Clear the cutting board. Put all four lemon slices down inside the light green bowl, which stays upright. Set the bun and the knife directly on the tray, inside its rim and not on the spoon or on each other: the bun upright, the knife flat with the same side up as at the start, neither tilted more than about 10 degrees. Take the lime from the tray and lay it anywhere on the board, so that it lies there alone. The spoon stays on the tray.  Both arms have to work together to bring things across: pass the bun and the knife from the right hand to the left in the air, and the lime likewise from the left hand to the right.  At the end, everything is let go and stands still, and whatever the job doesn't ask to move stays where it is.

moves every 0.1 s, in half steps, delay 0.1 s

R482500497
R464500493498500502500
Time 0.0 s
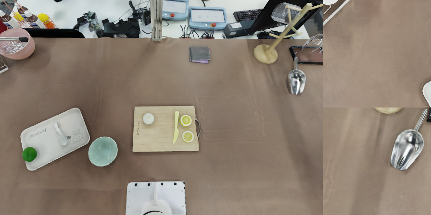C569 R695638320491598519596504527088 L292631298496600503600504497088

R423500485496500504500
R389500478496498506500
R351500470494498508500
R322500463492498510500
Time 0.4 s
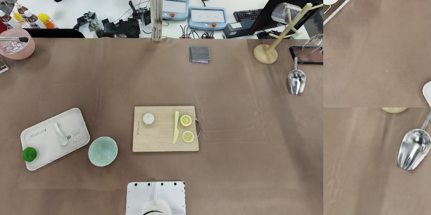C569 R688639319490598518596505527088 L292631298496600503600504497088

R302498458492498510500
R290498456492498512500
R284498454490498512500
R282498455490498512500
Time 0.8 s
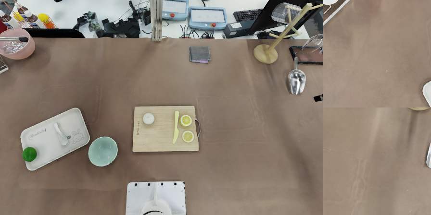C569 R662639314485598515596511527088 L292631298496600503600504497088

R282498453490498512500
R282498453490498512500
R280498453492498512500
R280498453492498512500
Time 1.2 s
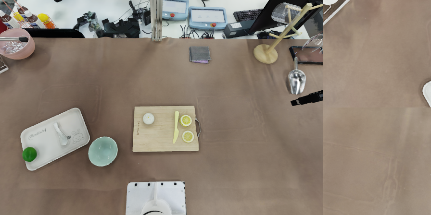C569 R640639309480597511595516527088 L292631298496600503600504497088

R280498453492498512500
R278498455492498512500
R278500455490498512500
R278504455490498512500
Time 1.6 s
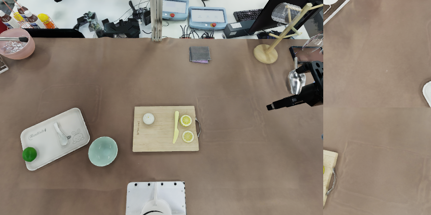C569 R610639303475597507594522527088 L292631298496600503600504497088

R282518453490500512500
R284530452490500512500
R298548456490500512500
R312562459492498512500
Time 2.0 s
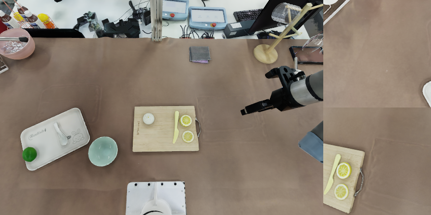C569 R588641299471596504592527527088 L292631298496600503600504497088

R347564466492498510500
R377562473494498508500
R417544481496500504500
R447528488
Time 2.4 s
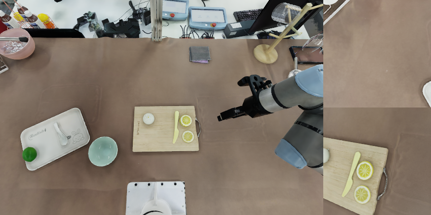C569 R568648295467594500591532526088 L292631298496600503600504497088

R472516493
R486508497
R492504498
R496502500
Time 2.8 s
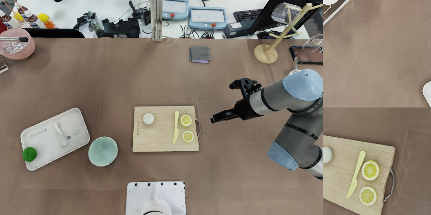C569 R563650293466594500591533526088 L292631298496600503600504497088

hold
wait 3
R482500491502494496500
R461500484502490492500
R427516469503480482495
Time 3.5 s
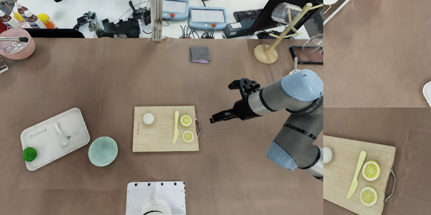C569 R562651293467594500591532526088 L292631298496600503600504497088

R396530456505472474495
R388572450507464466493
R386608448508456458490
R404636456508456458500
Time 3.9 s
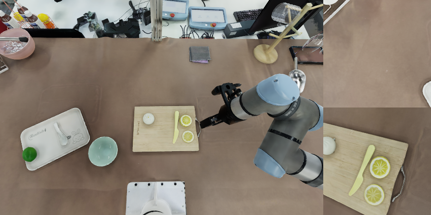C569 R552655289476597499590523536084 L292631298496600503600504497088

R422652463508456458500
R443636470507464466500
R457618478505470472500
R473580485503480480500
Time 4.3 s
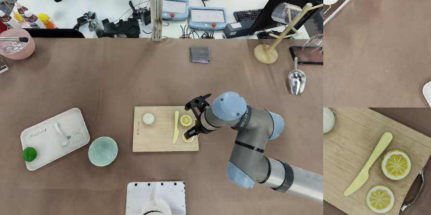C569 R542672285493600499585506552078 L292631298496600503600504497088

R484550491502488488500
R492528494500494494500
R496514498
R500506498
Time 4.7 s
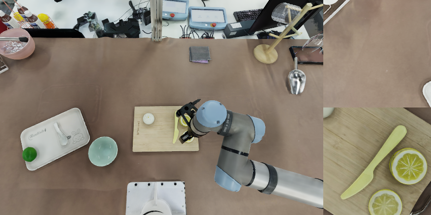C569 R539680283499600500582501557078 L292631298496600503600504497088

hold
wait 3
R498520500
R496540500
R496552500
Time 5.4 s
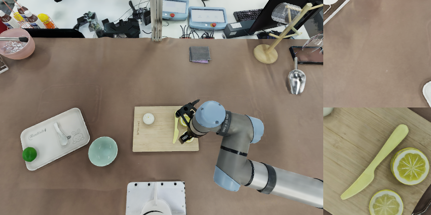C569 R539680283499600500582501558078 L292631298496600503600504497088

R498558500
R498552500
R500544500
R500536500
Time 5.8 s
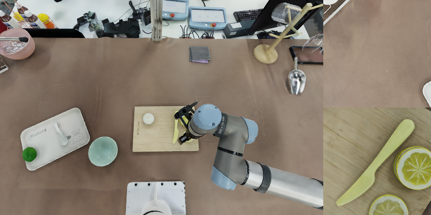C569 R538687283499600499582501558078 L292631298496600503600504497088

R502530502
R502522502
R502514502
R502508502
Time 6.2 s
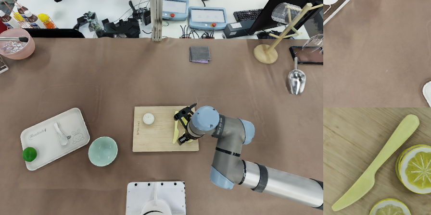C569 R538690283499600499582501558078 L292631298496600503600504497088

R502504502
R502502502502500498460
R502500500502500498460
R500500500502500500460
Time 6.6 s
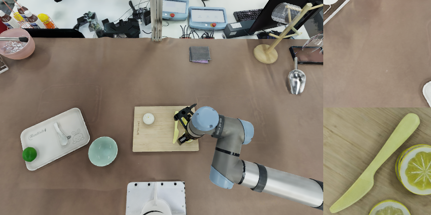C569 R538691283500600500582501558078 L292631298496600503600504497088

hold
R498498500500500500460
R498498500500500500460
R498498500500500500460
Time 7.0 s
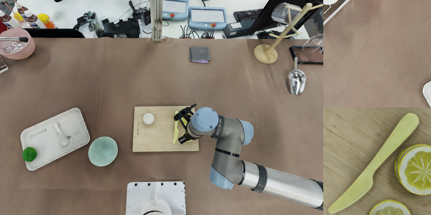C569 R539692283500600500582500558060 L292631298496600503600504497088

R496478498500500500460 L514500491500490500500
R494458498 L527500481500480498500
R466434493500502500490 L557500462498460496500
R442416490500504500490 L580500447498442494500
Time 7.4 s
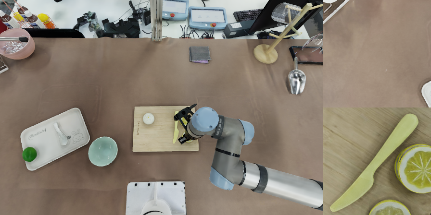C569 R538690283500600500582500558060 L293631297496600503600504501088

R395412484500508500490 L605500430498424492500
R357414476500512502490 L623500419498412492500
R323432467500514502490 L633502413496404490500
R300450462500516502490 L636504409496400490500
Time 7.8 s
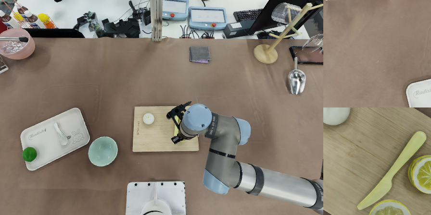C569 R528680281500600500583500555060 L304632290499600501596501529088

R288472460498516500490 L633516411496398490500
R280484459498516500490 L629530415496396490500
R276492459498516500490 L617552421496396490500
R276494457500516500490 L609570428496394490500
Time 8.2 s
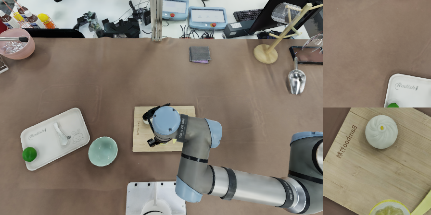C569 R503676277500600500587500550060 L320634279502600500575498566088

R274496457500516500490 L596594436496394490500
R274496457500516500490 L588612440498394490500
R274496457500516500490 L578632445496392490500
R274496457500516500490 L574646447496390488500
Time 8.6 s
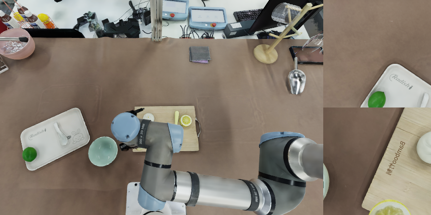C569 R476675272500600500590500544060 L332643272506600500543497590088

R286498460500516500490 L572658447496386488500
R298498462500514500490 L572666447496384488500
R335498469500512500490 L570664449498386488500
R367496475500510500490 L568662451498388488500
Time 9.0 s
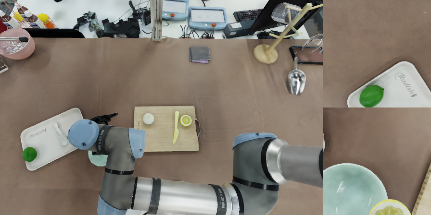C569 R448675266500600500593500537060 L340660267509600502500498600088

R411496483500506500490 L560640456498402488500
R446498490 L551618462498418490500
R470498495 L539582472498442492500
R484498497 L525550483500464494500
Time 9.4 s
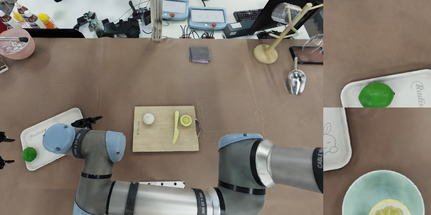C569 R438675264500600500594500535060 L346675263511599505467499594088

R492498498 L514526491500480496500
R496498500 L508514496500490498500
R496500500 L504506500
L502504500
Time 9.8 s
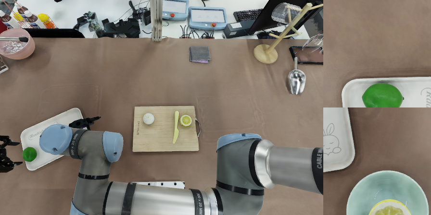C569 R437675264500600500594500535060 L348679261512599506456500590088

hold
hold
hold
hold
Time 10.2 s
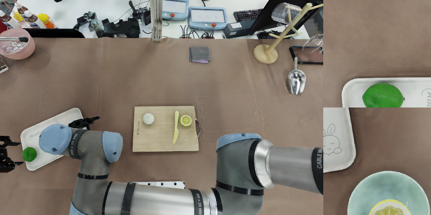C569 R436675264500600500594500535060 L348680261512599506455500589088

hold
R504518500 L502506500496500508500
R504538500 L506514500491500516500
R504558500 L508526500489500522500
R506574500 L510538500487500525500
R506574500 L508550500491500518500
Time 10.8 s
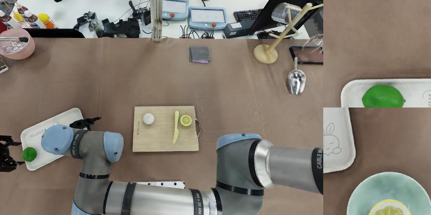C569 R436678264500600500594500535060 L349681261507600503455500589088

R506568500 L506558500494500512500
R506558500 L504554500496500506500
R504550500 L500550498
R504536500 L500542498
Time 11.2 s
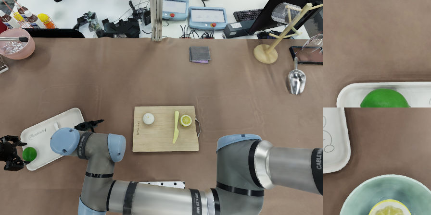C569 R436686264500600500594500535060 L349687261501600500455500589088

R504524500 L500534500
R504514500500500500514 L500524500
R502508500500500500508 L500516500
R502506500500500500508 L500508500
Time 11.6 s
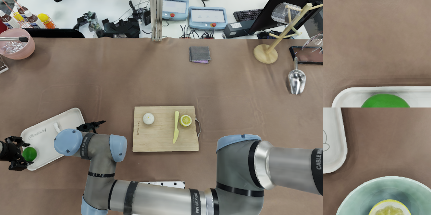C569 R436689264500600500594500535060 L349692261501600500455501589088

R504506500500500500508 L500504500
R504504500500500500508
R504504500
hold
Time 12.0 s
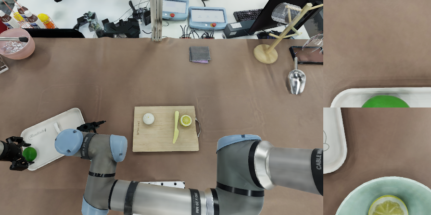C569 R437690264500600500594500535068 L349693261501600500455501589088

hold
hold
R498496500
hold
hold
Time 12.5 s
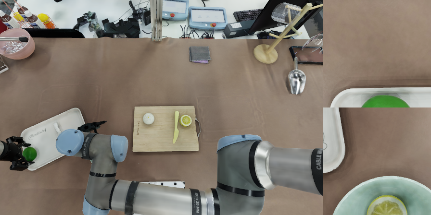C569 R437690264500600500594500535068 L349693261501600500455501589088

hold
hold
hold
L498500498500500500460
L500500498500500500460
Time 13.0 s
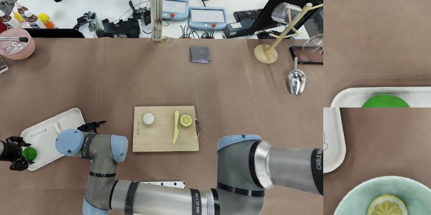C569 R437690264500600500594500535068 L349693261501600500455501589088

L500500500500500500460
hold
L502500500500500500460
L502500500500500500460
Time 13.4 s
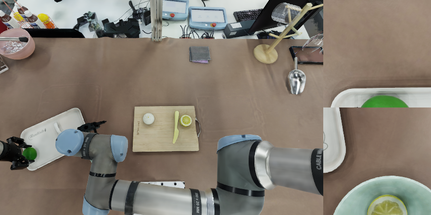C569 R437690264500600500594500535068 L349692261501600500455500589074

L502500500500500500460
R500480500 L504478500500500500460
R500460500 L506458502
R500434502 L526432509500508500490
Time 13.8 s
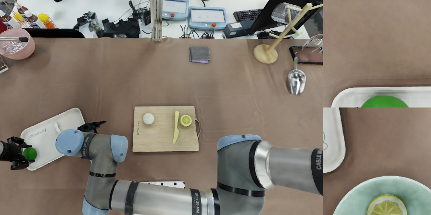C569 R437689264500600500594500535068 L350692261501600500455501589074

R502414504 L545412516500514498490
R519406515498502508500 L585392531502524496490
R533404527497506518500 L620376543502532494490
R566408549493510536500 L654376556502538492490
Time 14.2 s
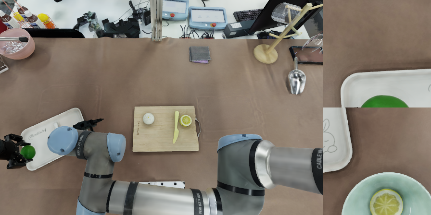C569 R437678265498600500594502534068 L357681263501600500461501592074

R595414570490514552500 L681378565504544492490
R620414587489518565505 L699390570504546492490
R636414599487520575505 L709400574504548492490
R646412602485522579507 L719412575504546488490
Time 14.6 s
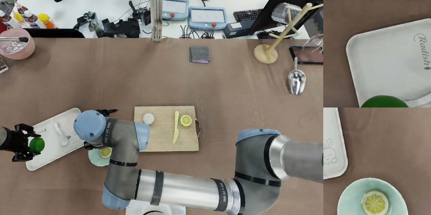C569 R446670272480598497593520529068 L376668270504600500476501597074

R652410606485522581507 L723424577503544484490
R656408606485522583506 L729438579505534464490
R658408606485522583500 L733450581504522446490
R658408606485522583500 L737462583503514430490
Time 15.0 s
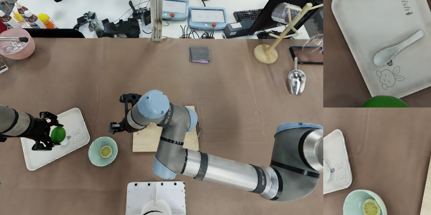C569 R463660285448585495584552518074 L402659279512599500494500600074

R660408606485522583500 L739470583503508420490
R650414600487520577500 L739474583503506414490
R642426592487518571500 L739476583501504412490
R619440575490514556500 L737478581500504410490
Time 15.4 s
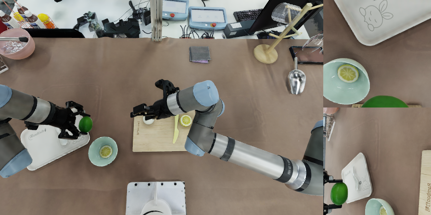C569 R483648299419559497559580506076 L435655291547588501498500600074

R596452560492512544500 L735478581500504410490
R568468539493508530500 L721480575501504416490
R543482524497506518500 L709482568499504420490
R525492515498502510500 L670484555499502436490
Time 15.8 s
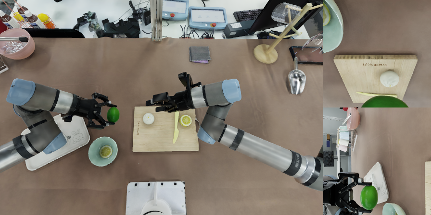C569 R492643305411545499545589501076 L460654300573569501499500600074

R514498509 L638486545500502448490
R508500506 L591490528499502466490
R506500504 L555494518499500478490
R504500502 L530496509500500488490
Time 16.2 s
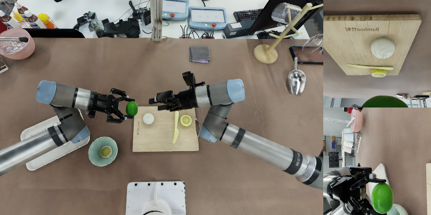C569 R494642306409542499542591501076 L478652305586550500500500600074

L514498503500500494490
L506500502
hold
hold
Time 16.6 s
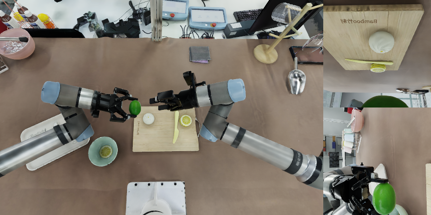C569 R495642307409542499542591501076 L480652306588547500500500600074

hold
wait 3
R478508499
R458516500
R434526499
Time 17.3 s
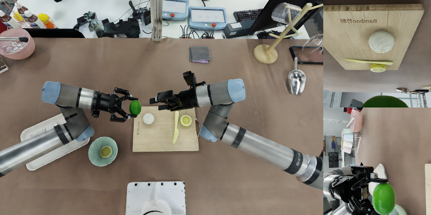C569 R494642307409542499542591501076 L480652306588547500500500600074

R416536497
R410540498
R408542498
R416538497
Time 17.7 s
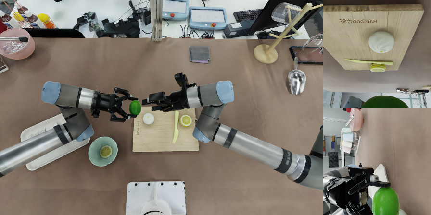C569 R486646307409542499542591501076 L480652306588547500500500600074

R424534497
R438528496
R448524498
R464516497
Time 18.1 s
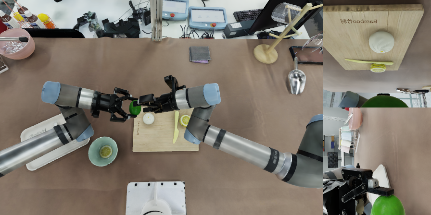C569 R477650307409542499542591501076 L480652306588547500500500600074

R476510499
R486506499
R492504498
R494502498500500500460
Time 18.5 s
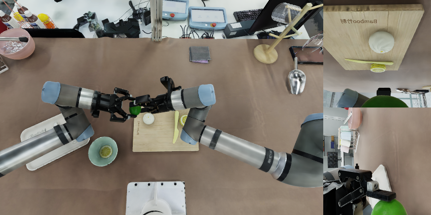C569 R474651307409542499542591501076 L480652306588547500500500600074

R496502498500500500460
R498502498500500500460
hold
R500500500500500500460
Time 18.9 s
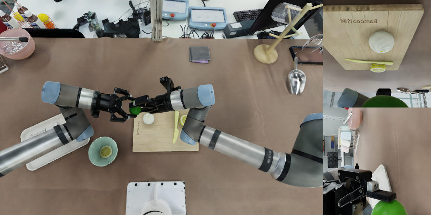C569 R473651307409542499542591501059 L480652306588547500500500600074

R500502500498500500460
R500502500498500500460
R500502500498500500460
hold
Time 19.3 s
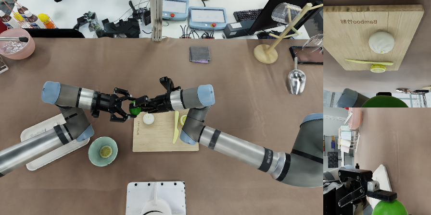C569 R473651307409542499542591501051 L480652306588547500500500600074

hold
hold
L502498500500500500515
L502498500500500500515
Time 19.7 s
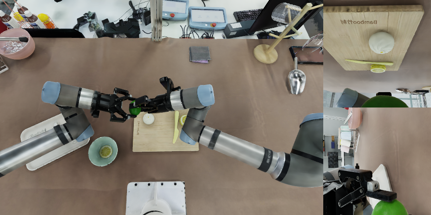C569 R473652307409542499542591500051 L480652306588547500500500600074

L502498500500500500515
L502496500500500500515
R522490499 L490490500500500500515
R542482498 L478486501
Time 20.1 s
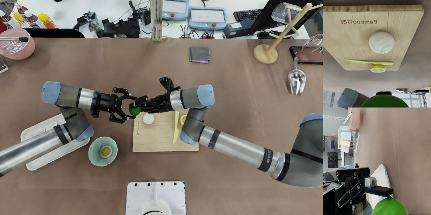C569 R473652306409542499542591500051 L480652306588547500500500600089

R558482494502500492490 L464482501
R570484491501502484490 L454480500
R567500479500502462490 L450480500500500504500
R563516469502500442490 L450484500500500508500
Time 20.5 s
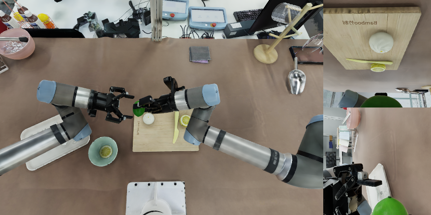C569 R478650305411545499545589500051 L477650306588547500500500600089

R558534460501500424490 L450488500501500520489
R556546450501500412490 L450494502501500530489
R554554442500500404490 L444498500500500544478
R554558436500500400490 L438502500500500554478
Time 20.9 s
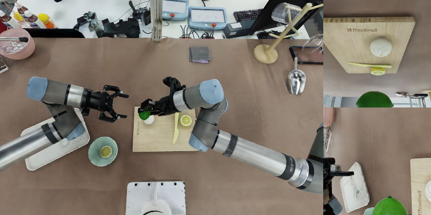C569 R485655301430572500572570500051 L470648306584555500500500600085

R554558438500498396490 L434504501500500560471
R550554438500498396490 L432506499499500564478
R548550444500498398490 L434506499498500560475
R546546448500498400490 L440506498498500556482
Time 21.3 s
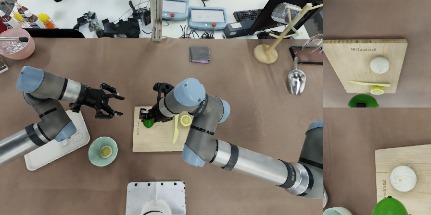C569 R489662295461592500592539500051 L464649307570571500500500600064

R548554446499498424490 L448504498500500544482
R548564444500498446490 L458502498499500536489
R548578448501500468490 L470502499501500524492
R544588452499500482490 L480502499501500516500
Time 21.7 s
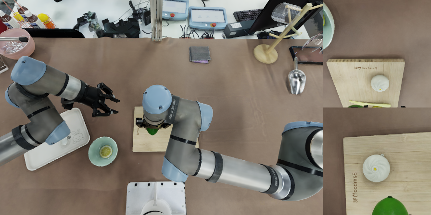C569 R495669288494600500600506500051 L458649306554584500500500600048

R535588465500500492490 L488500500500500508500
R529586475 L494500500
R519572485
R512560492
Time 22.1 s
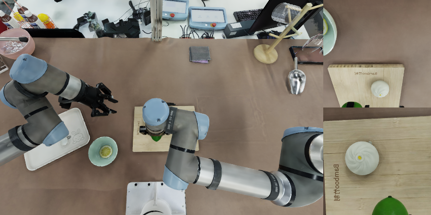C569 R499680283499600500600501500051 L457649306550586500500500600044

R508546496
R506538498
R504526500
R504518500
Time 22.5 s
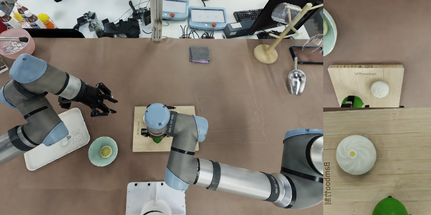C569 R499685282499600500600501501051 L456649306550587500500500600044

R504510500
R504506502
R504504502
R504502502
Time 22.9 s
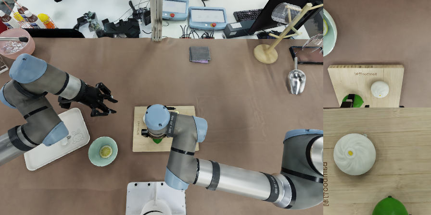C569 R500686282499600500600501501051 L456649306550587500500500600044

hold
hold
hold
hold
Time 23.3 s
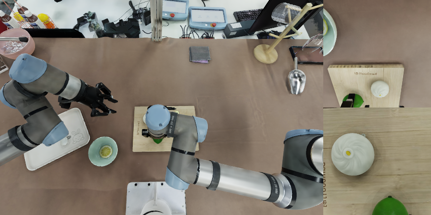C569 R500687282499600500600501500051 L456649306550586500500500600044

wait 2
R498498500500500500518
R498496500500500500519
R500478500500500500518
R498460500500500500519
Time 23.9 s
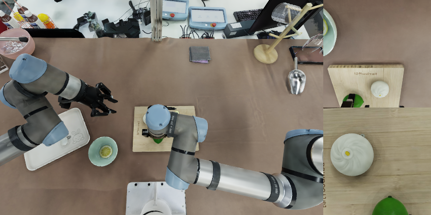C569 R500687283500600500600500500051 L456649306550587500500500600044

R511446516498500500515
R521440529494502500500
R549450564482506501485
R572462593470508501486
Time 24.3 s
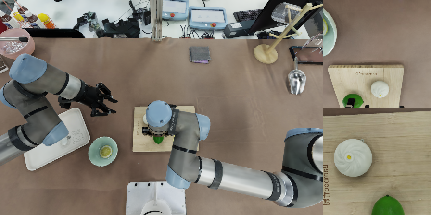C569 R502681284500600499600500500068 L456649306550587500500500600044

R593476618462512502477
R610488638456514502478
R610494638456514502478
R605496634458514504482
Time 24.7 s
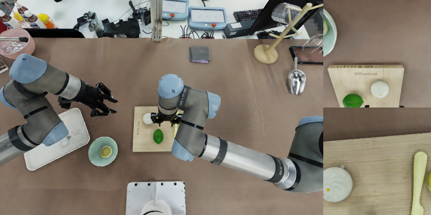C569 R512678297499599485600500496051 L456649306550587500500500600044

R587496613464510503484
R572498593472508503489
R549498564480506503493
R530500539488504500500
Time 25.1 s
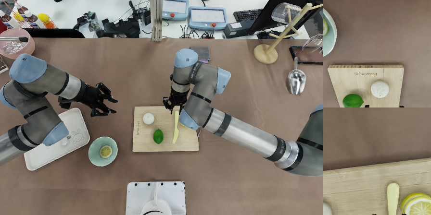C569 R523677311497595470600500491035 L456649306550587500500500600044

R515500521494502500500
R506500510
R502500506
hold
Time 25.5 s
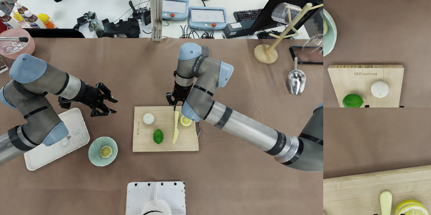C569 R526677315496594466599500490033 L456649306550587500500500600044

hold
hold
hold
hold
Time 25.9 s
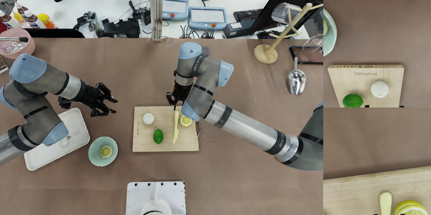C569 R526677315497594466599500490033 L456649306550587500500500600044

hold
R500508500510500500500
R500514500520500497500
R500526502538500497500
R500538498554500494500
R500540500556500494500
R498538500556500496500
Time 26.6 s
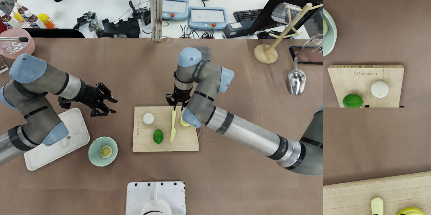C569 R526680316498598479599500490033 L456649306550587500500500600044

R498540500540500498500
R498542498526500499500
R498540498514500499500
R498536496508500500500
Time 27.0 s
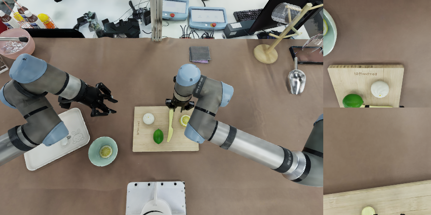C569 R526684316500600498599500490033 L456649306550587500500500600044

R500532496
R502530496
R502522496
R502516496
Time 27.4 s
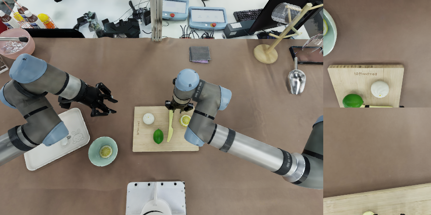C569 R525688317500600500599500490033 L456649306550587500500500600044

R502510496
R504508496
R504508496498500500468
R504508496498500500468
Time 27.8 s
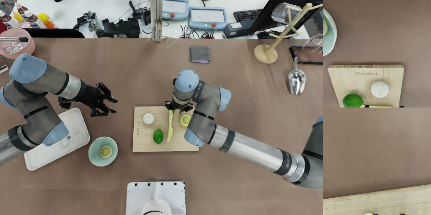C569 R525689317499600501599501490033 L456649306550587500500500600044

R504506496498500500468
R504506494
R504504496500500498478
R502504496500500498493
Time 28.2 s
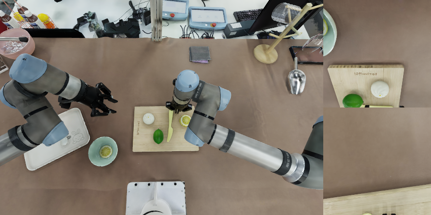C569 R525689316499600500599501490004 L456649306550587500500500600044

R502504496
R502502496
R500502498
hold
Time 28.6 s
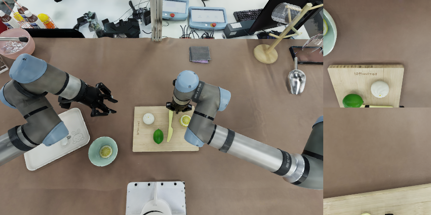C569 R526690316500600500599500490001 L456649306550587500500500600044

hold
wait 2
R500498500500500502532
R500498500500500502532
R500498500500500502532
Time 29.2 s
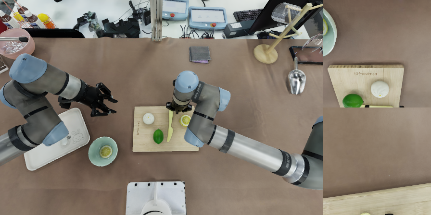C569 R526690316500600500599500490001 L456649306550587500500500600044

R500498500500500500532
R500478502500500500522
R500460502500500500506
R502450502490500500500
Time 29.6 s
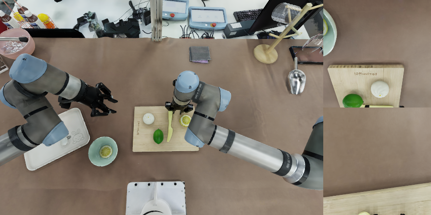C569 R525689316500600500599500490033 L456649306550587500500500600044

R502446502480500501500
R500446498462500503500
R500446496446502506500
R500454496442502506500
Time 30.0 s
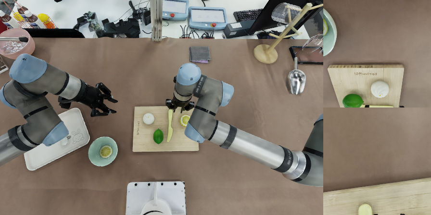C569 R526683315499600492600500490032 L456649306550587500500500600044

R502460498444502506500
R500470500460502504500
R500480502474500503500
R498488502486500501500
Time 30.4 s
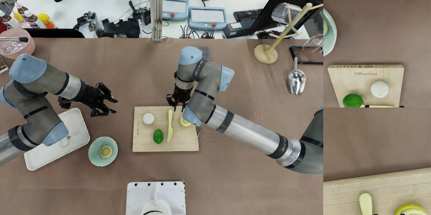C569 R526679315497595470599500490032 L456649306550587500500500600044

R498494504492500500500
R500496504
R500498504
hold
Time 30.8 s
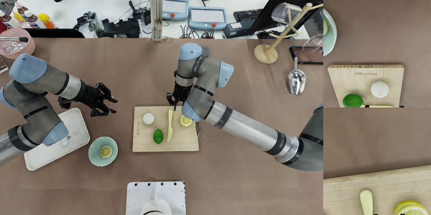C569 R526678315496594466599500490032 L456649306550587500500500600044

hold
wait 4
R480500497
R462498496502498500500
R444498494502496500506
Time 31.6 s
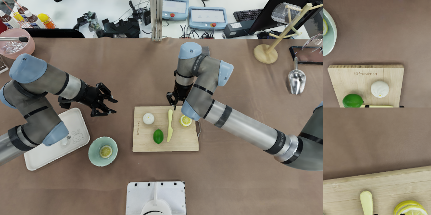C569 R526677315497594466599500489032 L456649306550587500500500600044

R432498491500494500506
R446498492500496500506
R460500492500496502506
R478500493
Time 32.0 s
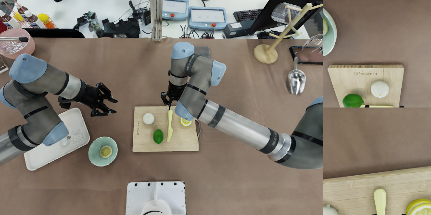C569 R519677315497594466600500491037 L456649306550587500500500600044

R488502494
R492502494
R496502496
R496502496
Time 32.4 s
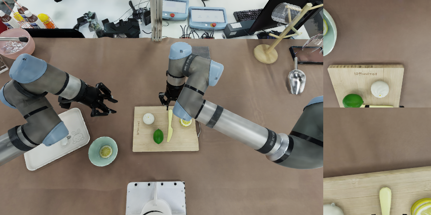C569 R517677315497594466600501492038 L456649306550587500500500600044

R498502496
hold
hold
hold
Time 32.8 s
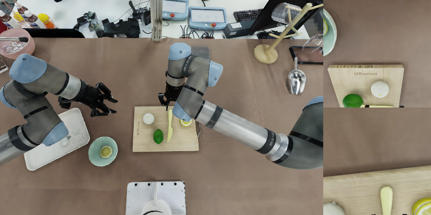C569 R517677314497594466600501492038 L456649306550587500500500600044

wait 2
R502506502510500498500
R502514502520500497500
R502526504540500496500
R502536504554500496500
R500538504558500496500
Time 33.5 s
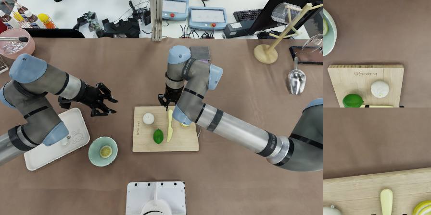C569 R517679314498597476600500492038 L456649306550587500500500600044

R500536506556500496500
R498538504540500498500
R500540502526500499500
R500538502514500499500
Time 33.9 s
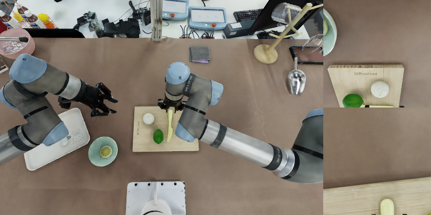C569 R517684315500600495600500492038 L456649306550587500500500600044

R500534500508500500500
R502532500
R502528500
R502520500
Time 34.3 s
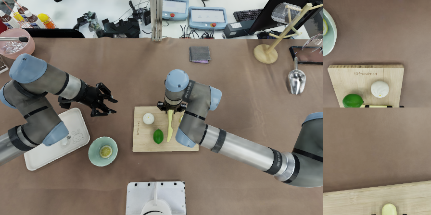C569 R516687315500600500600500492038 L456649306550587500500500600044

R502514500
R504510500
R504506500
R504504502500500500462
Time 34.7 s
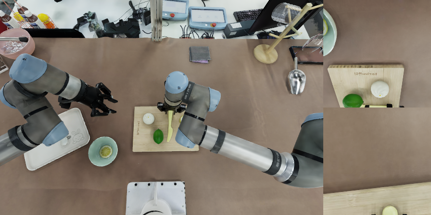C569 R516689315500600500600500492038 L456649306550587500500500600044

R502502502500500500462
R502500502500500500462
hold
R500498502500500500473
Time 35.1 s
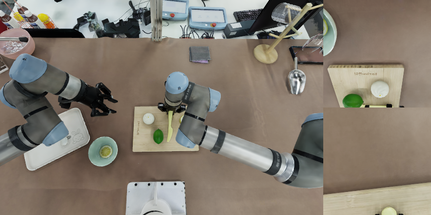C569 R517690315500600500600500492021 L456649306550587500500500600044

R500498502500500500479
R500498500500500500479
R500474500500500500479
R500452500
R494424500
R490402500
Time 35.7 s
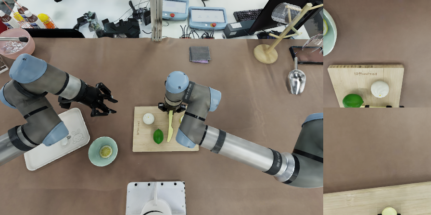C569 R517687315500600500600500492021 L456649306550587500500500600044

R480398499500514500490
R472396497500526500490
R458402492500550500490
R446404490500570502490
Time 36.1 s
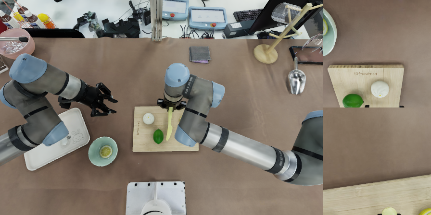C569 R515677315500600500599499488021 L456649306550587500500500600044

R425414485500586502490
R407420482500598502490
R399436480500602502490
R395450476500604500490
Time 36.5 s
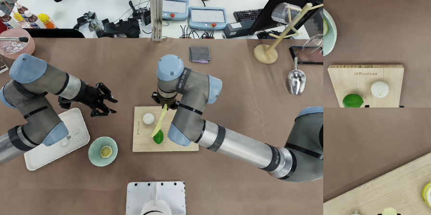C569 R508666314500600500590500456021 L456649306550587500500500600044

R397466476500606500490
R397476476500606500490
R395484476500606500490
R391490474500606500490
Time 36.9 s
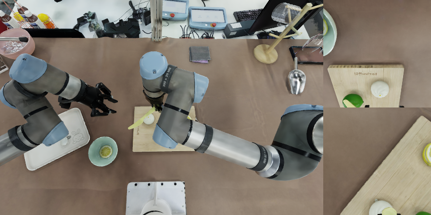C569 R496662311500600500562500422021 L456649306550587500500500600044

R393494474500602500490
R395496476500598500490
R409498480500580500490
R423498483500566500490
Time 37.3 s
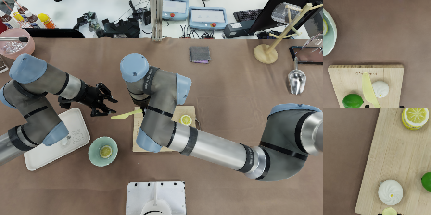C569 R482661308500600500519500402021 L456649306550587500500500600044

R447498486500544500490
R466498489500526500490
R480498493500514502490
R488500494500506502490
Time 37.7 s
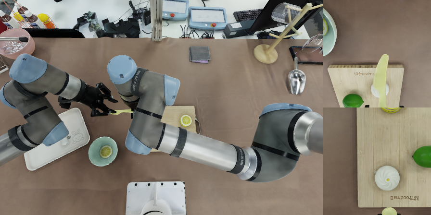C569 R477661307500600500502500400021 L456649306550587500500500600044

R490500496
R492500496
R494500496
R496498498
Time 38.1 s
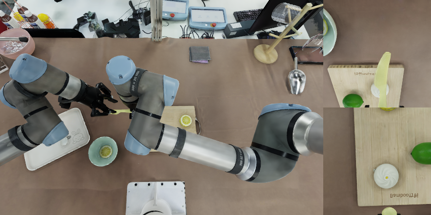C569 R476661307500600500500500400021 L456649306550587500500500600044

hold
hold
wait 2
L512516500500500508500
L526532497501500516500
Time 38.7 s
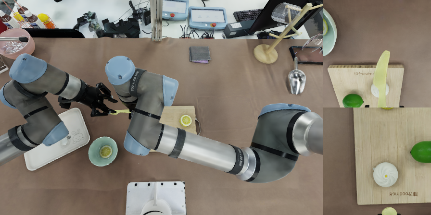C569 R476661307499600500501500400021 L456649306550587500500500600044

L534544497501500520500
L540550496501500520500
L536550497501500514500
L530548497500500510500
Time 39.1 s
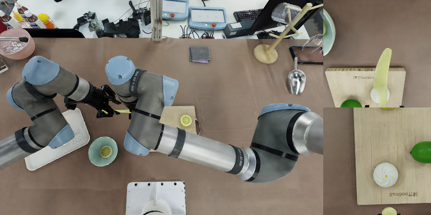C569 R476661306500600500501500400021 L460655306543590500500500600044

L522542499
L518536499
L512526500
L508516500
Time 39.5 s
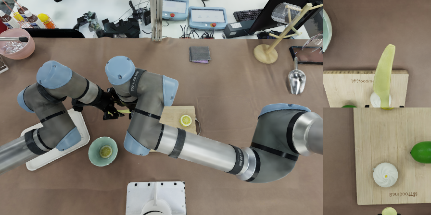C569 R476661306500600500501500400021 L463659306541591500500500600044

L504508500
L502504500
L500502500500500500460
L500500500500500500460
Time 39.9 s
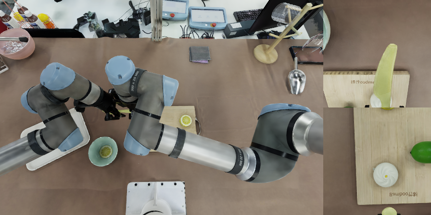C569 R476661307499600500501500400021 L464661306541591500500500600044

L500500500500500500460
hold
L500498500500500500463
L500498500500500500479
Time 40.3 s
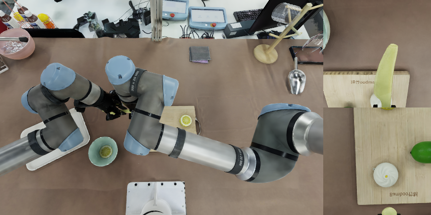C569 R476661307499600500501500400021 L464661306541591500500500600018

L500498500498502500486
L500498500498502500486
R500500500500500500526 L500498500498502500486
R500500500500500498526
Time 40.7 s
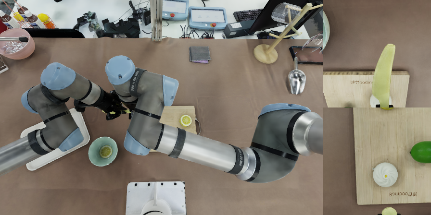C569 R476661306499600500501500400021 L464661306541591500500500600014

R500500500500500500526
R500500500500500498526
R504482500500500500522 L480500501
R508466500500500500506 L462500502
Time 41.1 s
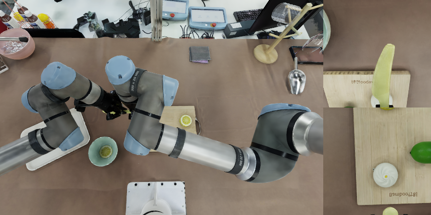C569 R476661306500600500500500400044 L464661306541591499501501600014

R530462499500486500500 L438500494502504500490
R548462498500472500500 L419498487502510500490
R588474495500448500508 L387498470502522500490
R622486493500432500508 L358498456500534500490
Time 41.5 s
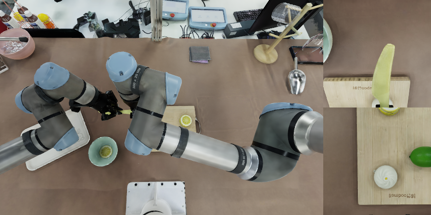C569 R479657306500600500505500400047 L457661305541591499502500600014

R648494492500418500513 L330498443500544498490
R664498492500410500513 L311496433500552498490
R668510489500404500513 L299496428500556498490
R668522489500402500510 L293496426502558498490
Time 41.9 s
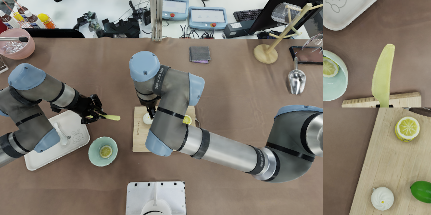C569 R495655306500600500536500407056 L439661299540591492519500598014

R662542490500402500512 L291496424502560498490
R654558490500400500510 L289496422502560498490
R644580492500400500512 L289498422502560498490
R636598493500400500510 L289500422500560500490
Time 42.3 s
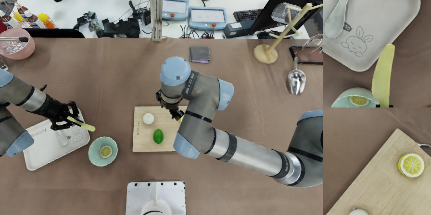C569 R514660305500600500570500429066 L413661290537591483543500591014

R622606493500406500511 L289512422500560500490
R610608494500412500509 L291522422500560500490
R590594494500426502508 L297546424500560498490
R572582493500440500506 L301564426500560498490
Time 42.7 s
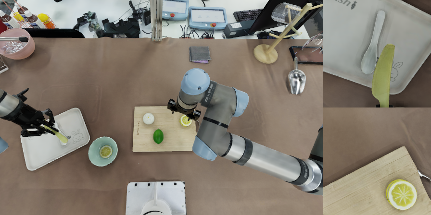C569 R529672304500600500592500462076 L388662281532591474564500577014

R550558494500460500500 L315582431500558498490
R530538493500474500500 L327590437500554500490
R518522495500486500500 L358582448500546500490
R508514496500492500500 L382572457500538500490
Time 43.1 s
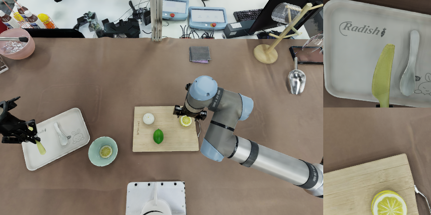C569 R536679304500600500598500481081 L366671273525591467581499559014

R504508496 L421550469500526500490
R502506496 L449532480500516500490
R502504496 L472518489500508500490
L486508495
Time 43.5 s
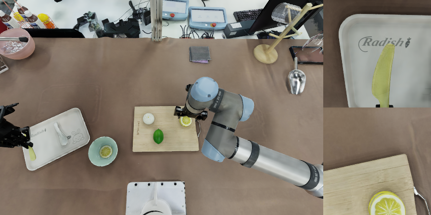C569 R537680304500600500599500483081 L355678269521591465588499548014

L492504496
L496502498
hold
hold
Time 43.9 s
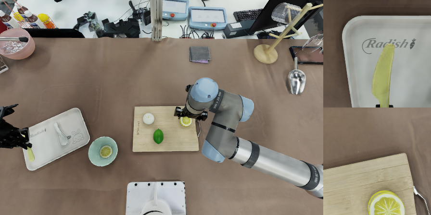C569 R537680303500600500599500483081 L354679268521591464588499548014

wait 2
R498518502 L502522500
R498536500 L502544500
R498548500 L502560500
R498554500 L502568502
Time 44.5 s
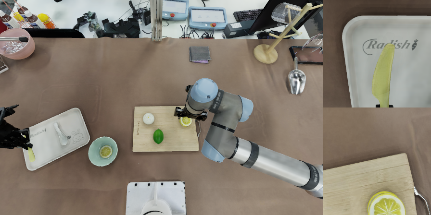C569 R537683303500600500599500483081 L353682268520591464588499548014

R500550500 L502560502
R500542500 L502550502
R500534500 L502540502
R500530500 L502532502
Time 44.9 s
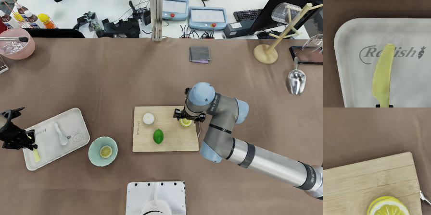C569 R537688303500600500599500483081 L353688268520591464588499548014

R500520500 L500522502
R500514500 L500514502
R500508500 L500508500500500500524
R500504500 L502504500500500500524
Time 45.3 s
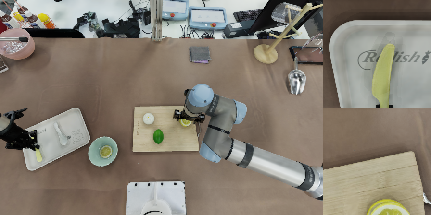C569 R537691304500600500599500483081 L353691268520591464588499548014

L502502500500500500524
L502500502500500500524
L502500502500500500523
L500500502500500500506
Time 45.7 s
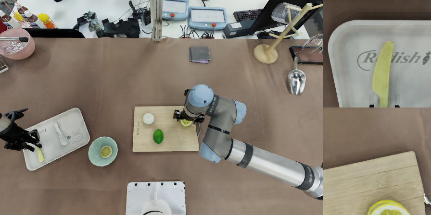C569 R537691304500600500599500483081 L354692268520591464588499548038

hold
hold
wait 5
R500500500500502500460
R500498500500502500460
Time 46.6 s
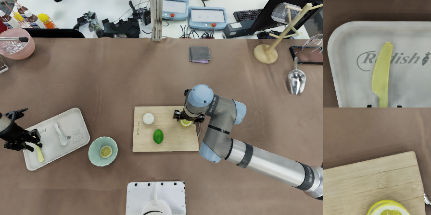C569 R537691304500600500599500483081 L354692268520591464588499548038

R500498500500502500460
hold
R500498500500500500460
R500498500500500500460
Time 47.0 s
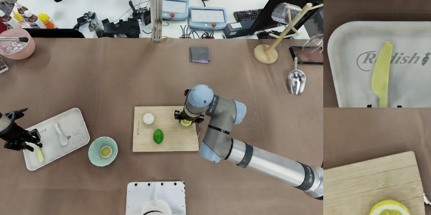C569 R537691303500600500598500482059 L354692268520591464588499548038

R500500500500500500460
R498478500500500500460 L502480500
R494458498 L504460500
R468434489 L514428509502490502505
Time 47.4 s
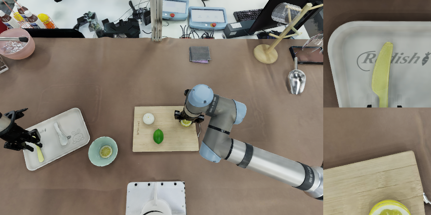C569 R537690303500600500598500482059 L354691268520591464588499548038

R443416480 L527404519504480506505
R398406464 L545372534508464510513
R364402449 L562348548511452514513
R331418433 L585338565513440518519
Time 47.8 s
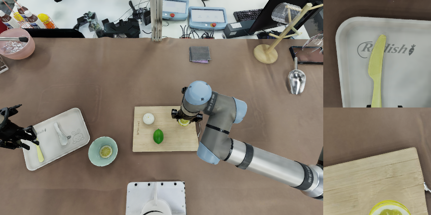C569 R531681301500600500598500482059 L356681270521592467584500554042

R309434425 L603336578515432519516
R297456420 L626364595517428519522
R289476416 L644390608517426521516
R284488414 L653426614517430519520
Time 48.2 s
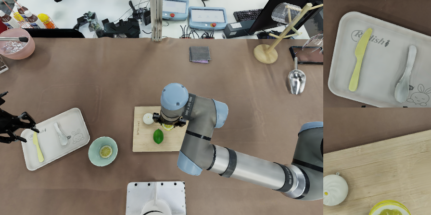C569 R506672292500600500598500482059 L370661281521596480564502577059

R282494413 L655454616515434517515
R282496413 L636474599513446514514
R280498413 L613486584510456512508
R280498413 L578492557506470508507
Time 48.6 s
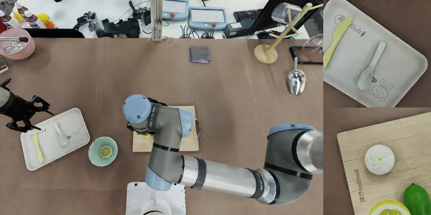C569 R480672282500600500598500482059 L387656294518598491541501591074

R280498413 L549496534504482504500
R286502414 L529498519502490502500
R295506418 L514500507
R327514431 L508502504
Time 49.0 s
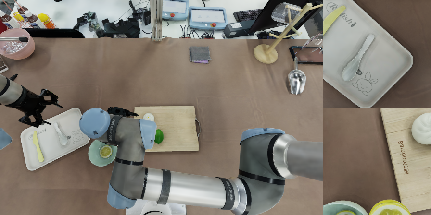C569 R458672273500600500598500482059 L393655298517598494535500594076

R358520442 L504502502
R402518460
R439512474
R465508485
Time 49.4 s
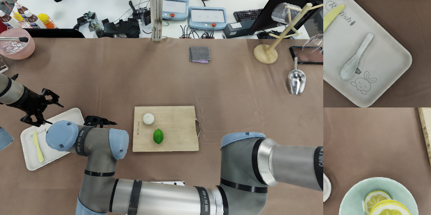C569 R439674265500600500598500482059 L394655299516598494534500594076

R482504493
R490502496
R494500498
hold
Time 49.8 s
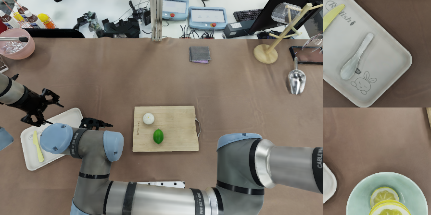C569 R437675264500600500598500482059 L394655299516598494534500594076

hold
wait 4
R502520500
R502538500
R502558500
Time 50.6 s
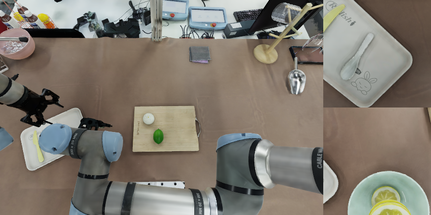C569 R436675264500600500598500482059 L394655298516598494534500594076

R504574500
R504574500
R504570500
R504558500
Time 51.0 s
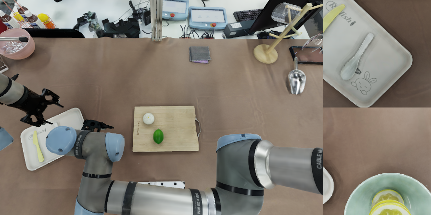C569 R436682264500600500598500483059 L394655299516598494534500594076

R504550500
R504536500
R504524500
R504514500
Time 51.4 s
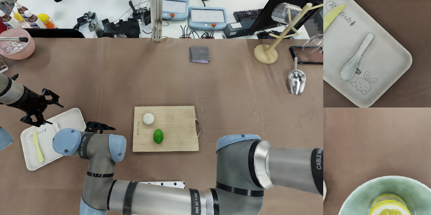C569 R436688264500600500598500483059 L394655299516598494534500594076

R504508500
R504506500
R504506500
R504506500
R504504500
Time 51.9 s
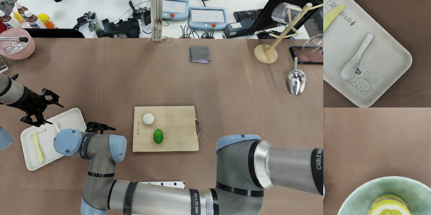C569 R436689264500600500598500482059 L394655299516598494534500594076

hold
hold
hold
hold
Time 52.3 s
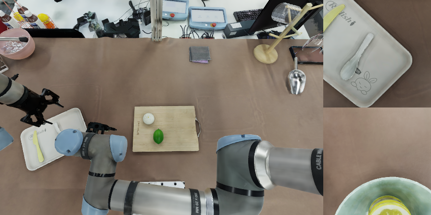C569 R437689264500600500598500482059 L394655299516598494534500594076

hold
R498498500500500500514
R498498500500500500509
R498476500500500500509
R498454500500500500509
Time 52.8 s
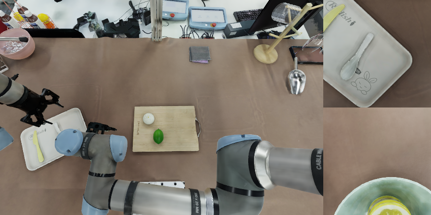C569 R437690264500600500598500482059 L394655299516598494534500594076

R498428502500500502509
R498412504
R529418529494508504500
R560430554488514506500
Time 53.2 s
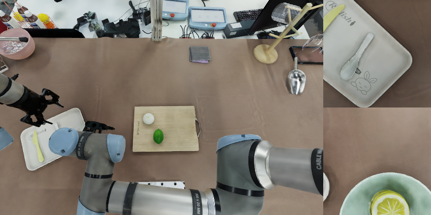C569 R437682264500600500598500482067 L394655299516598494534500594076

R603452586478528509500
R635468613470538513500
R659482632465544515506
R672488641463548517506
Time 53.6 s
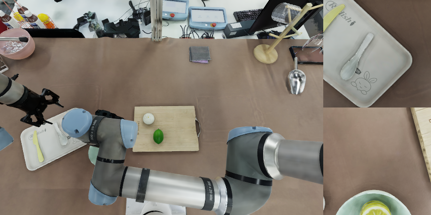C569 R447676273496600492596502473067 L394655299516598494534500594076

R678492647461550520508
R682492651461550520508
R676492645463548517507
R668492639465544517505
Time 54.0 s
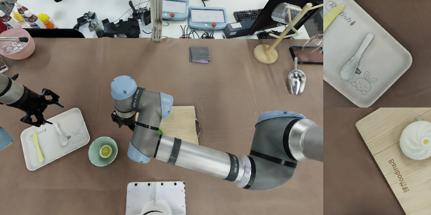C569 R468676290486597478588502453074 L394655299516598494534500594076

R641492617471538515500
R616494595476530513500
R579496565484520509500
R552500542490512504500
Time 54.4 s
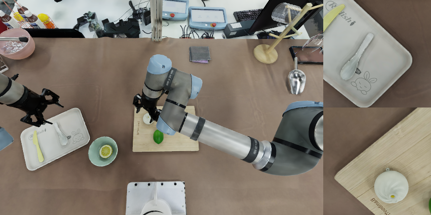C569 R485675304475592469580501440078 L394655299516598494534500594076

R529500525494508502500
R515500513
R508500510
R506500506
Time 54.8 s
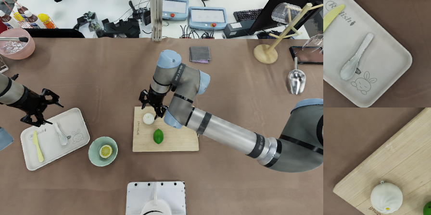C569 R489675307473591467577500436078 L394655299516598494534500594076

R504500506
hold
hold
hold
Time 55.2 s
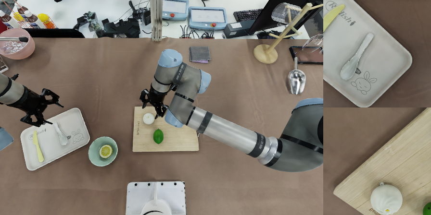C569 R490675308473590467577500436078 L394655299516598494534500594076

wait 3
R498520498
R498540498
R498558498
R496570494
R496566494
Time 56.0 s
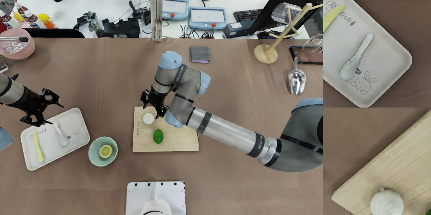C569 R490680309473591467577500436078 L394655299516598494534500594076

R496558494
R496548496
R496540496
R494528496
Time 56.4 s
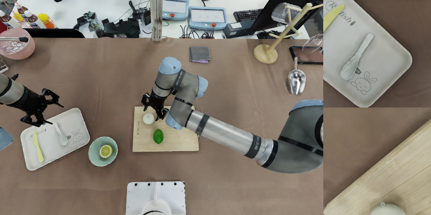C569 R490686309473591467577500436078 L394655299516598494534500594076

R494518496
R494508496
R494504496
R496500496500498500460
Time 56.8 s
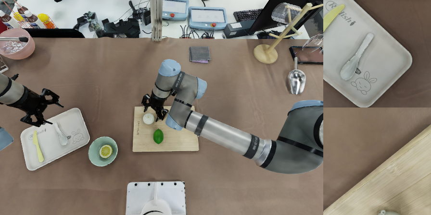C569 R490689309473591467577500436078 L394655299516598494534500594076

R496500496500498500460
R498500496500498500460
hold
R500500500500500500460
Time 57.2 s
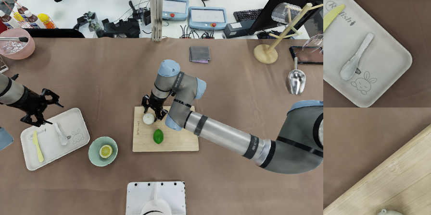C569 R490689308473590467577500436060 L394655299516598494534500594076

R500500500500500500460
R500500500500500500460
R500500500500500500460
R500478500500500500460 L516488501500496496500
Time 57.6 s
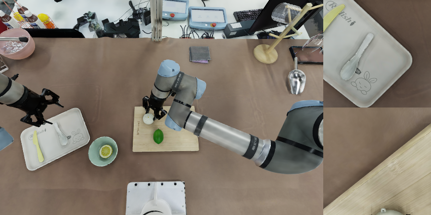C569 R490689308473590467577500436047 L394655299516598494534500594076

R500458500 L534474503498494490500
R496438500500518500490 L572460507497488482500
R494424502500534500490 L607446514495484474500
R492408504500558500490 L643448518495478464500
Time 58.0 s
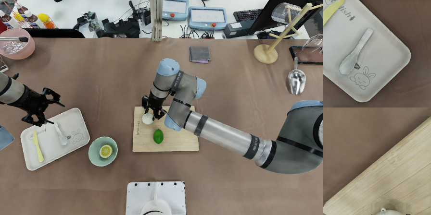C569 R489684307472590468575500434047 L399652299521598494531499595076

R488396504500578500490 L671454521492474456500
R482392503500592500490 L689468523492472452500
R478392503500600500490 L701480522490470450500
R468404497500600502490 L707488522490470450500
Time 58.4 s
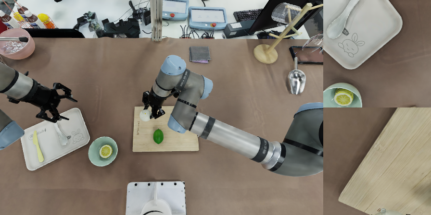C569 R487674308465591477555500416047 L416647302536593495522497598076

R456416492500598502490 L709492522490470450500
R452438490500584502490 L699494520490472454500
R450458490500570502490 L687496519492474456500
R464476491500548502490 L655496514493478464500
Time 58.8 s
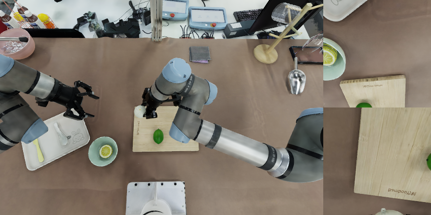C569 R482663307458591494514500401047 L444646305557582498507498600076

R476488495500530500490 L625498511495482470500
R486492497500516500490 L584498507495488480500
R492494498500508500490 L552498504498494488500
R496496498 L528500503498496494500
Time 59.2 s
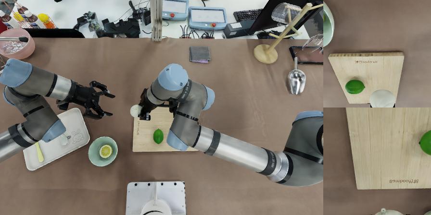C569 R479662307458591499502500400047 L457646306565576500501499600076

R498496500 L514500501
R498496500 L508500500
hold
hold
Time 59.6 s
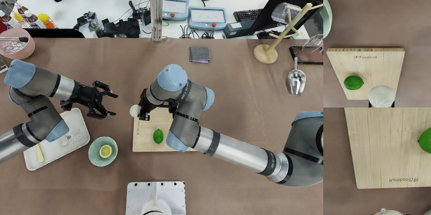C569 R479661306458591500500500400047 L459646306566575500499500600076

hold
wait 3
L512512500500502506500
L526526499500502512500
L542540498501502520500
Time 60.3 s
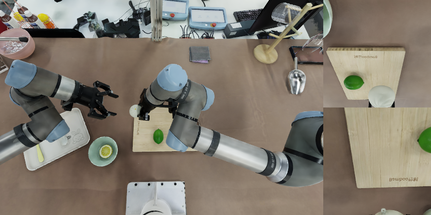C569 R478661306458591500501500400047 L460646306566575500499500600076

L554550498501502526500
L558554498501502526500
L558556496501500526500
L550554496501500518500
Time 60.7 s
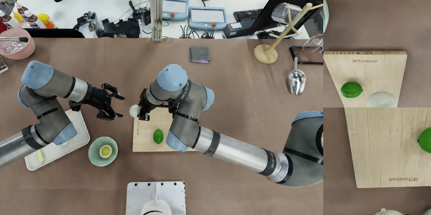C569 R478661306458591500501500400047 L466653306558582500500500600076

L544552496500500512500
L534544499500500506500
L526538499
L520530499
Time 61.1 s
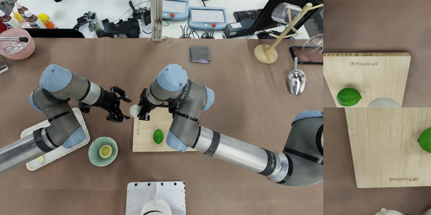C569 R478661306458591500501500400047 L471658306554584500500500600076

L516524499
L512516500
L508510500
L504506500
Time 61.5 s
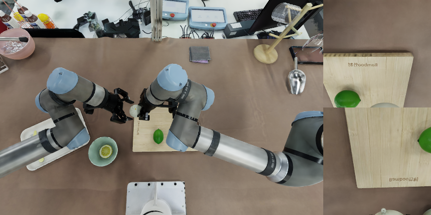C569 R478661306458591500501500400047 L473661306553585500500500600076

hold
L500502502500500500460
L500500502500500500460
L498500500500500500460
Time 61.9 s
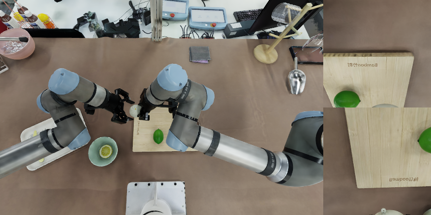C569 R478661306458591500501500400047 L474662306553585500500500600076

L498498500
L498498500500500500460
L498498500500500500460
L498498498498500500460
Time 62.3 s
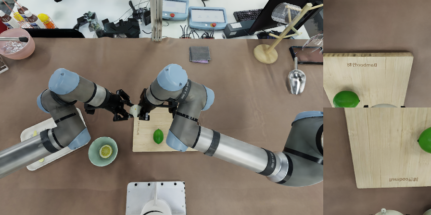C569 R479661306458591500501500400047 L474662306553585500500500600048

L498498498498500500460
R500500500500500500530 L498498498498500500460
R500500500500500500530
R500500500500500500530
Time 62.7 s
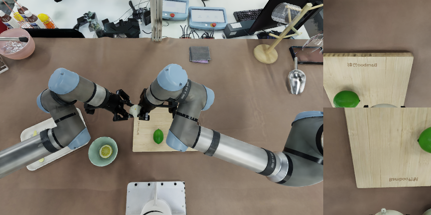C569 R478661306458591499501500400047 L474662306553585500500500600047

R502500500500500500530
R506490500500500500528 L482500499
R510478500500500500512 L464500501
R518466499 L442500502500508502490
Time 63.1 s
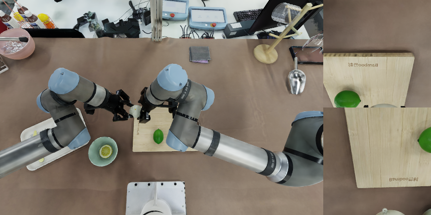C569 R479661306458591500501500400077 L473662306553585499500501600047

R522456499 L426498501502518502490
R526452499 L396498500502538508490
R528448499 L370498499502556512490
R534442501 L342498500505574520490
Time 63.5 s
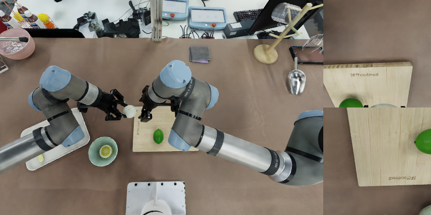C569 R481656306458591500501500400076 L465662306552585496507500600047

R542436500 L322498499507586524490
R560436500 L310498500511594524490
R578436499 L304496500511598522490
R588450499 L302500498508600512490
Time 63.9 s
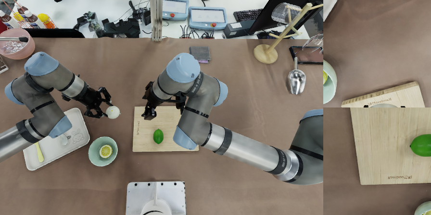C569 R486649307458591500501500400076 L444663306540590483540500592047

R592464498 L302502498504600504490
R582478499 L304514498496602496490
R570488499 L306526498488602490490
R550492500 L308544498481604487490
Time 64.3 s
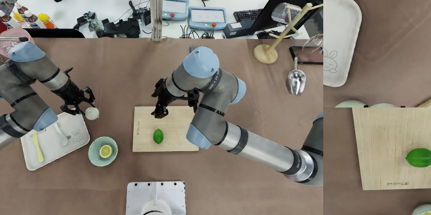C569 R496644307458591500501500400076 L422663306527592472573500569047

R532496499 L306562498477606487490
R518496499 L314576497476604489490
R510498500 L320584497478602489490
R504498498 L342580496482590493490
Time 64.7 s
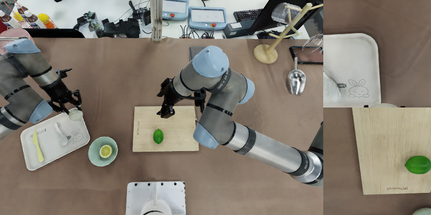C569 R501644307458591500501500400076 L402669306517589458593501538047

L364570495486578495490
L404550496490554496490
L440530498494534498490
L468516499496518498490
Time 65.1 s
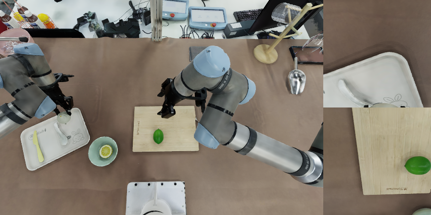C569 R501644307458591500501500400076 L386677305504586449600500506047

L486508501498510500490
L494504500
hold
hold
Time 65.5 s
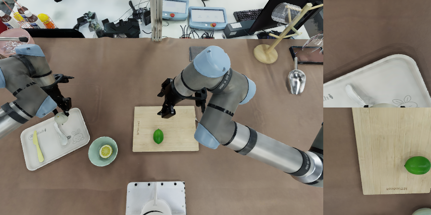C569 R501644306458591500501500400076 L383679306501585448600499500047

hold
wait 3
L500518500
L500536500
L500550500
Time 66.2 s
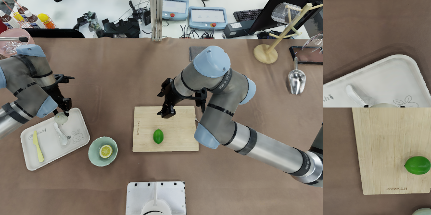C569 R501644306458591500501500400076 L383679305500585448600500500047

L500558500
L500556498
L500552500
L502542500
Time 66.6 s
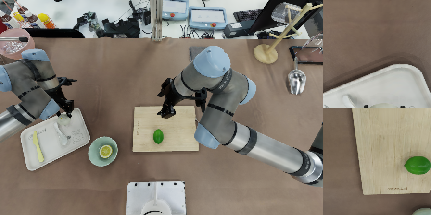C569 R501644306458591500501500400076 L383686305500585448600500500047

L502534500
L500528500
L500522500
L500516500
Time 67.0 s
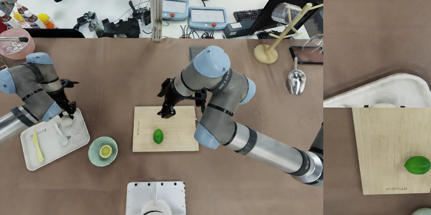C569 R501644306458591500501500400076 L383691305500585448600500500047

L500510500
L500506500
hold
hold
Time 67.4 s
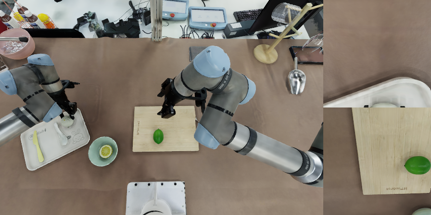C569 R501644306458591500501500400076 L383692305500585448600500500047

hold
hold
hold
L500498500500500500526
L500498500500500500526
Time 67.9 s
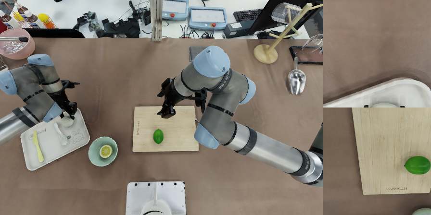C569 R501644306458591500501500400076 L383692305500585448600499500047

L500478500500500500526
L500456500500500500526
L500434500500500500526
L498416502500500500512
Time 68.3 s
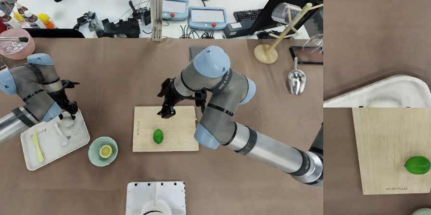C569 R501644306458591500501500400076 L383690305500585448600499500067

L498394502
L498374502
L496376500
L496382500
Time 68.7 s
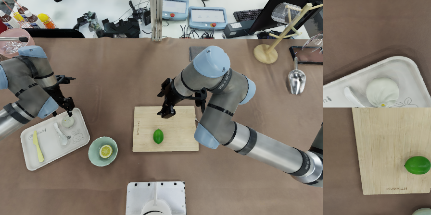C569 R501644306458591500501500400076 L383677305500585448600500500073

L498414500
L498442500
L498468502
L498482502
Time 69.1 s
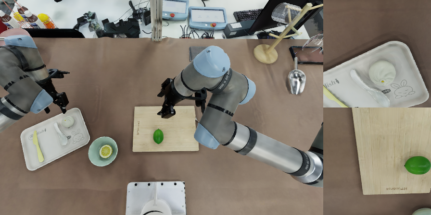C569 R501644306458591500501500400076 L383667305500585448600499500073

L498490502
L498494502
hold
hold
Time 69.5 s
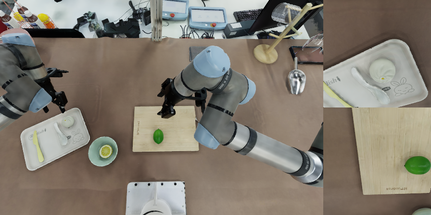C569 R501644306458591500501500400076 L383666305500585448600499500073

hold
hold
hold
hold
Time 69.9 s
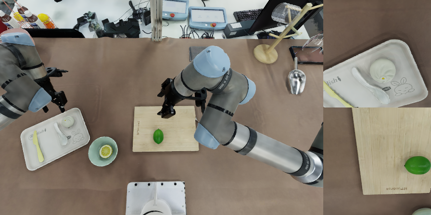C569 R501644306458591500501500400076 L383665305500585448600499500073

hold
hold
hold
hold
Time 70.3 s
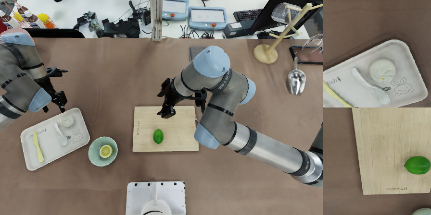C569 R501644306458591500501500400076 L383665305500585448600499500073

hold
hold
hold
hold
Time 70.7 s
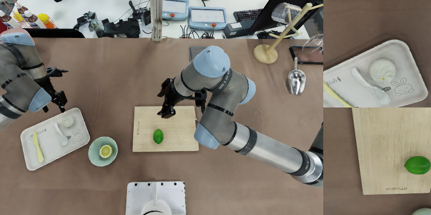C569 R501644306458591500501500400076 L383666305500585448600499500073

done
